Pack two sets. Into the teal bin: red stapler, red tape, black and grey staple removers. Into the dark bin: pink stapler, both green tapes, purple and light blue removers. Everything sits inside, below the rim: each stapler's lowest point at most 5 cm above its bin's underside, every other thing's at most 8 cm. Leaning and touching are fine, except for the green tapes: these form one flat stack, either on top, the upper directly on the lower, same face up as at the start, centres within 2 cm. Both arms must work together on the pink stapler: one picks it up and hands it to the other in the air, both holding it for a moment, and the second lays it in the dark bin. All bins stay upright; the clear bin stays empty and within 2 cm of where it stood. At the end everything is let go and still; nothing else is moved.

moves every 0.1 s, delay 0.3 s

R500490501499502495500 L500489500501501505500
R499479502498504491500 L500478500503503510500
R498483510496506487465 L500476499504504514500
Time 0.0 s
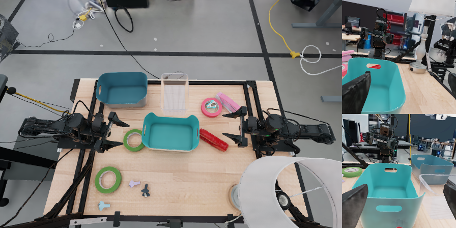C566 R552682315401502514514495599080 L447678303598494481480485403080

R496495518495507484465 L499483498505505517500
R495506522494507483477 L498493497506505519466
R495509523493507483495 L498500498507505519466
R495511524493507483500 L497509497507505518477
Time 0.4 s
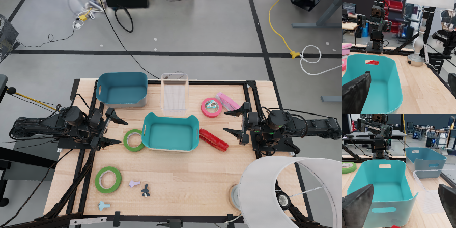C566 R552676317403512520519496598068 L447672303597506478479485403080

R495510523493506483500 L497514498507504517495
R495510523493507484500 L496519496507505518500
R496509523493507484500 L496521497507505518500
R496510523493507484500 L496522498507504517500
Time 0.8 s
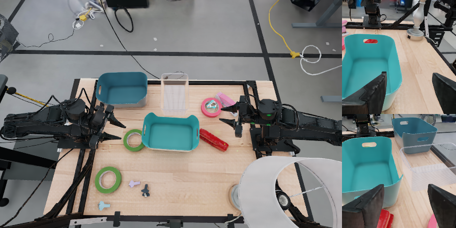C566 R550680327413540527530500595046 L446672302589536474476489404047

R496511523493507484500 L497523498508504517500
R496513521493507484500 L497525498508505517500
R496514521493507483500 L496526497508505517500
R496518519492507483500 L496527498508504517500
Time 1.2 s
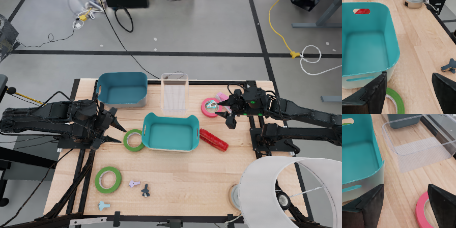C566 R548685336428563530540502592046 L444681300576559472472492404046

R497520518492507484500 L497528498508504517500
R498525516491507484500 L498531499508504517500
R497528515491507484500 L498533498508505517500
R498530510492506486500 L498531499508504514500
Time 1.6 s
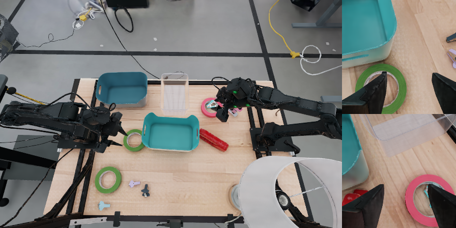C566 R547690344445579528547501588046 L442690300560576475467495406046

R499526506493505489500 L499527500507503511500
R500522504494504492500 L499522500505503509500
R500512502497502496500 L500512500502502505500
R500510500498501497500 L500510500502501504500
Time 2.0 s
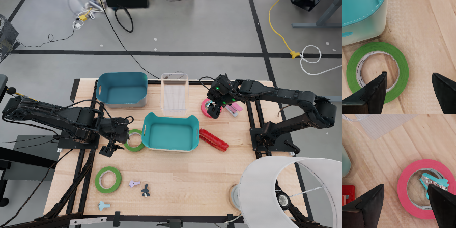C566 R546701349466591522556501583046 L441703299538591482463497407046

R500511500498502497500 L500511501503501504500
R499511500498502497500 L500511501503501504500
R500509500498501497500 L500509501502501503500
R500507500498501498500 L500507500
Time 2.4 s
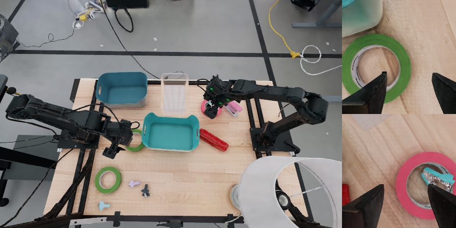C566 R546708350474595518559501581046 L441709299529595486460498408046

R500506500 L500506500501501502500
R500505500499501499500 L500505500
R500505500499500498500 L500505500502500502500
R500505500498500498500 L500505500
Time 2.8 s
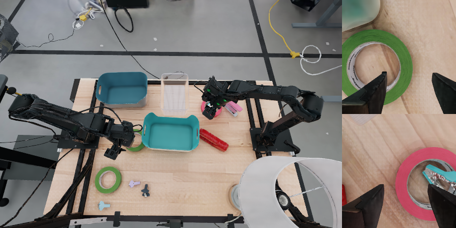C566 R546712350478596516561501579046 L441713299524596488459499409046

R500505500 L500504500501501502500
R500502500 L500502500
hold
hold
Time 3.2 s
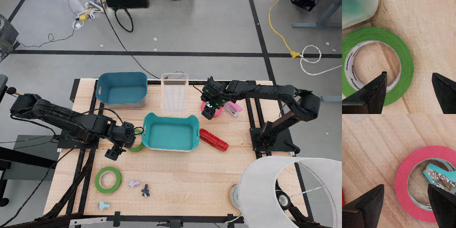C566 R546714350480597514562501579046 L441715299522597490458500409046

hold
R500510499 L501510500
R500521499 L501520500
R500525498500500499500 L501524500
R500520498 L501520500
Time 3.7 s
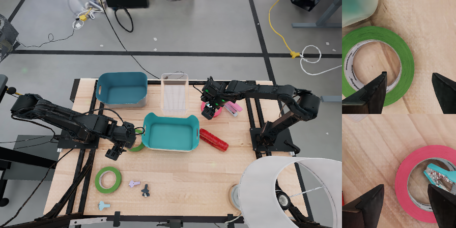C566 R546715350480597514562501579046 L441716300521597490458500409046

R500516498 L501516500
R500509499 L501509500
R500508500 L500507500
R500507500 L500507500
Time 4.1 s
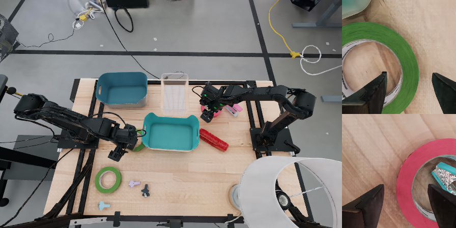C566 R546723349481597514562501579046 L441724299521597490458500409046

R501509499 L500508500
R500506499 L500507500
R500506499 L500505500
R500505500 L500505500
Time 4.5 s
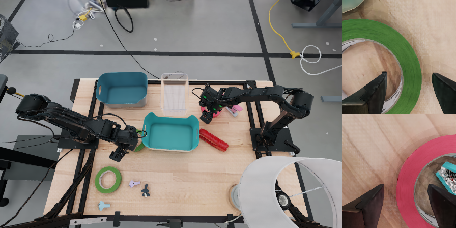C566 R546726349481597514562501579046 L441727299521597490458500409046

R500506500 L501505500
R500505500 L501505500
R501504499 L501503500
R500501500499500499460 L500502500500500500460
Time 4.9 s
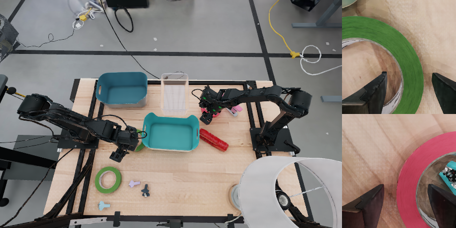C566 R546728349481597514562501579046 L441729299521597490458500409046

R500501500499500499460 L500501500500500500460
R500500500500500500467 L500500500500500500466
R501501500500500500478 L499500500500500500477
R501501500500500500478 L500500501500500500477
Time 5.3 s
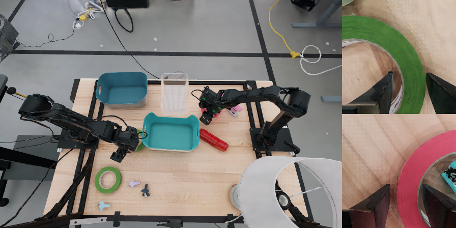C566 R546730349481597514562501579027 L441731299521597490458500409029

R500500499500500500478 L500500500500500500477
hold
R498489495 L494488500500497500490
R494477489 L488477501500494500490
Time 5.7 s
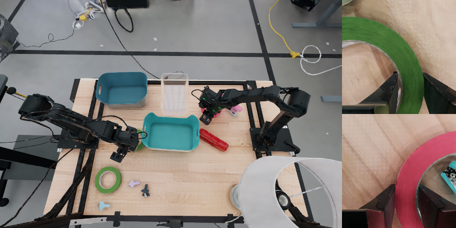C566 R546730349481597514562501579022 L441731299521597490458500409023

R490463485 L483465504500489500490
R489456482 L480460508500485500490
R488453481500501501490 L483463514500484499490
R489455481 L486469519499484500490
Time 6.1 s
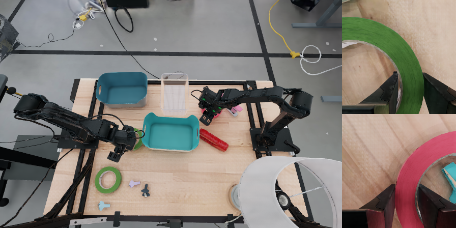C566 R545724346482598513562501579022 L438725300521597491463500407023

R488460483500502501490 L490476525500484500490
R487465484500503501490 L492480527500483500490
R490477490 L496488518500488500490
R488480491500505500490 L498490522500488500490
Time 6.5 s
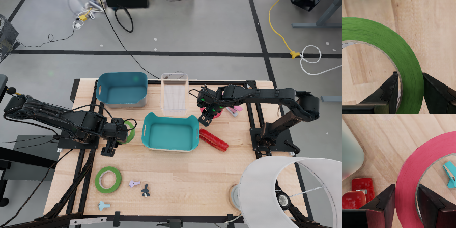C566 R540707339482597513562501578022 L432711305523597496483500401023

R483477489500507500490 L499490530500485500490
R476476486500511501490 L499490537500482499490
R473480486499513501490 L500492536500483499490
R470486488499517501490 L500494536500482500490
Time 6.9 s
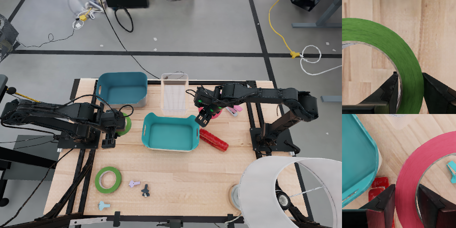C566 R535697334483597514566501575022 L431706315523597501504500400023

R467490488499519501490 L500494536500482500490
R467494489499519502490 L500495536500482500490
R466494488499519503490 L500494537500482500490
R467495487499519505490 L500496536500482500490
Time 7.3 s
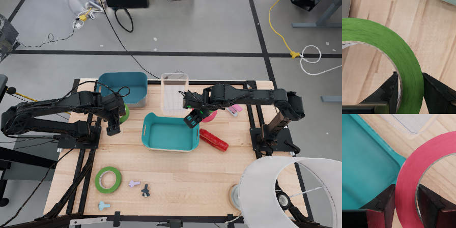C566 R525691329484597516578502563022 L431703328523597506525500403023

R467495485498520506490 L499497536500482500490
R468495485498519508490 L499499537500482499490
R470496484498518509490 L498500538500482499490
R473505484498516509490 L498502537500482500490
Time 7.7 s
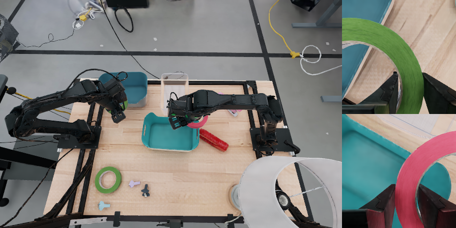C566 R510689323486597520593506537022 L431702343520597512551500414023

R475512485498515508490 L497504537500481500490
R482524489499511504490 L496507536500482500490
R488530494499507500490 L495509536500482500490
R494534496500504497490 L495513534500482500490
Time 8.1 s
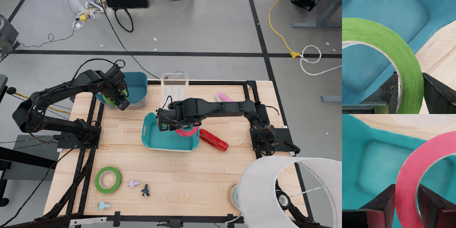C566 R499691317481596522598516513022 L430702358516597516571500430023

R496534498500503496490 L495516532500482499490
R497534499500502495490 L496524525500484499490
R498534499500500494490 L497529519500485500490
R499532500500500494490 L498531511500488500490
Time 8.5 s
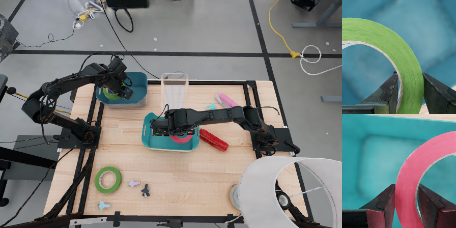C566 R495704315484596523599516504022 L429707371512597520586500450023

R499527500500500496490 L499527507500491500490
R499521500500500497490 L499522504500493500490
R499511500 L500512502500496500490
R499508500500500499490 L500510501500497500490
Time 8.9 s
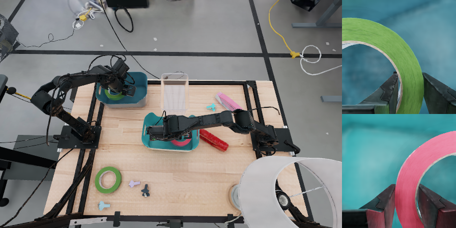C566 R495716314491597523600508503022 L428717378508597522594500466023

R499509500500500498490 L500511500500497500490
R499510500 L500512500500497500490
R499508500 L500509501
R499506500500500499490 L499508500500498500490
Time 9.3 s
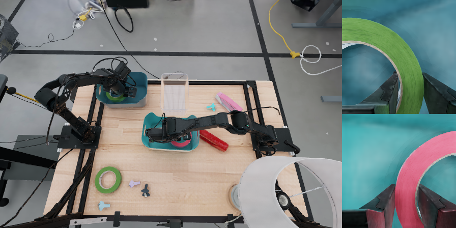C566 R495722314495597523600505503022 L428723378506597522596500472023

R499505500 L499506500
R499504500 L500506500500498500490
R499503500 L500505500
R499503501500500499490 L499505500
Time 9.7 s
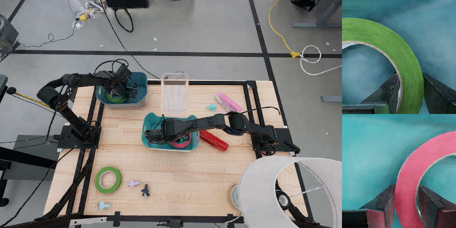C566 R494727314497597523600503503022 L428728378506597523597500475023

R500503500 L500504500500499500490
R499501500500500500514 L500502500500499500514
R499499500500500501514 L500501501500499500514
R500499500500500500513 L499501500500500500512
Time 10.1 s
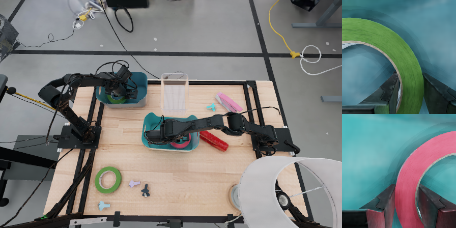C566 R494729314498597523600502503022 L428729378506597523597500477023

L500500500
R499498500
hold
hold
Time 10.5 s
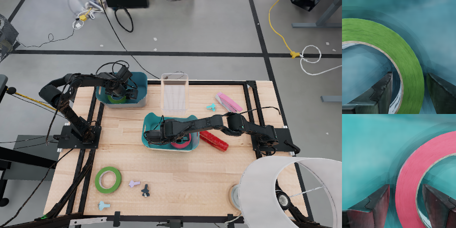C566 R495729314499597523600501503035 L428730378505597523597500478035

R499494500500500501500 L499487500
R500488500500500502500 L500474500
R501479500500500503500 L500458496
R502473500500500503500 L499448491
R504469500500498503500 L500452484499500500510
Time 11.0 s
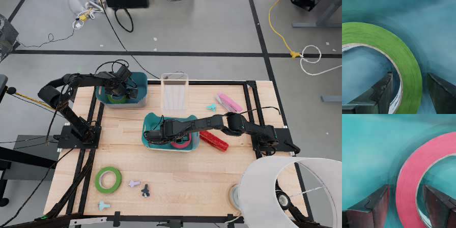C566 R494728314498597523600501503035 L428727379506597523598500478035

R506466500500497504500 L500463478498500500510
R510467499500496503527 L501476472498501501507
R512469499500495502527 L501483468
R513475499501494501516 L501492465498501500500
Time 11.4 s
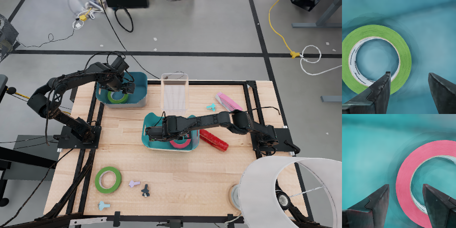C566 R495717314493597522600506504035 L428709374505597522597500477041

R514480498500493500500 L500498464497501500500
R515483498500492499500 L500503463497501500500
R516485498500492499500 L501505462498501501500
R518488498500491499500 L500506463497501501500
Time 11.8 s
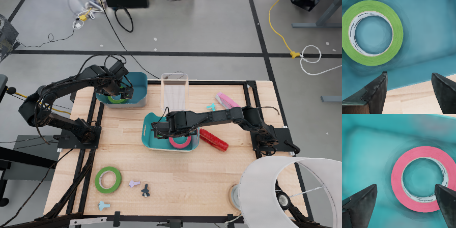C566 R499706314489597522599509510061 L428702364505598521597500476045

R520490498501491498500 L500505464
R520490498501491498500 L501505464498500500500
R520491497500490498500 L501506463497501500500
R521493498500490498500 L501506464497501500500
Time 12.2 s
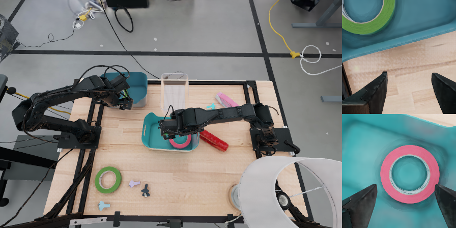C566 R506699313488597521597507523061 L428704347504598517597501475045

R521494498500490498500 L500506463497501501500
R521495497501490499500 L500505463497501501500
R521496497500489499500 L500505463
R522499498500489498500 L501505463498501501500
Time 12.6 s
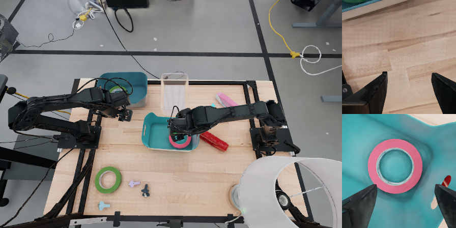C566 R514696312488597519593504536061 L428706333504599514596500473045

R521498497500490499500 L500506463497501501500
R522499497501490499500 L500506464497501501500
R521500497501490499500 L500505463497501501500
R522502498500490499500 L501505463497501500500
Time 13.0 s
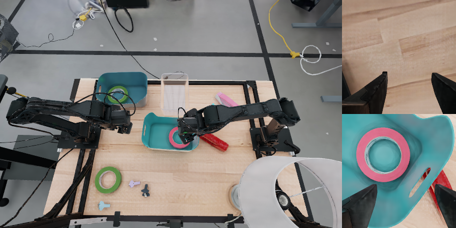C566 R523694311487598517587503549061 L428707318503599512596501473045

R522502498500490500500 L501505463497501500500
R522504497500490499500 L500505463
R521504497500490499500 L501504463498501501500
R521504498500490500500 L501504463497501501500
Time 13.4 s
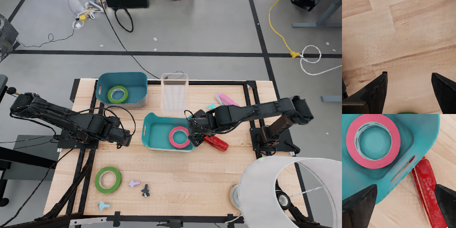C566 R531694310486598516580502561061 L428709304502600509596500471045

R520504498500490500500 L501504463497501501500
R520506498500490499500 L500505463497501501500
R521507497500491499500 L501504463
R520508497500491500500 L501504463497501501500
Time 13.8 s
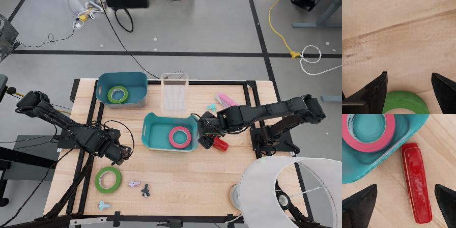C566 R540696309485598513570501571061 L428711289502600507595500470045

R519509497500491500500 L501504463497501501500
R511506499500495500500 L500503478
R505509500500498500500 L500502480
R503512500500499500500 L501502479499501500500
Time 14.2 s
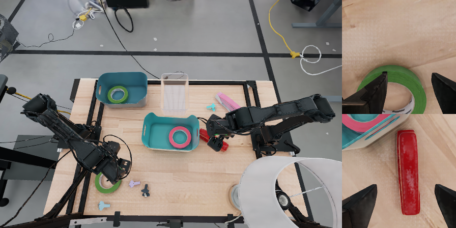C566 R548698307484598511561501579061 L428713275501600504595500469045

R504513499 L501503477
R503507499500499500500 L501502487
R500505499 L500502490499500501500
R500506500 L500501489
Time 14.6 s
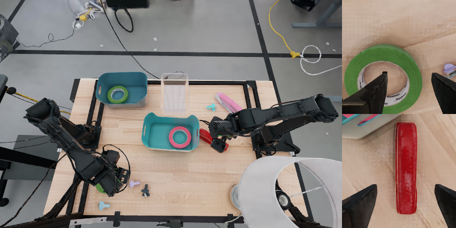C566 R550702307483598511558501582061 L428714266501600502595500468045

R500507500 L500501488
R500506500 L500501490
R500504500 L500501493
R500504500 L500500494
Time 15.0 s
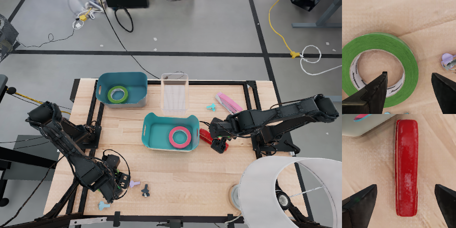C566 R551705307483598510557501582061 L428715261500600501595500468046

R500504500 L500500494
R500503500 L501501494499500500500
R501503500 L501501495
R501503500 L500500495
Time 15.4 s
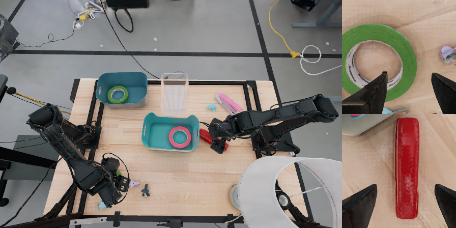C566 R551706307483598510557501582061 L428715259500600501595500468046

R500502500 L500500497
hold
hold
hold
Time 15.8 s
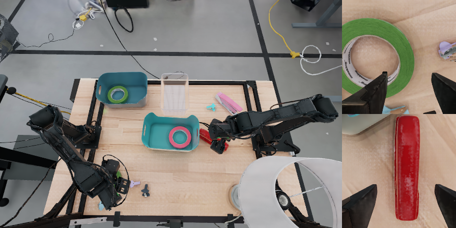C566 R551708307483598510557501582061 L428716257500600501595500468046

hold
R498510502 L500510500
R496519505 L499520499
R496523505 L499523499
R497520504 L499519500
R498515503 L500515500
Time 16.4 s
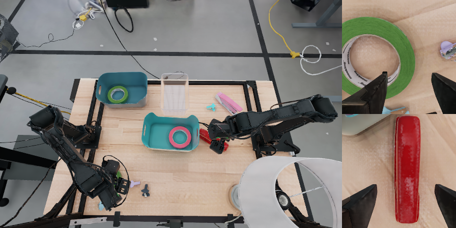C566 R550710308483598510557501582061 L428718257500600501595500468046

R499509502 L500508500
R499507502 L499506500
R499508502 L499507500
R499508502 L499508500
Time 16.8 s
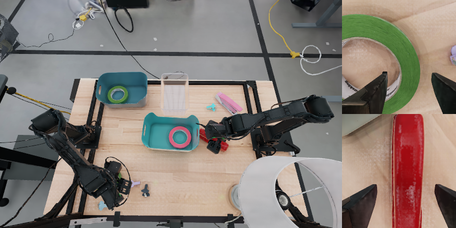C566 R549717309483598510557501582061 L428725256500600501595500467046

R500507501 L500506500
R500506501 L500505500
R499505501 L500506500
R499504501 L500505500
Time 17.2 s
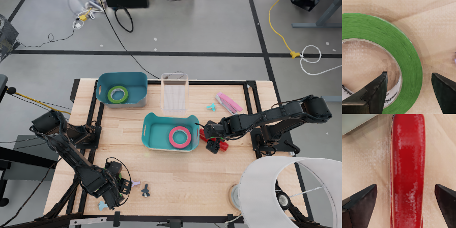C566 R548720310483598510557501582061 L428727256500600501595500468046

R499505501 L499505500
R500503501 L499503500
R501502500500500499460 L500502501499500500460
R501501499500500499460 L500501500499501500460
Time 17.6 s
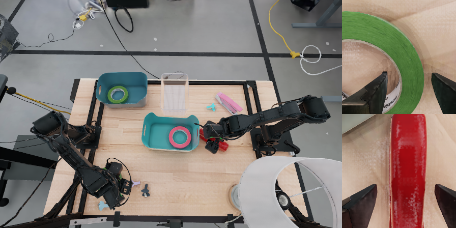C566 R548721310483598510557501582061 L428729256500600501595500468046

R500500500500500500460 L500500501500500500467
R500500500500500500466 L500500500500500500478
R500500500500500500466 L501500500500500500477
R499499499500500500465 L500500499500500500477
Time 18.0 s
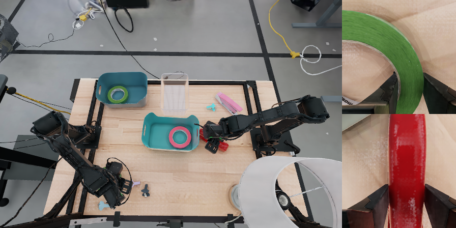C566 R548722311484598510557501582035 L428730256500600500595500468023

hold
R504493500 L499487501
R508485500500499500490 L500474502
R512475500500498501490 L499459508
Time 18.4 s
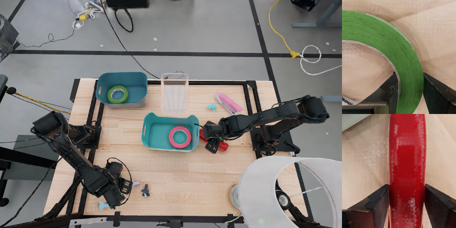C566 R548722310484598510557501582035 L428730256500600500595500468023

R514469500 L499452514
R516466500500497501490 L499458520500501499490
R516465500 L499468524
R515465500500497500490 L499478528
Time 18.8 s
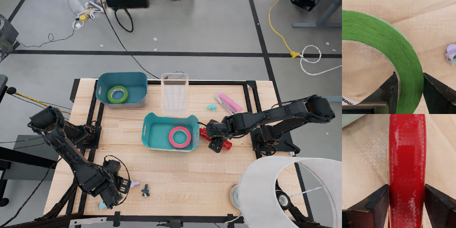C566 R552716310484598510556501583035 L428718258500600500595500468023

R514464501500497500490 L499482530501500499490
R509474500 L499490521
R503474501501497501490 L498492521
R498468503501496502490 L499492526501500499490
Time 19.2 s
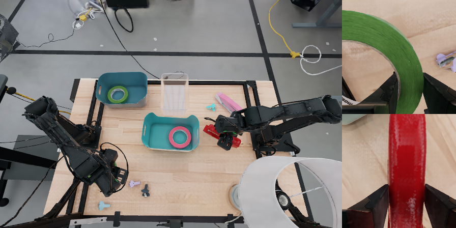C566 R557704310484598509553501585035 L428707266501600499594499467023

R498472503501496502490 L499494522
R492479504501496501490 L499494525
R485481504500495501490 L499493531501501499490
R479482505500495502490 L499492536
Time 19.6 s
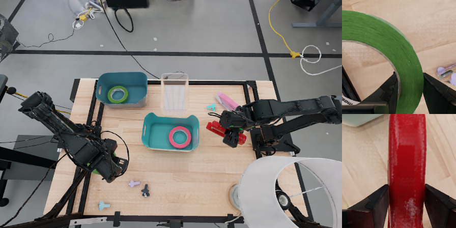C566 R559691311482598509548501587035 L428702277501600500594499467023

R477486505501496502490 L498492535502501499490
R475490505501496502490 L498491536
R475491505501496502490 L498491536
R474493505501496502490 L498492536502500500490
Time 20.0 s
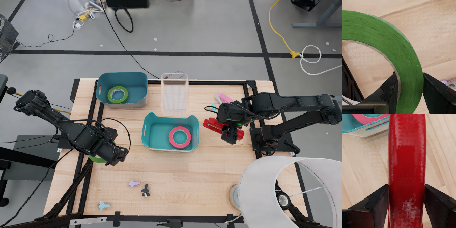C566 R553684313480598508543502590035 L427699289502600501594498467023

R473494505501497502490 L499491535
R473494505500497502490 L499491535502501499490
R473494505500496502490 L499491536
R474494505501496502490 L498492535
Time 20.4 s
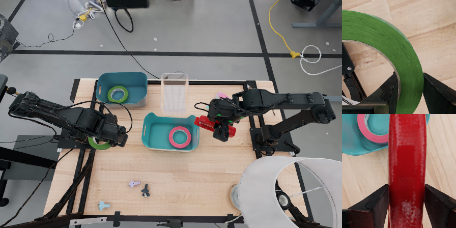C566 R544682315478597508539501592035 L427696301503600502594498467023

R474494505501496502490 L499492535501500499490
R474494504501496502490 L499492536
R473494505501497502490 L498493536502500500490
R473494505501497502490 L499494536
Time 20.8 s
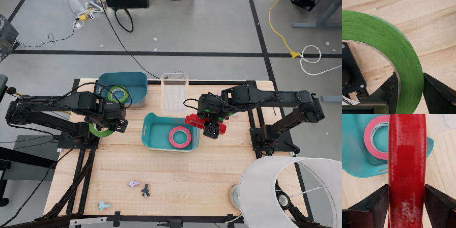C566 R532680317475597507533502594035 L427692317504600502594497466023

R473494505500496502490 L499495536
R473497505500496502490 L498497536
R473498505501496502490 L499498536501501501490
R474502504501496501490 L499499536
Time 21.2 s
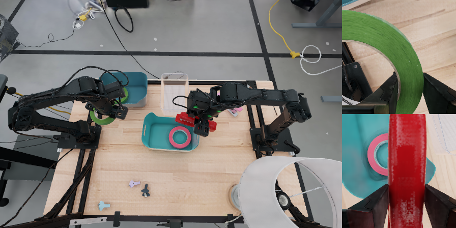C566 R521679319473596507529501596035 L427689331504600503594497466023

R475505505501496501490 L499500536
R476510505500496500490 L499502537500501501490
R478513504500496500490 L499504536
R482517503500496499490 L499506535499501502490
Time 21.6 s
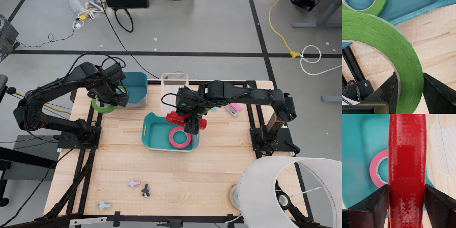C566 R511680321471596506523501597035 L427689346504600503594497466023

R486520503501496499490 L499507535
R490522502500497499490 L500513534500500502490
R492524501500497498490 L500517532500500502490
R495524501500498498490 L500523527
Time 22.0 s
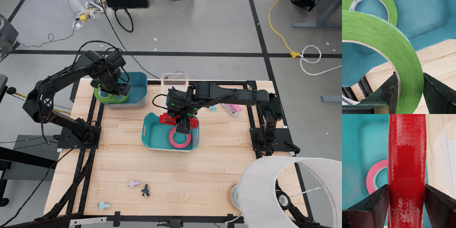C566 R503687323473596504518501598035 L427691360503600501594498465023

R498525501500498498490 L500526524
R499526500500498497490 L500531518499501501490
R499526500500498497490 L500533514
R499523499 L500532508
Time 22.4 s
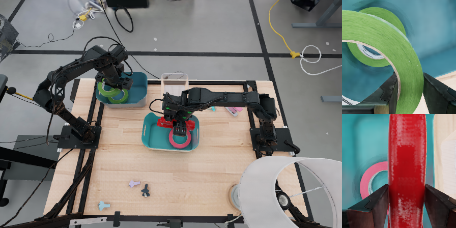C566 R500697324475597502514501599035 L427698372501600500594499465023

R499519500500499499490 L499528505
R499515499 L499523503
R499508500 L500513501
R500507500500499499490 L500511500
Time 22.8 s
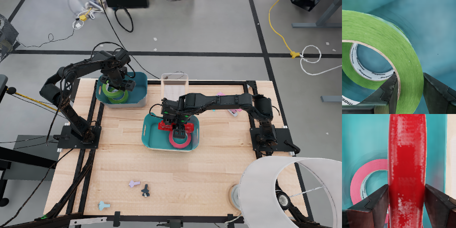C566 R500707324479598502512501599035 L427711376500600500593499464023

R500506501 L501510501
R500507500 L500512500
R499506500 L499510500
R499504500500500499490 L499508500
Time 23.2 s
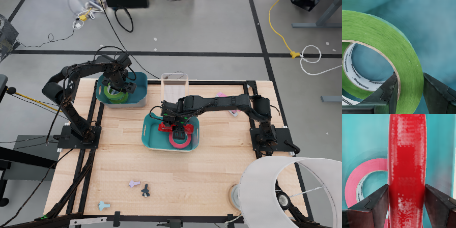C566 R500711324480598501511501599035 L427716377500600499593499464023

R500503500 L500506500
R500502500 L500506499
R499501500 L500505499
R499502500 L500505500
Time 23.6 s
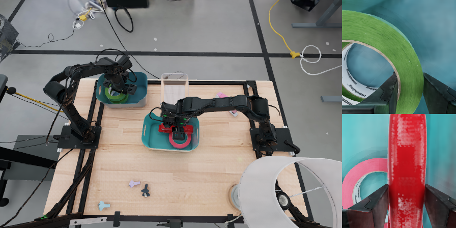C566 R500715324481598501511501599035 L427720377500600500593499464023

R499502500 L500505500
R500501500500499500515 L500503499500500501516
R500500501500499500515 L499501499500500501516
R500499500500500500513 L500501500500500500514
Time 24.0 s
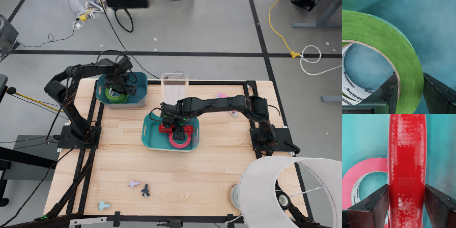C566 R500716324481598501511501599035 L427722377500600500593499464023

hold
hold
hold
hold
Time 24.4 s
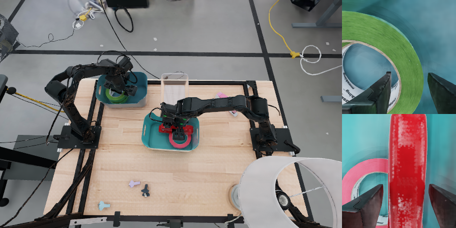C566 R500716324481598501510501600048 L427723377500600500593500464038

hold
R500493500 L500488499
R500486500 L500475498
R501476501 L501461492500501500500
R501470500 L502455486500503500500
R505467503501499499500 L503464478500505500522
R508467506 L504475473500506500522
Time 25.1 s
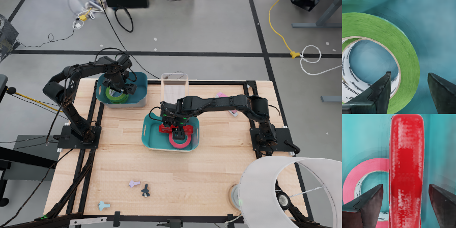C566 R500712324481598501510501600048 L427716376500600500593500464038

R511474509500499498516 L506486469500508500514
R514481510500499497516 L506492466499508500500
R517489512500499496510 L506499465499508500500
R518493513500498497500 L506502464500508500500
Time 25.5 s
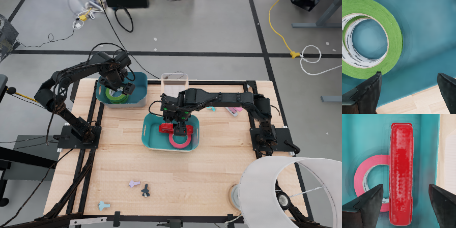C566 R502699325482598501509501600051 L428703367500600500590500457058

R519497514500498497500 L506503465500509500500
R519500515500498496500 L506503465500509500500
R519502515500498496500 L506503465500508500500
R519502515500498496500 L506504465500508500500
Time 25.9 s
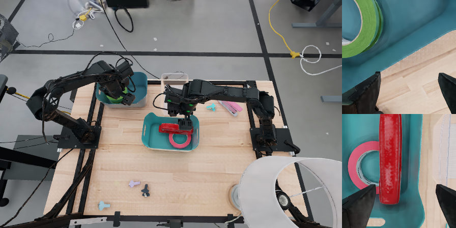C566 R509694330486599501507500600063 L430702354500600500585500447060

R519503514499498496500 L507504465499508500500
R519503515500498496500 L507503465499509500500
R519503515500498496500 L507503465500509500500
R520503514500498496500 L506503465500509500500
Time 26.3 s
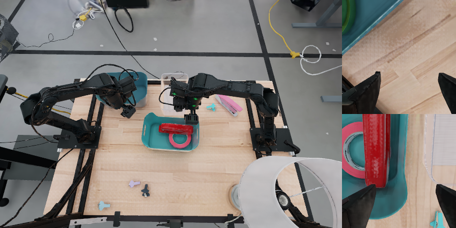C566 R516695336491600500505500600063 L433704340499600500578500437060

R520503514500498496500 L506503465500509500500
R519504515500498496500 L506503465500508500500
R519503515500498496500 L506503464499508500500
R519502514500498496500 L506503465499509499500
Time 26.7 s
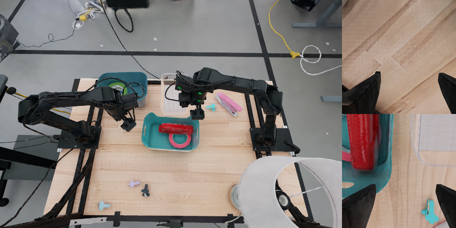C566 R524695341496600499502501600063 L435705326499600500569500427060

R520503514500498496500 L506503465500509500500
R520503515500498496500 L506503464500509500500
R519503515500498496500 L507503465500508500500
R519503515500498496500 L507503465500508500500
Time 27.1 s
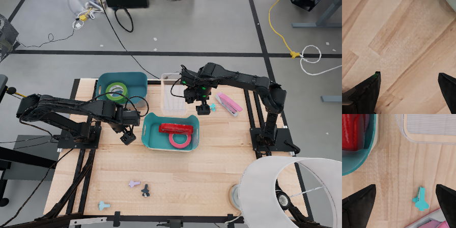C566 R531696347501600498500502600063 L437706312500600500559500419060

R520503515500498496500 L507502465499508500500
R520503514500498496500 L507502465499509500500
R519503514500498496500 L507503465500509500500
R519504515499498495500 L507502464500509500500
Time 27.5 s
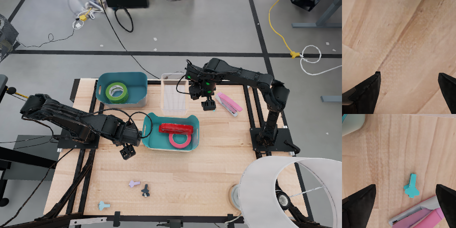C566 R539697353506600498497502600063 L439707298499600500549500413060

R518506514499498495500 L506502464500508500500
R518509514498498494500 L507502465500508500500
R515515511497498494500 L507502465500508500500
R512519508496499493500 L507502465499508500500
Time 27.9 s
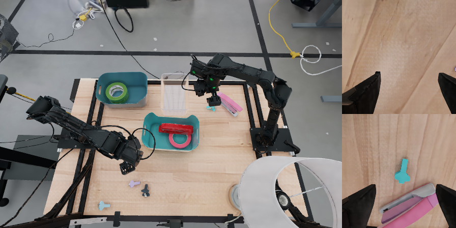C566 R547698359512599498495503600063 L442708284499600500538500407060

R507512504498500496500 L504501479499505500500
R503512502497500496500 L504501481500504499500
R501514502497499496500 L504502480500505500500
R502515501497499496500 L504501478500505500500
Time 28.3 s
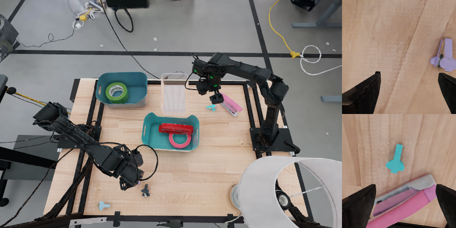C566 R552704363520598494494507600063 L444710271499600500527500404060

R501509500 L503500488
R501507500498500498500 L502500490500502500500
R501508500 L502501490500503500500
R500508500498500498500 L502501489
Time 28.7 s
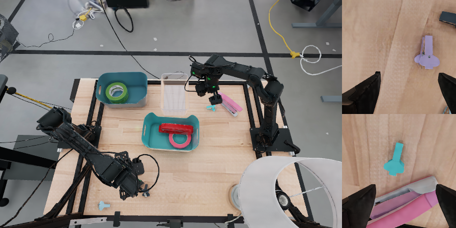C566 R553708363524597491493511599063 L445710263500600500522500402060

R500507499 L501501491500502500500
R500505500 L501501493
R501505500499500498500 L501500495500502500500
R501504499 L502500494
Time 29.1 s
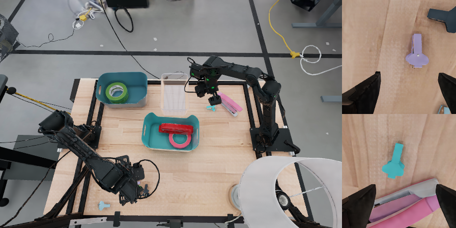C566 R553711363526596489494513599063 L446711259500600500518500402060

R500504499 L501500495
R500504500499500499500 L501500495500501500500
R500504501 L501500496
R500502501 L501500497
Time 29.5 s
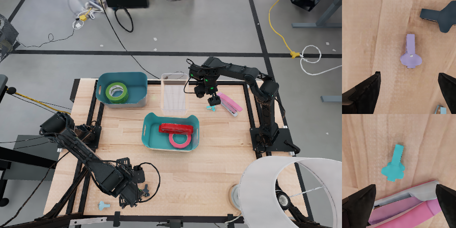C566 R553713363527595488494514599063 L446711257500600500517500401060

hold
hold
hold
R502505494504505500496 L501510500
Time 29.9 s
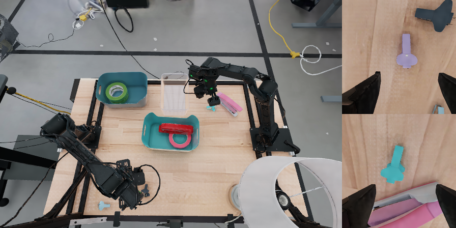C566 R553714363528595487494515599063 L446711256500600500516500401060

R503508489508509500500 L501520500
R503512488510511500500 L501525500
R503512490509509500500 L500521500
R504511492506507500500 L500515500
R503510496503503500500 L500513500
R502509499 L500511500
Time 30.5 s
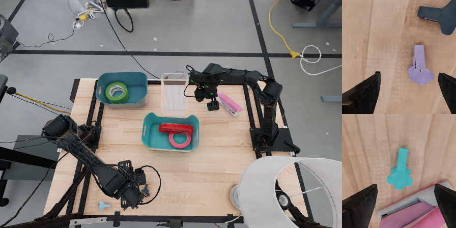C566 R554717359527596494505505600060 L447718256500600500516500401060

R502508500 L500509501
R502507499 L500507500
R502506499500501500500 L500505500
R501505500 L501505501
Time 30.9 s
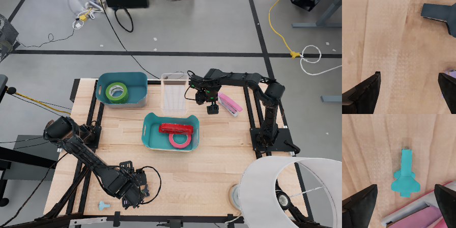C566 R555721358527596497509501600060 L447723256500600500516500401060

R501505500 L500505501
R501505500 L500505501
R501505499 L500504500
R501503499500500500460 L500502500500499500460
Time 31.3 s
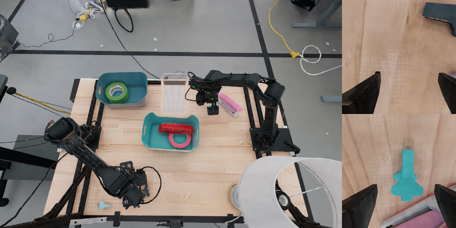C566 R556723358527596497510501600060 L447725256500600500516500401060

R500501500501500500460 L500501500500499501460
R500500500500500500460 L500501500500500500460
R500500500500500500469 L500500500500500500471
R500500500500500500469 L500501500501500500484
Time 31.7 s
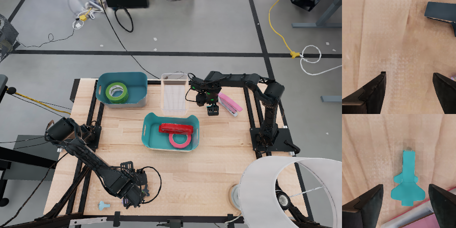C566 R556725358527596497510501600040 L447726256500600500516500401039

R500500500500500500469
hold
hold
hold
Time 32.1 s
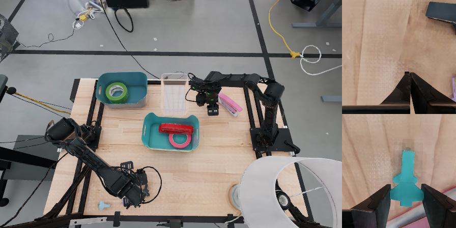C566 R556725358527596497510500599031 L447726256499600500516500401000

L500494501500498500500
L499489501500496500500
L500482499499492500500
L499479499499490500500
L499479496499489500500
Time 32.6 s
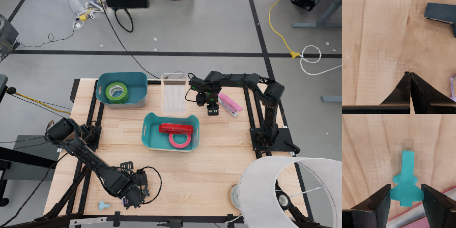C566 R556725358527596497510500599031 L447725256500600500517500402000

L498482495500489500500
L497485493500489501540
L496488492499488501540
L497491490499488500540
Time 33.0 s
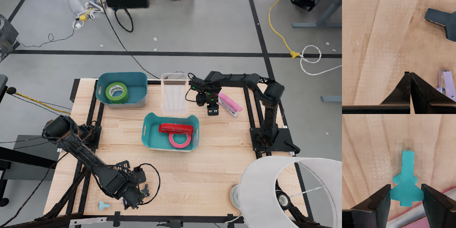C566 R556725358527596497510500599031 L447718255500600500529500404000

L496494489500488500530
L496496488500488500517
L496498488499488501507
L495501487499489501500
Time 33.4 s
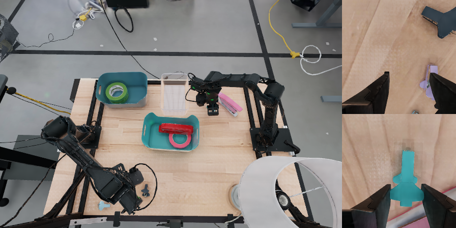C566 R556725358527596497510500599031 L445713251500600500546500411046

L495501486499489500500
L496504487500488500500
L496505487500488500500
L497509489499488501500
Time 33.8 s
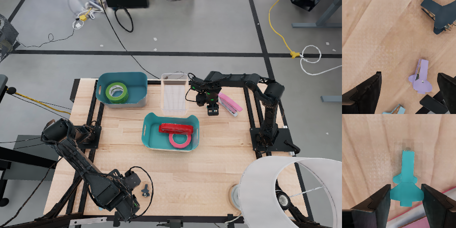C566 R556725358527596497510500599031 L444713247500600500558500419058

L497510490499488501500
L497514492500489501500
L498517493500489501500
L499518496500490500500
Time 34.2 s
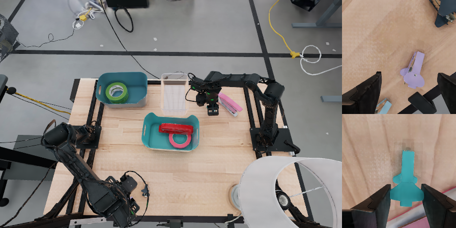C566 R556725358527596497510500599031 L442715242500600500571500429058

L500516498499492500500
L500513499500494500500
L499507499500497500500
L500506500500497500500
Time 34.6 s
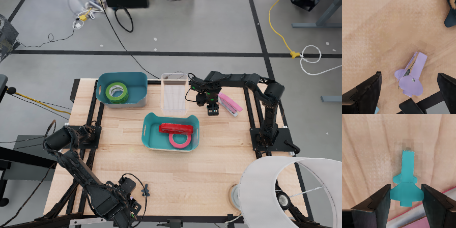C566 R556725358527596497510500599031 L441721240500600500581500441058

L500507500
L500507500500497500500
L500505500
L500505500500498500500
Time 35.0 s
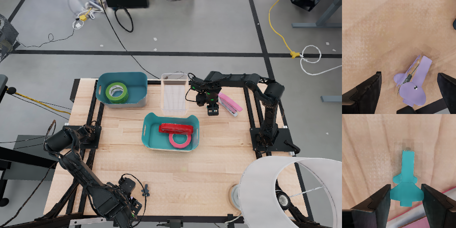C566 R556725358527596497510500599031 L441725240500600500584500446058

L500505500500498501500
L500506500
L500504499500498500500
L500502499500499500460
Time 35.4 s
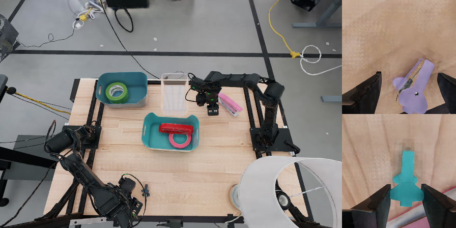C566 R556725358527596497510500599031 L441727240500600500586500448058

L500500500500500500460
L500500500500500500460
L500499500500500500473
L500499500499500500476
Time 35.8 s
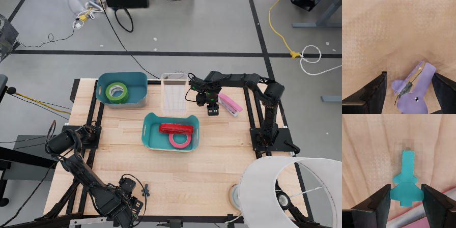C566 R556725358527596497510500599031 L441729240500600500587500450046

L500500500500500500476
L499500500500500500476
hold
hold
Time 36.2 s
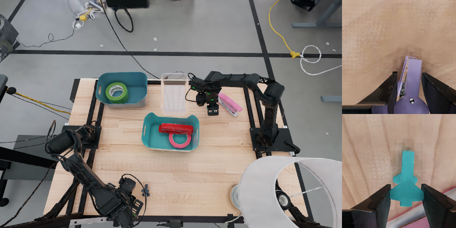C566 R556725358527596497510500599031 L441729240500600500587500450025

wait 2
R500492500 L500488501
R500484499501500501490 L499475501
R499472499 L498466510500498500490
R499465498501501502490 L496464518501497500490
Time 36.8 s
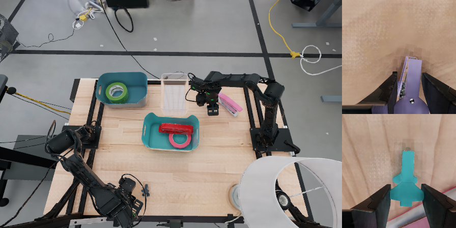C566 R556724358527596497510500599031 L441728240500600500587500450025

R496462496500503504490 L495474525501495501490
R494463495500504504490 L494484528501495501490
R495474495500503503490 L494494522501496501490
R493477494500504504490 L495495524501496500490
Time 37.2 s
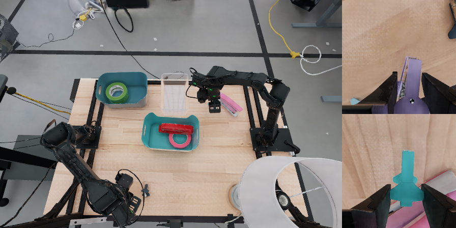C566 R556715357526597498510499599031 L441717243500600500588500452025

R490475491500506506490 L494496530501494501490
R486475490500508507490 L493496536502493501490
R486479488499508507490 L492497536502493501490
R484483487498509507490 L492497536502493501490
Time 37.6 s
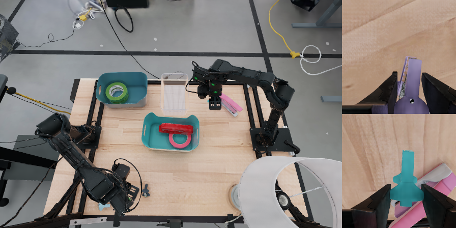C566 R553703356521598497515499599031 L438712252499600501590502457025

R482485486498510508490 L493496536501493501490
R482487485498510507490 L493496536501493501490
R481488485498510507490 L492496536502494501490
R481490484498510506490 L492496535502494501490
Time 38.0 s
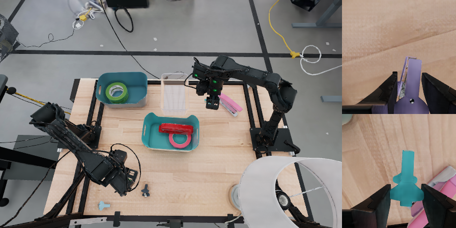C566 R547694350509599494528503596031 L436710268497600503595503468025

R481491484498511505490 L492496536502493501490
R479492484498510505490 L493497536501493501490
R480493484497511505490 L492497536502493501490
R480496483497511505490 L492496535502493500490
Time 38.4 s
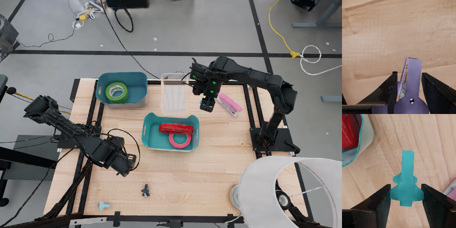C566 R539689344500600491541508591031 L433708282496600504597505477025

R479497483497510504490 L492495535502493501490
R479498484497510504490 L493496536502493501490
R479498484497510503490 L493496536502494501490
R479500484497511502490 L492496536502494501490
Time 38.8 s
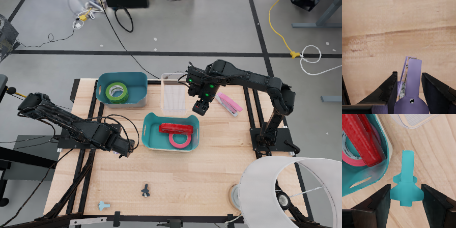C566 R531687338492599489554514583031 L430706296494600506599506487025

R479500484497511503490 L492495536502493501490
R479501483496510503490 L492495536502493501490
R479501483496510502490 L492495536502493501490
R479502484496510502490 L492496536502493501490
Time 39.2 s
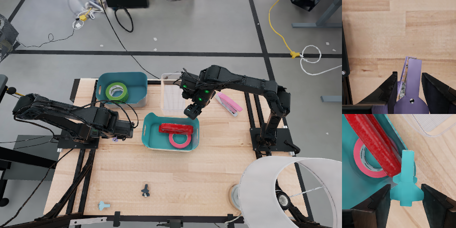C566 R523687331486598488565519574031 L428704311493599507600508497025

R480503484496510502490 L492495536502493501490
R479503484496510502490 L492495535502494501490
R479503484496510501490 L493494535502494501490
R479503484496510501490 L492495535502493501490
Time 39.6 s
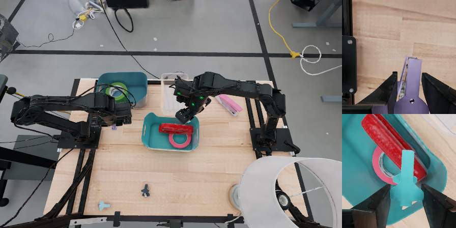C566 R514688325481597485574524563031 L425702325491599508599509507025

R479504484497510501490 L492495536501493501490
R479504484497509502490 L492495536501493501490
R480506485496509501490 L493495536502494501490
R480508485496509501490 L493494535502493501490
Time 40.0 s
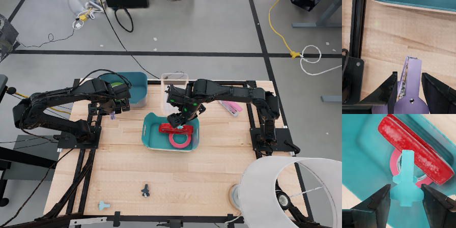C566 R506690318477596484581528551031 L422700339488599509598510516025

R481509485497510500490 L493494535502493501490
R482512485497509500490 L492495536502493501490
R482514486497508500490 L492496536502494501490
R484517488497507500490 L493499536501494501490
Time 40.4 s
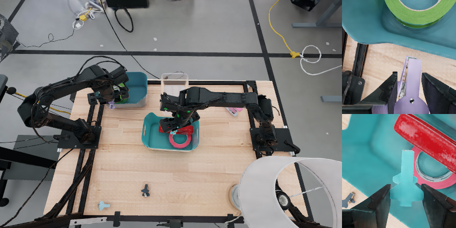C566 R498692312473595483587531539031 L419698353486599509596511526025

R486519489498507499490 L493501536501493501490
R488521492498506498490 L493509534501493501490
R490523492498505498490 L493514532502494501490
R493524494499503498490 L495522527501496501490
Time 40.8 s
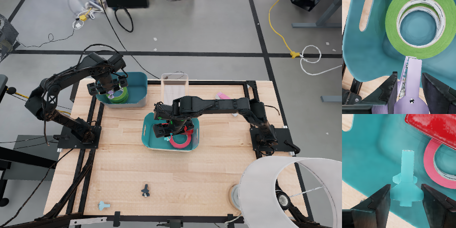C566 R491698307472594482590533528031 L417697367485598509593511535025

R494526496500502498490 L496527522501497501490
R496524497500501497490 L498530513
R498521498 L498527508
R499517500500501498490 L499522505500499500490
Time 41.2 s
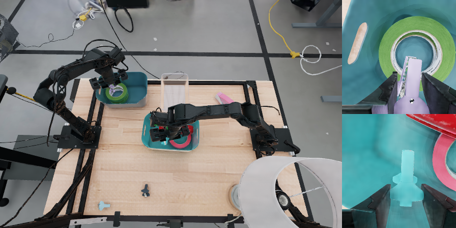C566 R488708304473595482593531522031 L414704379483598510590512542025

R499509500 L499513502
R500508500 L500510501
R500507500 L500511500
R500509500 L500512500
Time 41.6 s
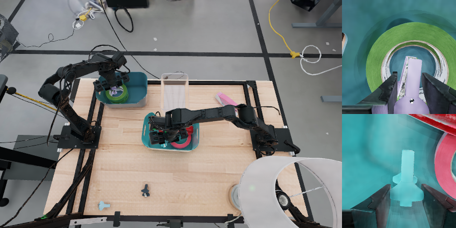C566 R487716303476595483594528521031 L414714382483598510589512543025

R499507500 L500510500
R500506500500500499490 L500508501
R500505500 L500506500
R500504500 L500506500
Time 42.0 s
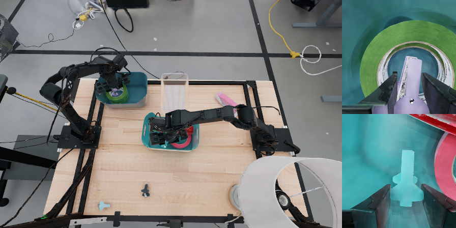C566 R487718303476595483594528520031 L414718382482598510589512543025

R500504500 L500505500
R500504501 L501506500
R500504500 L500505500
R500502500500500499514 L499503500500500500516
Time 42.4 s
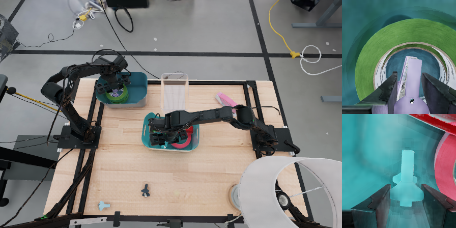C566 R487720303477596483594527520031 L414720382482598510589512543025

R500501500500500499514 L500501499500500500516
R500500500500500499512 L500500500500500500514
hold
hold
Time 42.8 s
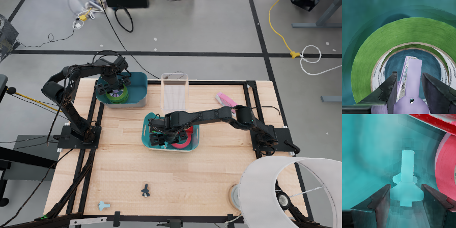C566 R487721303477596483594526520037 L414722382482598510589512543031

hold
hold
R501491500500500501500 L500487499
R501481500 L500474498
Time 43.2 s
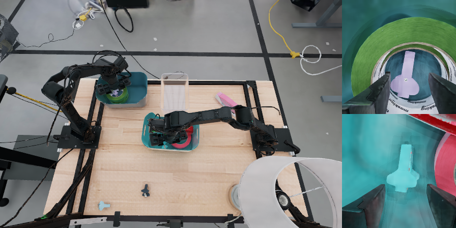C566 R487721303478596483594526520044 L414722382482598510589512543039

R504466501500499503500 L503461491
R506456503501499504500 L505455485500501500500
R512458505502499503516 L508462478499502499521
R516463506503498502516 L509474473499503499521
R520473508505497501510 L511485469498503499513
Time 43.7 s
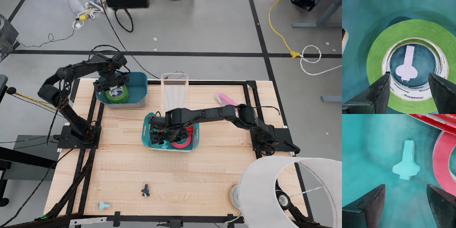C566 R488712303475595483594528521044 L415710380483598510590511543039

R521479509505497501500 L512491467499503499500
R524485510505496500500 L512496465498504499500
R526489511506496499500 L512500465498504499500
R528492511506496499500 L513501465498503499500
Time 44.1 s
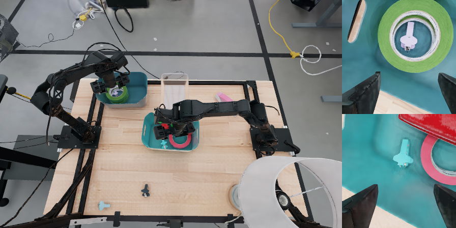C566 R493699305473595486592530524059 L418701371484598510591511540060

R528494512506496499500 L513502465499503499500
R529497512506496499500 L513501465499503499500
R529497512506496499500 L512501465498504499500
R529498512507496500500 L512501465498504499500
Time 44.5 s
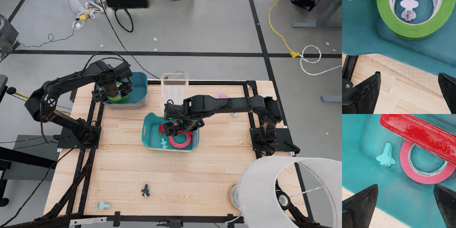C566 R503694309474596492591527531059 L423699357486599508593510535060

R527499512507496500500 L512501464498503499500
R528501512506496500500 L513501465498503499500
R528502512506496501500 L513501465498503499500
R528503512506496501500 L513501465498504499500
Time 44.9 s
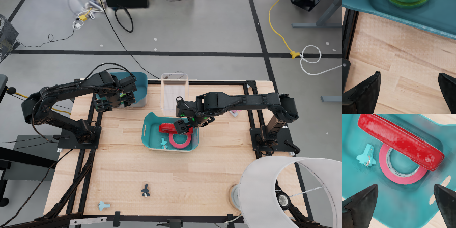C566 R515692314476597498589523538059 L428700344488599508595509530060

R528504512506496501500 L512501465498503499500
R528504512506496501500 L512500465499503499500
R527505512506496501500 L513500465499504499500
R527506512506496501500 L513500465499504499500
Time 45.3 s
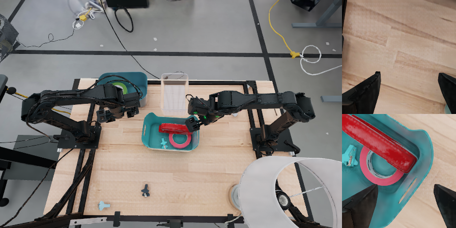C566 R526692319474597505587521545059 L433700330490599507596508525060

R528507511506496502500 L513500466498503499500
R527507511506496502500 L513500466498503499500
R527508512506496502500 L514500465498503499500
R527508512506496502500 L513501465499503499500
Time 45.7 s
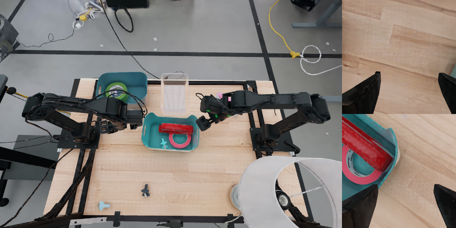C566 R537694323473596511584518551059 L438700316492599507598507520060

R527509511506496502500 L513500465499503499500
R527509511506496502500 L513500466499504499500
R526509511505496501500 L514500466498504499500
R527510511505496501500 L513500465498503499500
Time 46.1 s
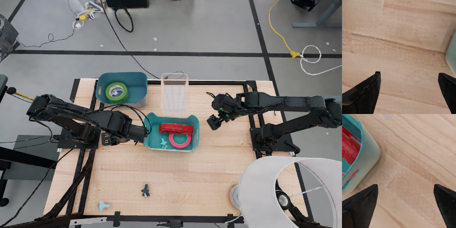C566 R548697328469594517580516557059 L443700302493600505599506516060

R527510511506495502500 L513500465499503499500
R527510511506495502500 L513499465499504499500
R526509511505496501500 L513499465499504499500
R527509511505496501500 L513500465499503499500
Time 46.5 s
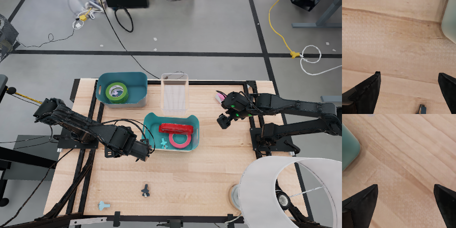C566 R560701333466591523576513563059 L449700286496600504599504510060

R527510511505496501500 L514500466499503499500
R527510511505496501500 L514499466499503499500
R527510510505495502500 L513499466499504499500
R527510510505495502500 L513500466499503499500
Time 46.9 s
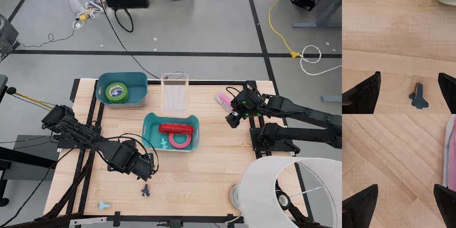C566 R571705337462589527572510568059 L454700272498600502600502505060

R526510510505495501500 L513500465498503499500
R515505506503497501500 L507501479
R514505505503498501500 L506503483500502500500
R516505506503498501500 L508504482500502499500
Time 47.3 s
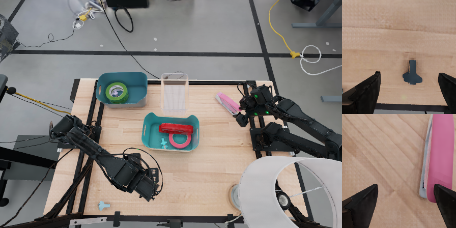C566 R582709341458586530568507573059 L460700258500600501600500500060

R517505507503497501500 L508504480
R509503503502498501500 L504502489
R507503503501499501500 L502507497
R508503502501499501500 L501511499
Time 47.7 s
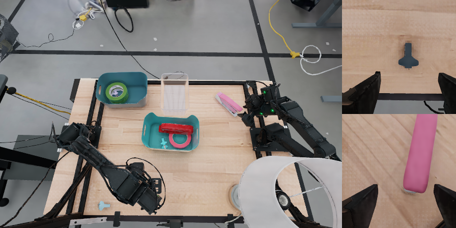C566 R588710344456584533566505575059 L462701251499600500600501498060

R509502503502498501500 L501512500
R506502502 L501510500
R505502502 L500508500
R504502502501499500500 L500507500
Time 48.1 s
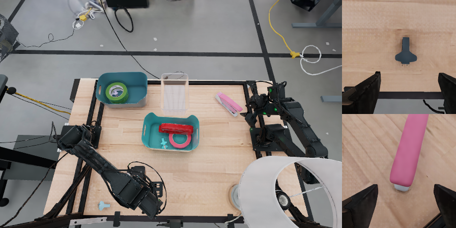C566 R592711346454581535564503577059 L463704248500600500600500497060

R504501502 L500506500
R503501501 L500506500
R503501501501499501500 L500506500
R503501501 L500506500
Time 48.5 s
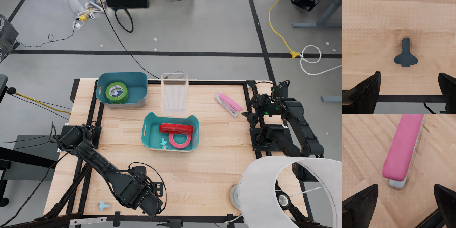C566 R594712346453581535563503578059 L463707248500600500600500497060

R502501501 L500503501
hold
hold
hold
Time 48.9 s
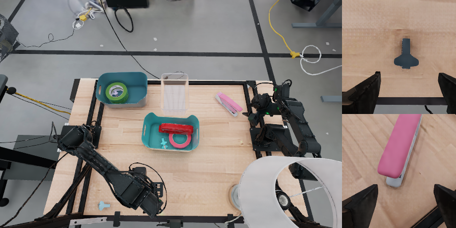C566 R596712347452580536562502578059 L463709247500600500600500497060

R499488500 L500507501500501500500
R499476500 L500513500
R490472506502506501500 L500516498
R482475511504512503500 L500515499500502500500
R476493514505516505500 L500515499
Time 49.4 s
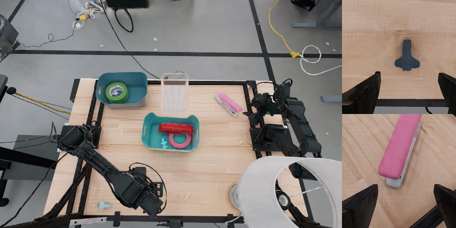C566 R596710347452580536562502579059 L463711248500600500600500497060

R475509516505517505500 L500516499
R484510509503510503500 L499510499
R491512507502507502500 L500508499
R491517505502504501500 L500509499500501500500
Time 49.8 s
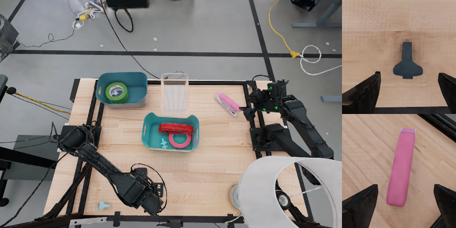C566 R588704351455577546573502568059 L463717248500600499600500495060

R491519505502505501500 L499510500
R496511503501504501500 L500506500
R499509501 L500504500
R500510500 L500504499
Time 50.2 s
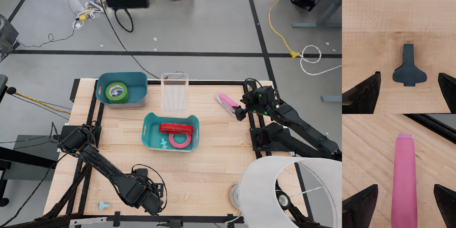C566 R584710354458573554580501560059 L463720247500600499600500495060

R500511500 L499506500
R500509500 L500505499
R500507500 L499503499
R499505500 L500502500
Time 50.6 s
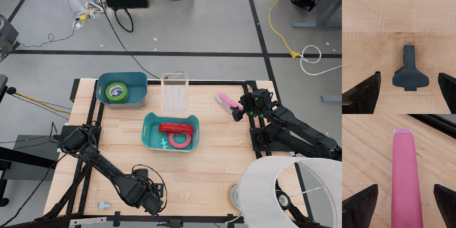C566 R583713354459573555581502558059 L463722247500600499600500495060

R500505500 L500503500500501500500
R500505501 L500502499
R500505500 L500502499
R500505500 L500502500
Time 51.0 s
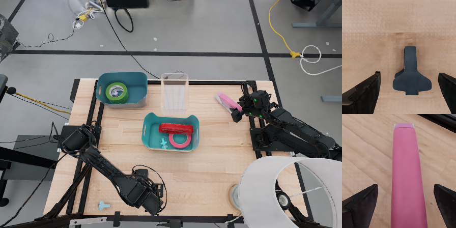C566 R583716354459573555581502558059 L463723247500600500600500495060

R500502500500500500460 L500502500500500501460
R500501500500500500460 L499501500500500501460
R500500500500500500460 L499501500500500500460
R500500500500500500471 L500500500500500500465
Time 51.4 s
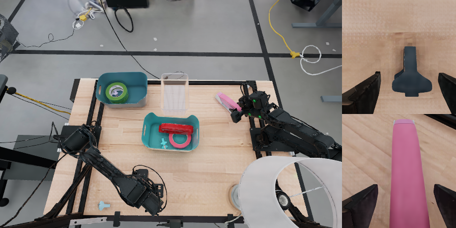C566 R583718355459573555581502558053 L463724247500600499600500494054

R500500500500500500471 L500500500500500500465
R500500500500500500471 L500500499500501500465
hold
hold
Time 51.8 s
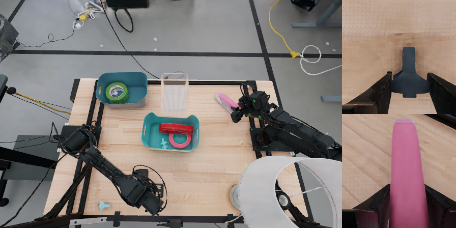C566 R583719355459573555581502558029 L463724247500600500600500494036

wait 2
R500494500 L500488500
R500487500 L499475501
R499478500 L500458503499500498490
R498472500 L500449506
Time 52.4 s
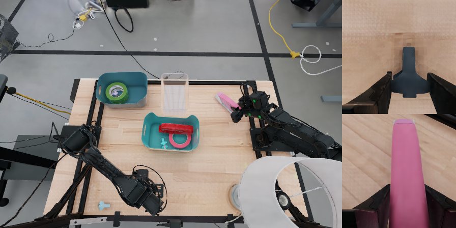C566 R583719355459573555581502558029 L463724247500600500600500494036

R494467500502500500490 L500450513500499498490
R491466499 L501456520
R488467499 L502467525
R487472498501501499490 L504474527501499498490
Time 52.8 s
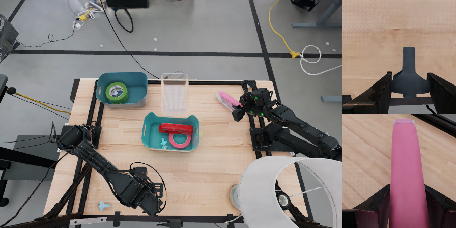C566 R582711354460574554581502559029 L463708248502600499600498494036

R486478498 L504482531
R485480498502501500490 L504486533501499499490
R484482498 L504492535502499499490
R482484497502500500490 L504494535
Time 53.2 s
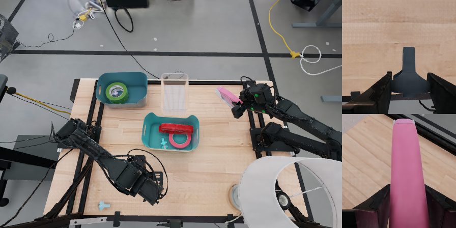C566 R578699353461574555581499559029 L465695258503600499600497495036

R482486498502501499490 L504495535502499499490
R481487497 L505495535503498499490
R481488497502501499490 L505496536503498499490
R480488497 L505496536503499499490
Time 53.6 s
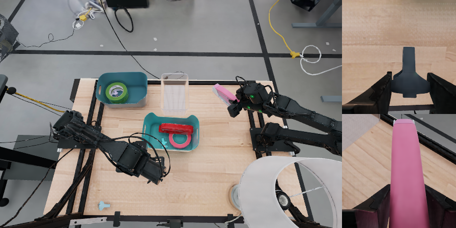C566 R571693352462573557581497558029 L466691271504600501600496496036

R479489496502501499490 L504495535503499499490
R480490497 L505496535503499500490
R480491497502501499490 L505497535503498500490
R480491497 L505497536503498499490
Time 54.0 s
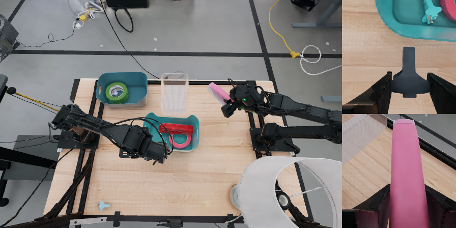C566 R564689351464573558581494558029 L468690284505600504600495498036

R479490496502501499490 L505499536504498499490
R480491496 L505500535504499500490
R479491496501501499490 L504510531504499503490
R479491497501501498490 L504520526504499506490
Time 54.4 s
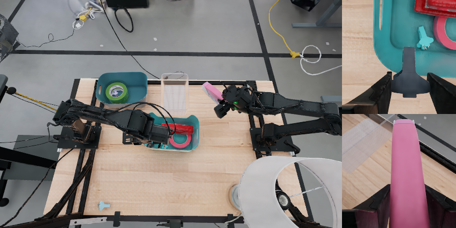C566 R555686350466572560582491557029 L471688300505600508600495501036

R479491497 L502529517503499508490
R479492497502501499490 L501533511502500509490
R479493496 L501536506501500509490
R479493496502501499490 L501535504500500509490
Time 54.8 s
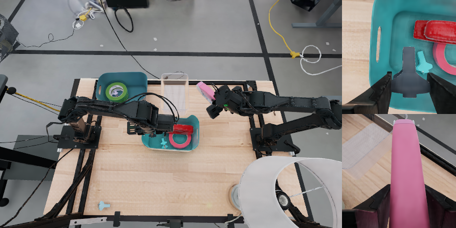C566 R548683348468572562582489556029 L472692310501599513600499502036

R480494497 L500533502500500509490
R483495498501501499490 L500527501500500508490
R487496498 L500522500500500506490
R493496499 L501512500
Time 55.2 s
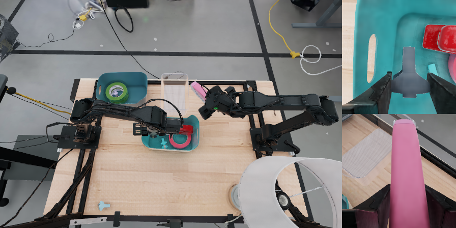C566 R538681347470571563582485555029 L473707313488598515599512503036

R497498500 L501510500500500502490
L500510500500500503490
L500511500500500503490
L501509500
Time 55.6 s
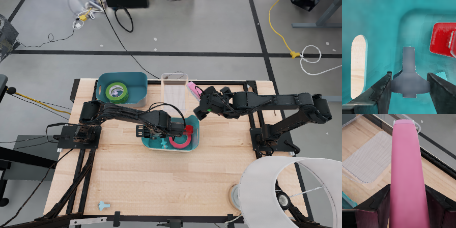C566 R534680346471571564582484555029 L472715314480597515598519503036

L501507500500500502490
L500506500
L501505500
L499505500500500501490
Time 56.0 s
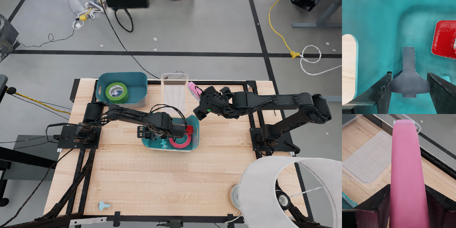C566 R534680346472571564582484554029 L472719314477596515597523503036

L499505500
L501503500500500501490
L501502500500500501514
L500501500500500501512
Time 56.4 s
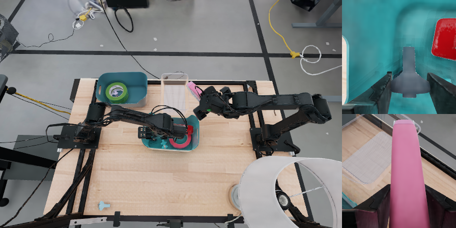C566 R534680346471571564582484554029 L472721314476596515597524503036

L500500500500500500511
hold
hold
hold
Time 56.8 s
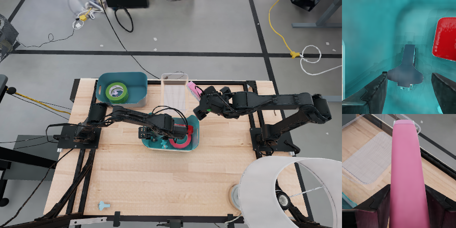C566 R534680346471571564582484554029 L472722314474596515597526503046

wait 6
L500494500500500499500
L500489500500500498500
L500481500500500495500
L500476500500500494500
L500471502500500493500
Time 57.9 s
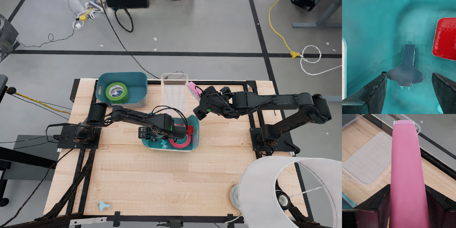C566 R534680346471571564583484554029 L472720314475596515597525503047

L500468502500499493500
L502467505500498492500
L502468507501497491500
L503470511501496491500
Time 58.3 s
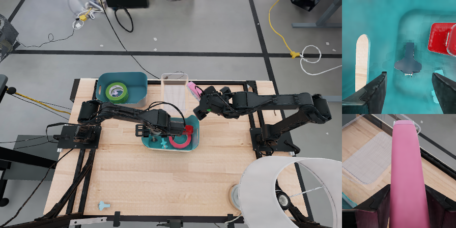C566 R534680346471571564583484554029 L473711314483598514599517503047

L504472512500496492500
L504477512500496493509
L504480512500496493509
L505483512500495494506
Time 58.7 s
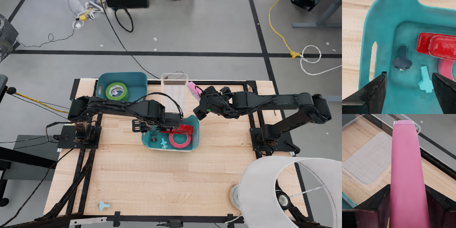C566 R534680346471571564583484554029 L474698317494599514600505507047

L505483514500495494500
L505485514499495494500
L505486515499494494500
L506487515499494494500
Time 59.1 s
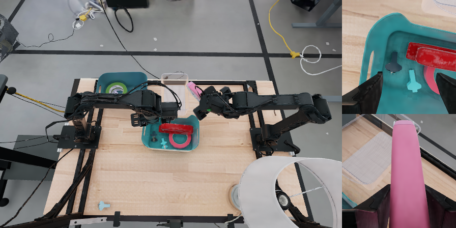C566 R534680346471571564583484554029 L476691322502599514599496513055

L506487516500494494500
L506489517500494495500
L507489517499493495500
L506490517499493495500
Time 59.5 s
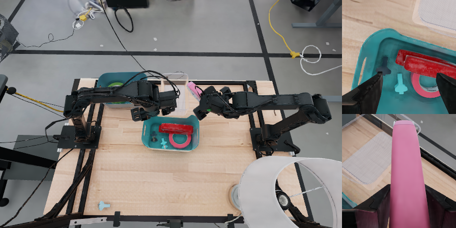C566 R534680346471571564583484554029 L478686328508599513597489521055

L507491517499493495500
R488499498501501498490 L506491518500494495500
R476497496502501498490 L507491518500494495500
R470496494502501498490 L506491518499493495500
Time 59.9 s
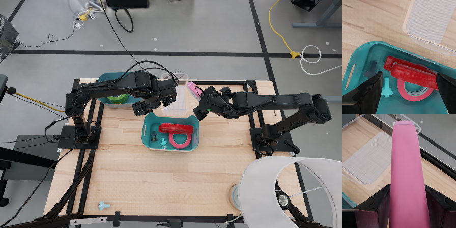C566 R534680346471571564583484554029 L481681334514598513594483530055

R470498494502501498490 L507491517499493495500
R469499494502501498490 L506491517499493495500
R469500495502501497490 L507491518499493495500
R470502495501501497490 L507491518499493495500
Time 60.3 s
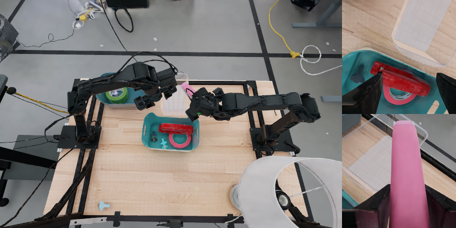C566 R525679345474570566583481553029 L484678342519597514589477539055

R471503494501501498490 L507491518500494495500
R482502497 L504494510500497497500
R484503497501500499490 L501498503
R483504498502501498490
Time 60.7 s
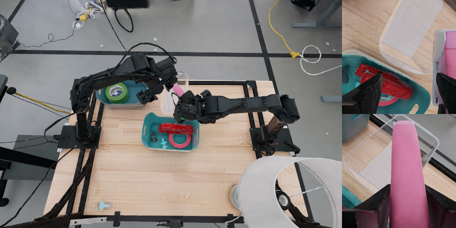C566 R514680343478570568582476551029 L486675348524596515584472547055

R483504497
R490502497
R492501498
R491502499500500499490
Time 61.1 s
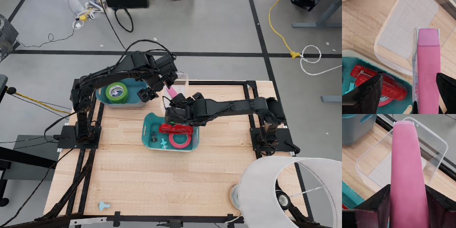C566 R506682342480569569582474550029 L487674350526595516582470549055

R491502499
R493502499
R494501499501500500490
R494501498
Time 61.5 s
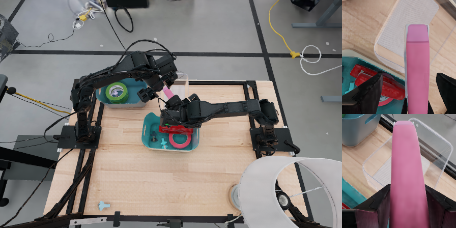C566 R502683341481569570582472550029 L487674350526595516582470549055

R494500498
R495501499
R496501499500501499490
R497501499
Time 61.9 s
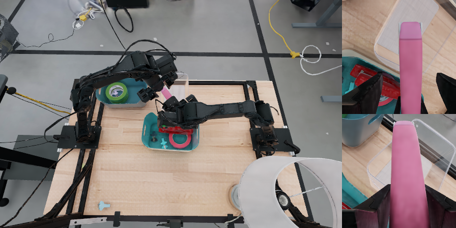C566 R500684340481569570582472550029 L487674350526595516582470549055

hold
hold
hold
hold
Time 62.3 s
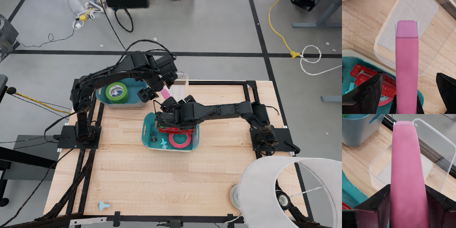C566 R498685340483569570582471549029 L487674350526595516582470549055

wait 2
L503510501
L506517502
L506519503
L504510502
L503509501
L502509501
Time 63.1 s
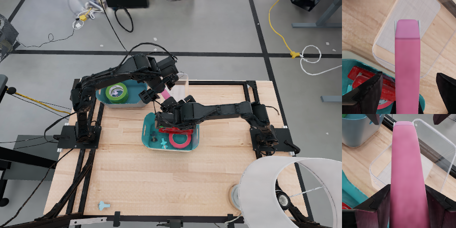C566 R498685340483569570582471549029 L488678351526595516582470549055

L502510501
L502508502500499500500
L502506501
L502506501
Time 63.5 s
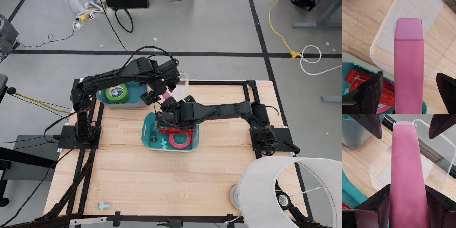C566 R498684340483569570582471549029 L489682351526595516582470549055

L501506501
L501505500
L501505501
L501504500
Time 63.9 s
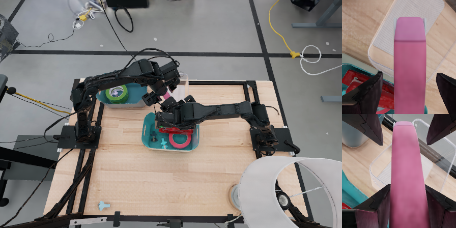C566 R498684340483569570582471549029 L490685351526595516581470550055

L500502500500500500460
L500500501500500500460
L500500501500500500460
L500500500500500500468
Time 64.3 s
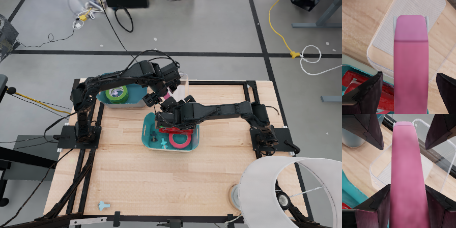C566 R498684340483569570582471549029 L491686351526595516581470550050

L500501500500500500468
L500501500500500500468
hold
hold
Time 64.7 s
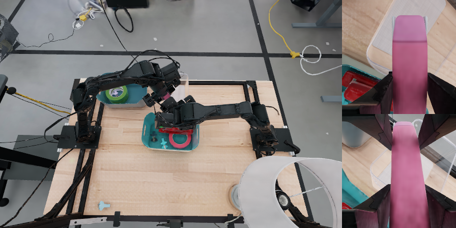C566 R498684340482569570582471549030 L491686351526595516581470550033

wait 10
R500500500500500500530
R500500500500500500530
R500500500500500500526
R500501500500500500507
hold
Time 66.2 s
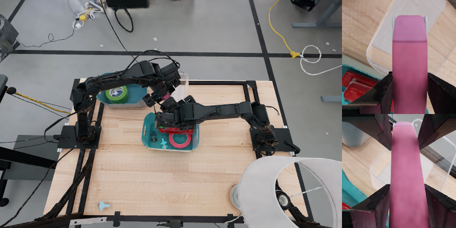C566 R498684340483569571582471549042 L491687351526595516581470550033

hold
hold
R503493492
R505485484
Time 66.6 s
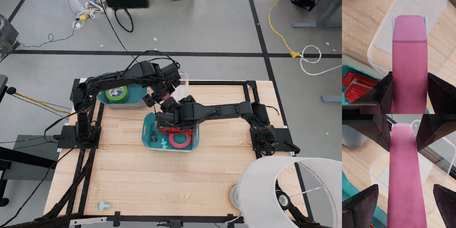C566 R498684340482569571582471549058 L491687351526595515582470550033

R506478478 L499488500501500498490
R508476477500500501500 L499475500502500496490
R506466482501500508500 L494458501504502493490
R504456488502500513500 L488450502505505492490
R514467493502500513521 L481457504506508494490
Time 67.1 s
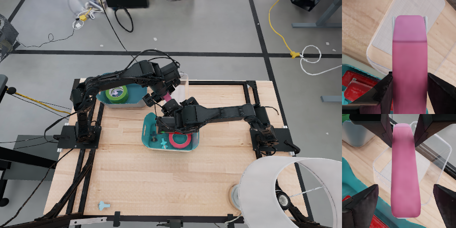C566 R500678334482568571582471549058 L491684351527595516581468549033

R525482495502500510521 L478467505505510497490
R530503495501500503513 L472481507505513500490
R529514495500500499500 L469487508506515502490
R530519495499500497500 L467495508506516504490
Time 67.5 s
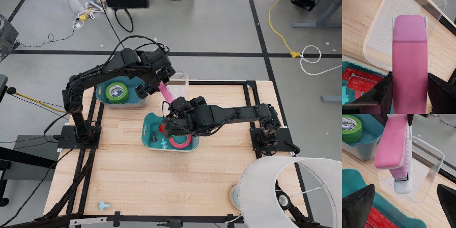C566 R504664329472563572586482548072 L486666353537591520581458541033

R529521494499500496500 L467499508506517505490
R529520494499500496500 L467504510505518506490
R529520496500500497500 L467505511505518507490
R529520496499500497500 L469509513504518508490
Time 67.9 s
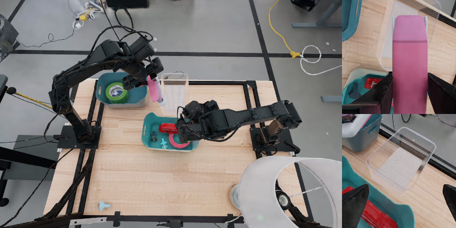C566 R515668327473563573586482548079 L475661356539590519587457523033

R529520495499500496500 L472511513504518508490
R529520495499500496500 L476515513503518508490
R529520494500500497500 L478517515503518509490
R529520495500500497500 L481519516503518509490
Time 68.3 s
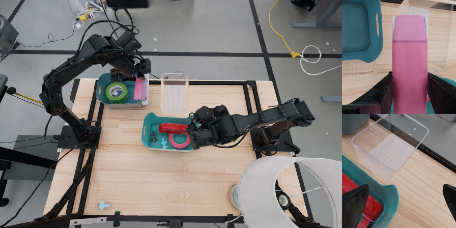C566 R528677325476565572584478549079 L461664362534593514594466495033

R529520495499500496500 L482521517502518510490
R529520495499500496500 L485524517501517511490
R529520495499500496500 L488525517501517511490
R517512497 L490527518501517511490
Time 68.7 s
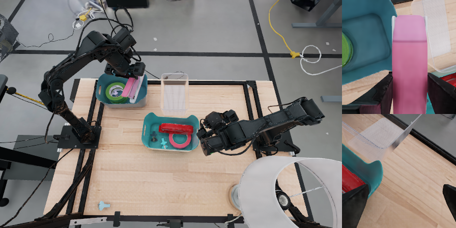C566 R538683322479567571583474549079 L453669367528596510593476473033

R506504499 L491529519500517512490
L493530517500515511490
L495532516500513510490
L496533513500510507490
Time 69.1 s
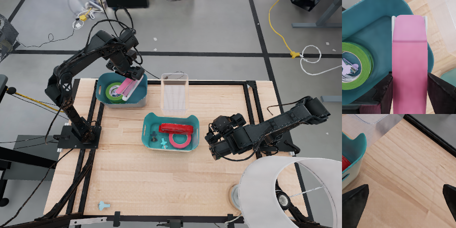C566 R548690320482569570582471549079 L448679374516599505586488450033

L496534510499508506490
L497535507499504504490
L498536505499502502490
L498534503
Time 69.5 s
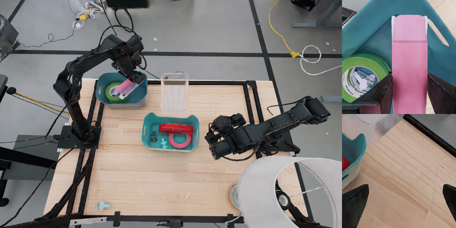C566 R548690321482569570582471549079 L445693380503600502575499434033

L498528502499500501490
L499522501
L499513501
L499510501
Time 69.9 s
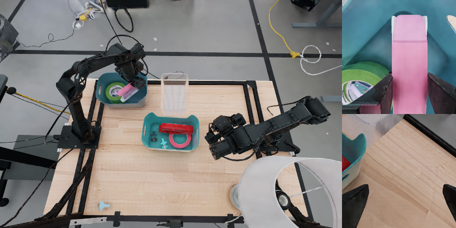C566 R548690321482569570582471549079 L444706382501600501573500432033

L499511501
L499512500
L500510500
L500507500
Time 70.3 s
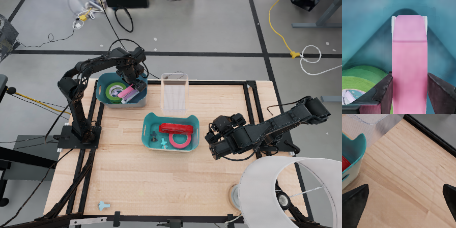C566 R548690321482569570582471549079 L443712382500600500574500432033

L499507500499500501490
L499506500
L500506500
L499505500
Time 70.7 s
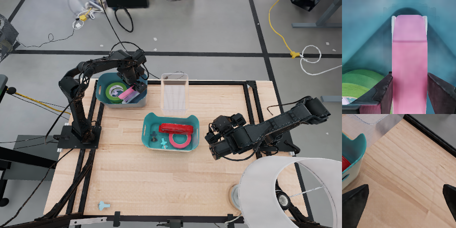C566 R548690321482569570582471549079 L443715383500600500574500432033

L500505500
L500503500500501500514
R500501500 L500501500500501500514
L500501500500500500513
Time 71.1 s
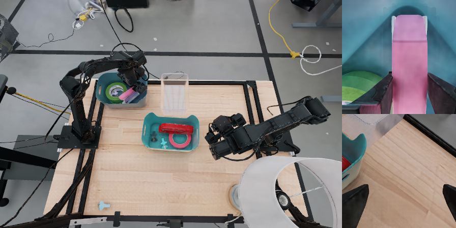C566 R548690321482569570582471549079 L443717382500600500574500432033

hold
hold
hold
L499488499
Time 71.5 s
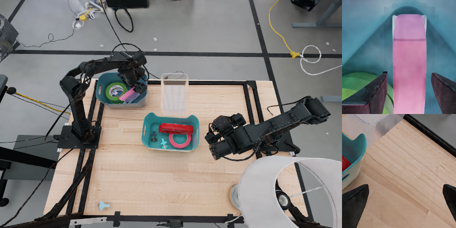C566 R548690321482569570582471549079 L443718383500600500573500432045

L499475499
L499460495500501500500
L498452490
L496461480500503500514
L495474473500505500514
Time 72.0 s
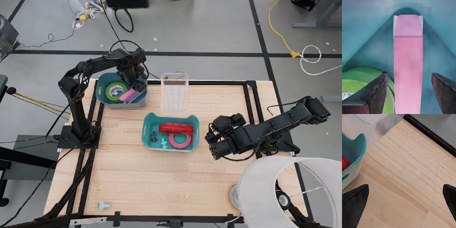C566 R548690321482569570582471549079 L443711382500600500573500432046

L495489468500506500509
L494496465500506500500
L493502464499506500500
L494503465500506500500
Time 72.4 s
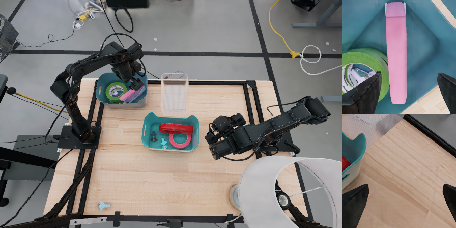C566 R548690321482569570582471549079 L442698376500600500571500429058

L494504464500506500500
L494504464500506500500
L494504465499506500500
L495504465500506500500
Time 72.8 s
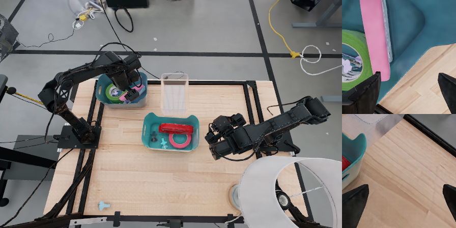C566 R548690321482569570582471549079 L438697360500600500563500422059

L495505465500506500500
L494504464500506500500
L494504465499506500500
L494504465499506500500
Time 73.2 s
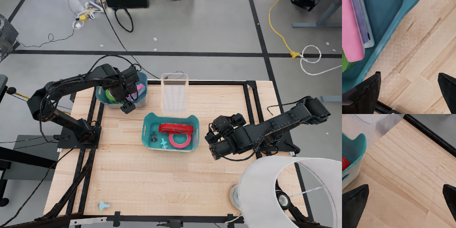C566 R548690321482569570582471549079 L436699346499600500556500417059

L494504464500506500500
L494503464500506500500
L494504464500506500500
L493504464499506500500
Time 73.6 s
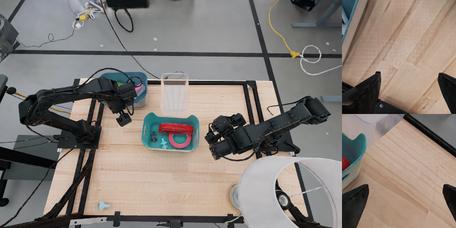C566 R548690321482569570582471549079 L433700332499600500549500413059

L494504464499507500500
L494503464499506500500
L493503464500506500500
L494503464500506500500
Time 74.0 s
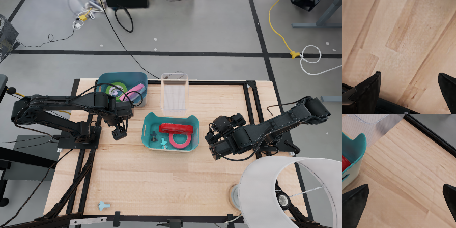C566 R548690321482569570582471549079 L431701318499600500541500409059

L494504464499507500500
L494504465499506500500
L494503464499506500500
L494503464499506500500
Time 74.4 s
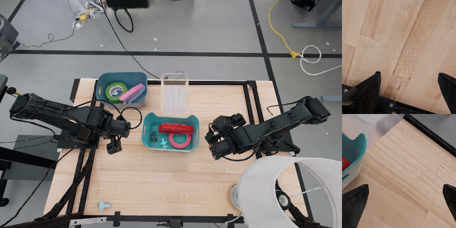C566 R548690321482569570582471549079 L428702304499600500532500405059

L494503464500506500500
L494503464500506500500
L494502464499506500500
L495502464499506500500
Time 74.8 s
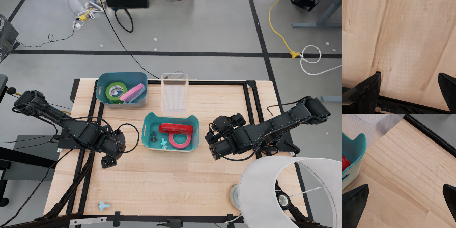C566 R548690321482569570582471549079 L425704290499600500523500403059

L494502463499506500500
L494503464500506500500
L494503464500506500500
L494502464500506500500
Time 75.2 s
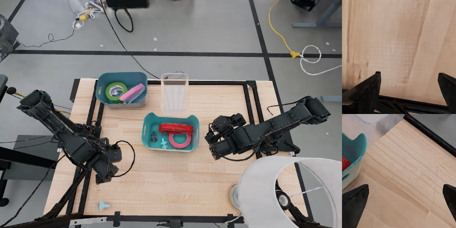C566 R548690321482569570582471549079 L423705276500600500515500401059

L494502464499506500500
L494502464499506500500
L494503464500506500500
L494502464500506500500
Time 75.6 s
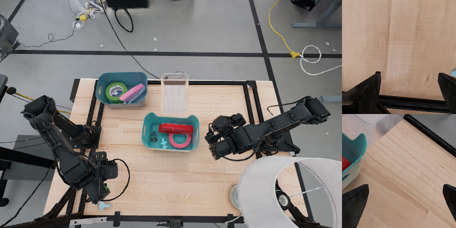C566 R548690321482569570582471549079 L420706262500600500506500400059

L496501478500503500500
L497501481500503500500
L497502479500503500500
L496501477499504500500
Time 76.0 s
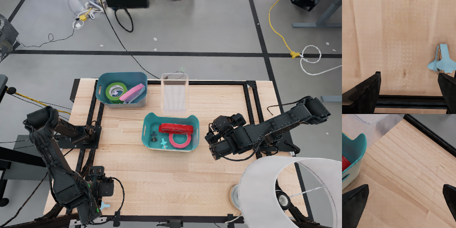C566 R548690321482569570582471549079 L418707249500600500499500400059

L497501487
L499500490500501500500
L498501489500502500500
L498501489
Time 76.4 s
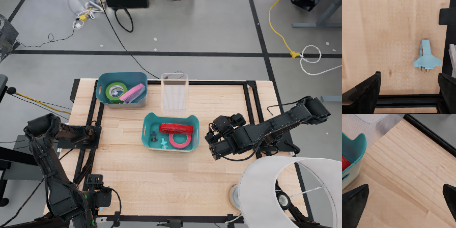C566 R548690321482569570582471549079 L416708241500600500494500400059

L498501491500502500500
L498500492
L499500494
L500500495
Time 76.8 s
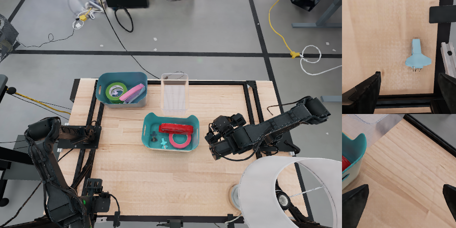C566 R548690321482569570582471549079 L416709237500600500492500400059

L499501495500501500500
L499500494
L499500495
L500500497
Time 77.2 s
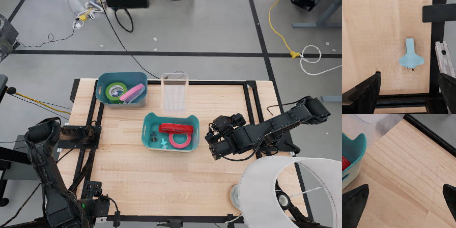C566 R548690321482569570582471549079 L415709235500600500490500400059

hold
hold
hold
L500511500
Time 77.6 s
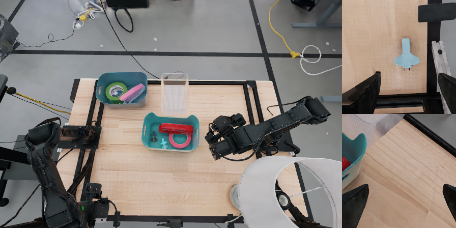C566 R548690321482569570582471549079 L415709233500600500489500401059

L500520500
L500523500500499501500
L501519499
L500516499
L500509500
L500507500500499500500
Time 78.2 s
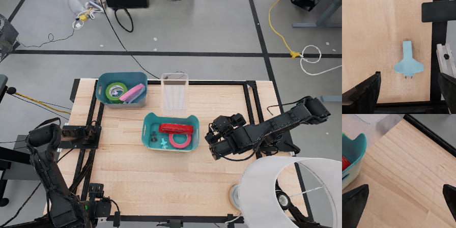C566 R548690321482569570582471549079 L415716233500600500490500401059

L500507500
L500509500
L500506499
L500506500
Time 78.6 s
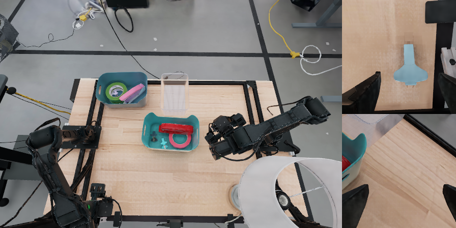C566 R548690321482569570582471549079 L415720233500600500491500400059

L500505500
L500505500
L500505500500499500500
L500503499
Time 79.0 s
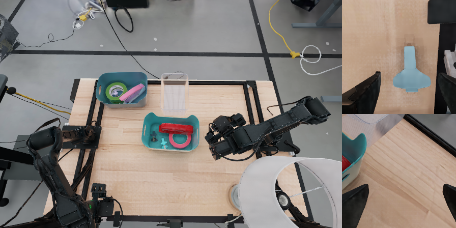C566 R548690321482569570582471549079 L415722233500600500491500400059

L500502500500499500460
L500500500500500500460
L500500500500500500460
L500499499499500500465
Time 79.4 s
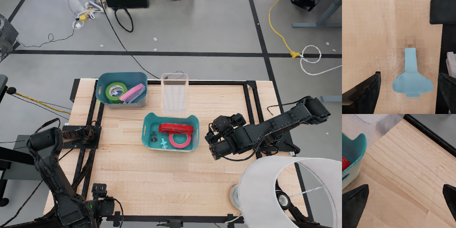C566 R548690321482569570582471549079 L415724233500600501492500400054

L500500500500500500465
L500500500500500500465
hold
hold
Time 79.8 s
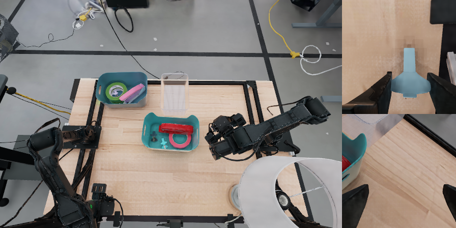C566 R548690321482569570582471549079 L415724233500600501492500400036

L500488500
L500475501
L501460507500501500490
L502453514500502499490
L504459521500503499490
L505470525500504499490
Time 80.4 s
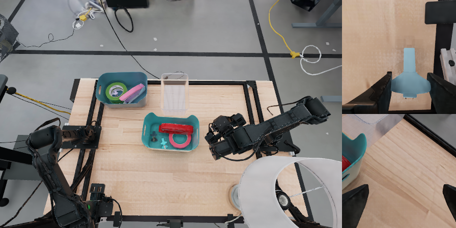C566 R548690321482569570582471549079 L415720233500600500492500400036

L507480529501504498490
L507485531501505498490
L507490534501505498490
L508493534501505498490
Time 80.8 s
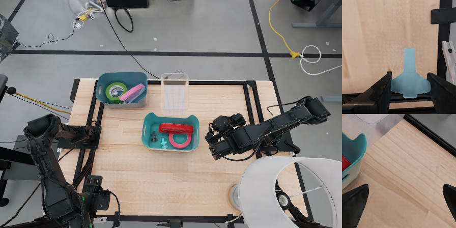C566 R548690321482569570582471549079 L417704240500600500489500401036

L508494535501505498490
L508495535501505498490
L508496535501505498490
L508496535501505498490
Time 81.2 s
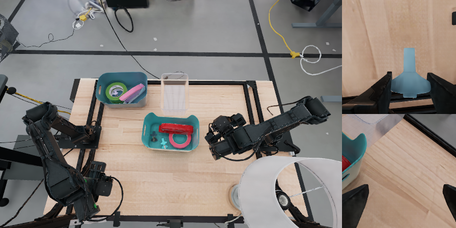C566 R548690321482569570582471549079 L420698254503600501481501402036

L508495535501506498490
L508496535501506498490
L508496536501506498490
L508496535501505498490
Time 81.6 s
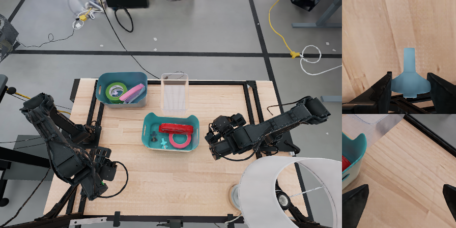C566 R548690321482569570582471549079 L424696268505600501474502403036

L507495535501505498490
L507495535502505498490
L507495535502506498490
L508496535501505498490
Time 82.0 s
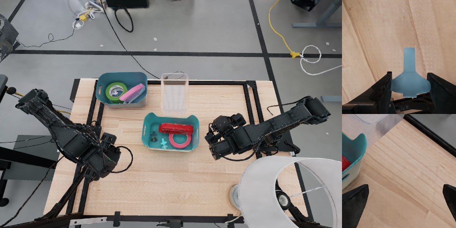C566 R548690321482569570582471549079 L427694282507600501467503406036

L508495535501506498490
L508495535502506498490
L507495534502506498490
L507494534501505498490
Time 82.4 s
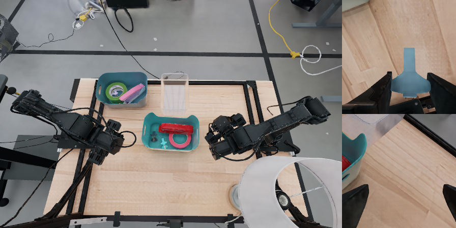C566 R548690321482569570582471549079 L430692294509600502461505408036

L508494534501506498490
L508494535501506498490
L508494535502505499490
L508494535502505499490
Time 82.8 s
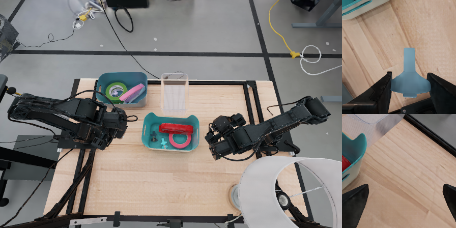C566 R548690321482569570582471549079 L433690308511599502454507411036

L508494534501506498490
L507495534501505498490
L508494534501506498490
L508494534501506499490
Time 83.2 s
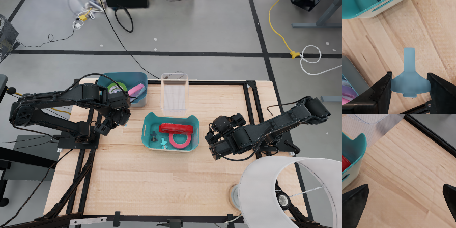C566 R548690321482569570582471549079 L437688324513599501447508416036

L508494535501505499490
L508494534501506499490
L508494534501505499490
L508494534502506498490
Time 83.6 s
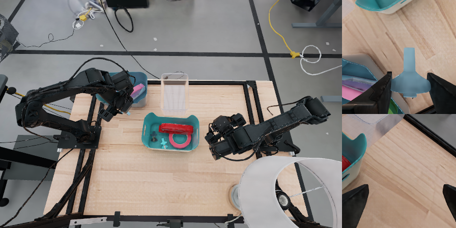C566 R548690321482569570582471549079 L440686337515599500441510420036

L507497535502506499490
L508500535501506499490
L508506534501505499490
L508510533501505499490
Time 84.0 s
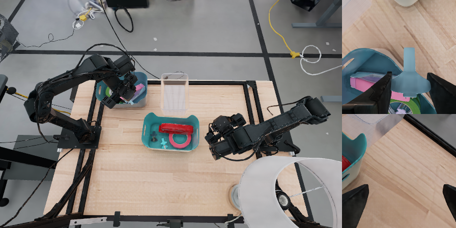C566 R548690321482569570582471549079 L444684351517599500435511425036

L507519528501504499490
L506525523500503499490
L504531516
L503533511500502499490
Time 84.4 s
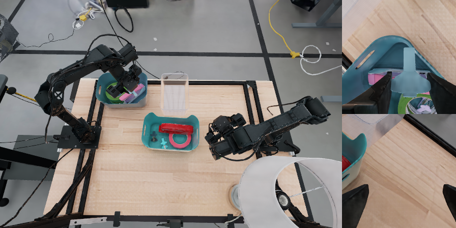C566 R548690321482569570582471549079 L447687364519598499430513430036

L502535506
L501536503
L501533501
L501528501
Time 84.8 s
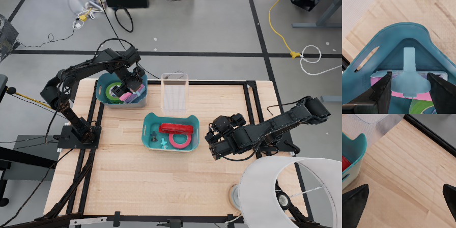C566 R548690321482569570582471549079 L449699370520598498428514432036

L501522501
L500513500
L500510500
L500510500
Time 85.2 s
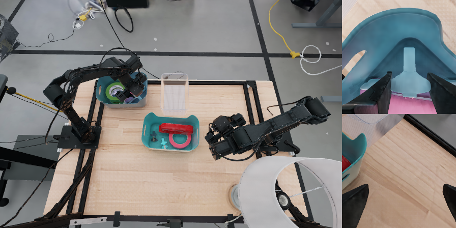C566 R548690321482569570582471549079 L449711370520598498428514432036

L500511500
L500509500
L499508500
L500506500
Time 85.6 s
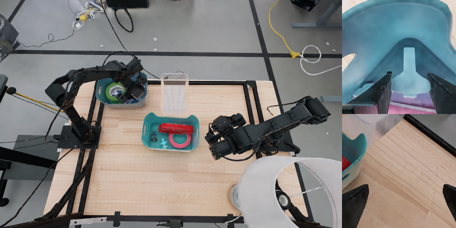C566 R548690321482569570582471549079 L449716370520598498428514432036

L500506500
L500505501
L500505500
L500504500
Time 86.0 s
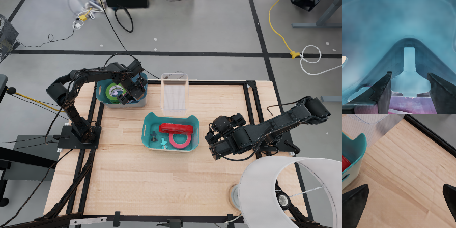C566 R548690321482569570582471549079 L449719370520598498428514432036

L499503500500500501514
L500501500500500501512
L500501500500500500510
hold
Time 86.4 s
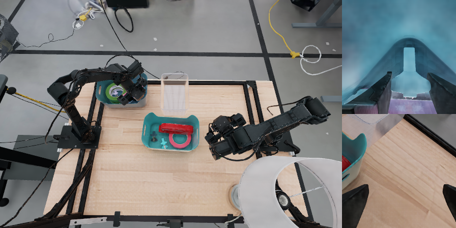C566 R548690321482569570582471549079 L449720370520598498428514432036

hold
hold
hold
L499489500
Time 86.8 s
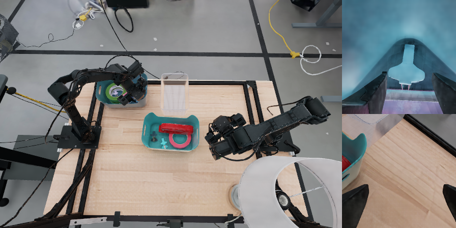C566 R548690321482569570582471549079 L449721370520598498427514433046

L499477499
L497462497
L495453495
L490451492500500500534
L487456489500500500533
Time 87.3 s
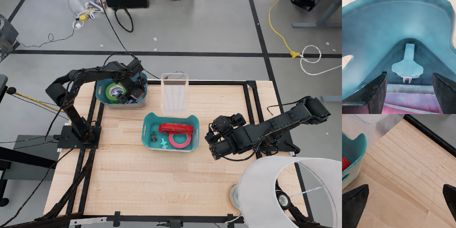C566 R548690321482569570582471549079 L449715370520598498428514432046

L484466485500500500522
L482473484500500500505
L489487490
L496496497
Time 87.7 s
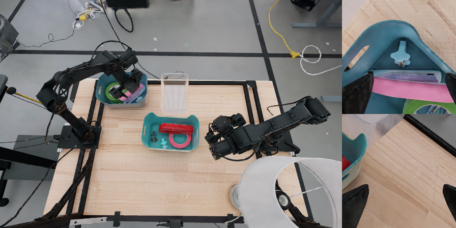C566 R548690321482569570582471549079 L445697367520598498428513432076

hold
hold
hold
hold
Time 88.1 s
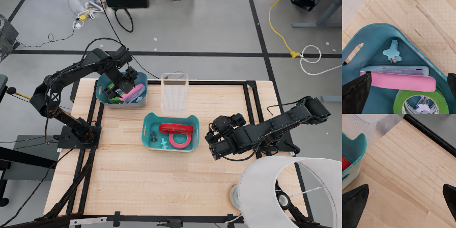C566 R548690321482569570582471549079 L441691364520598498428513432079

hold
hold
hold
hold
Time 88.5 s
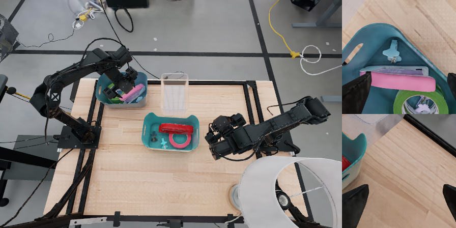C566 R548690321482569570582471549079 L441691363520598498428513432079

hold
hold
hold
hold
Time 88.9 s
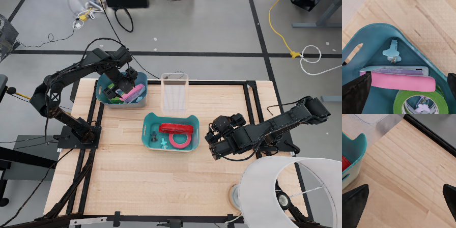C566 R548690321482569570582471549079 L441691363520598498428513432079

hold
hold
hold
hold
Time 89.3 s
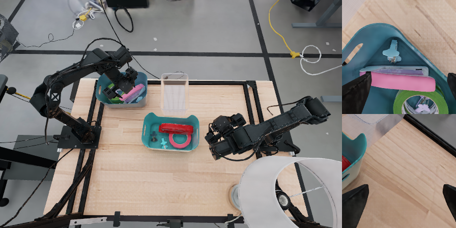C566 R548690321482569570582471549079 L441691363520598498428513432079

done
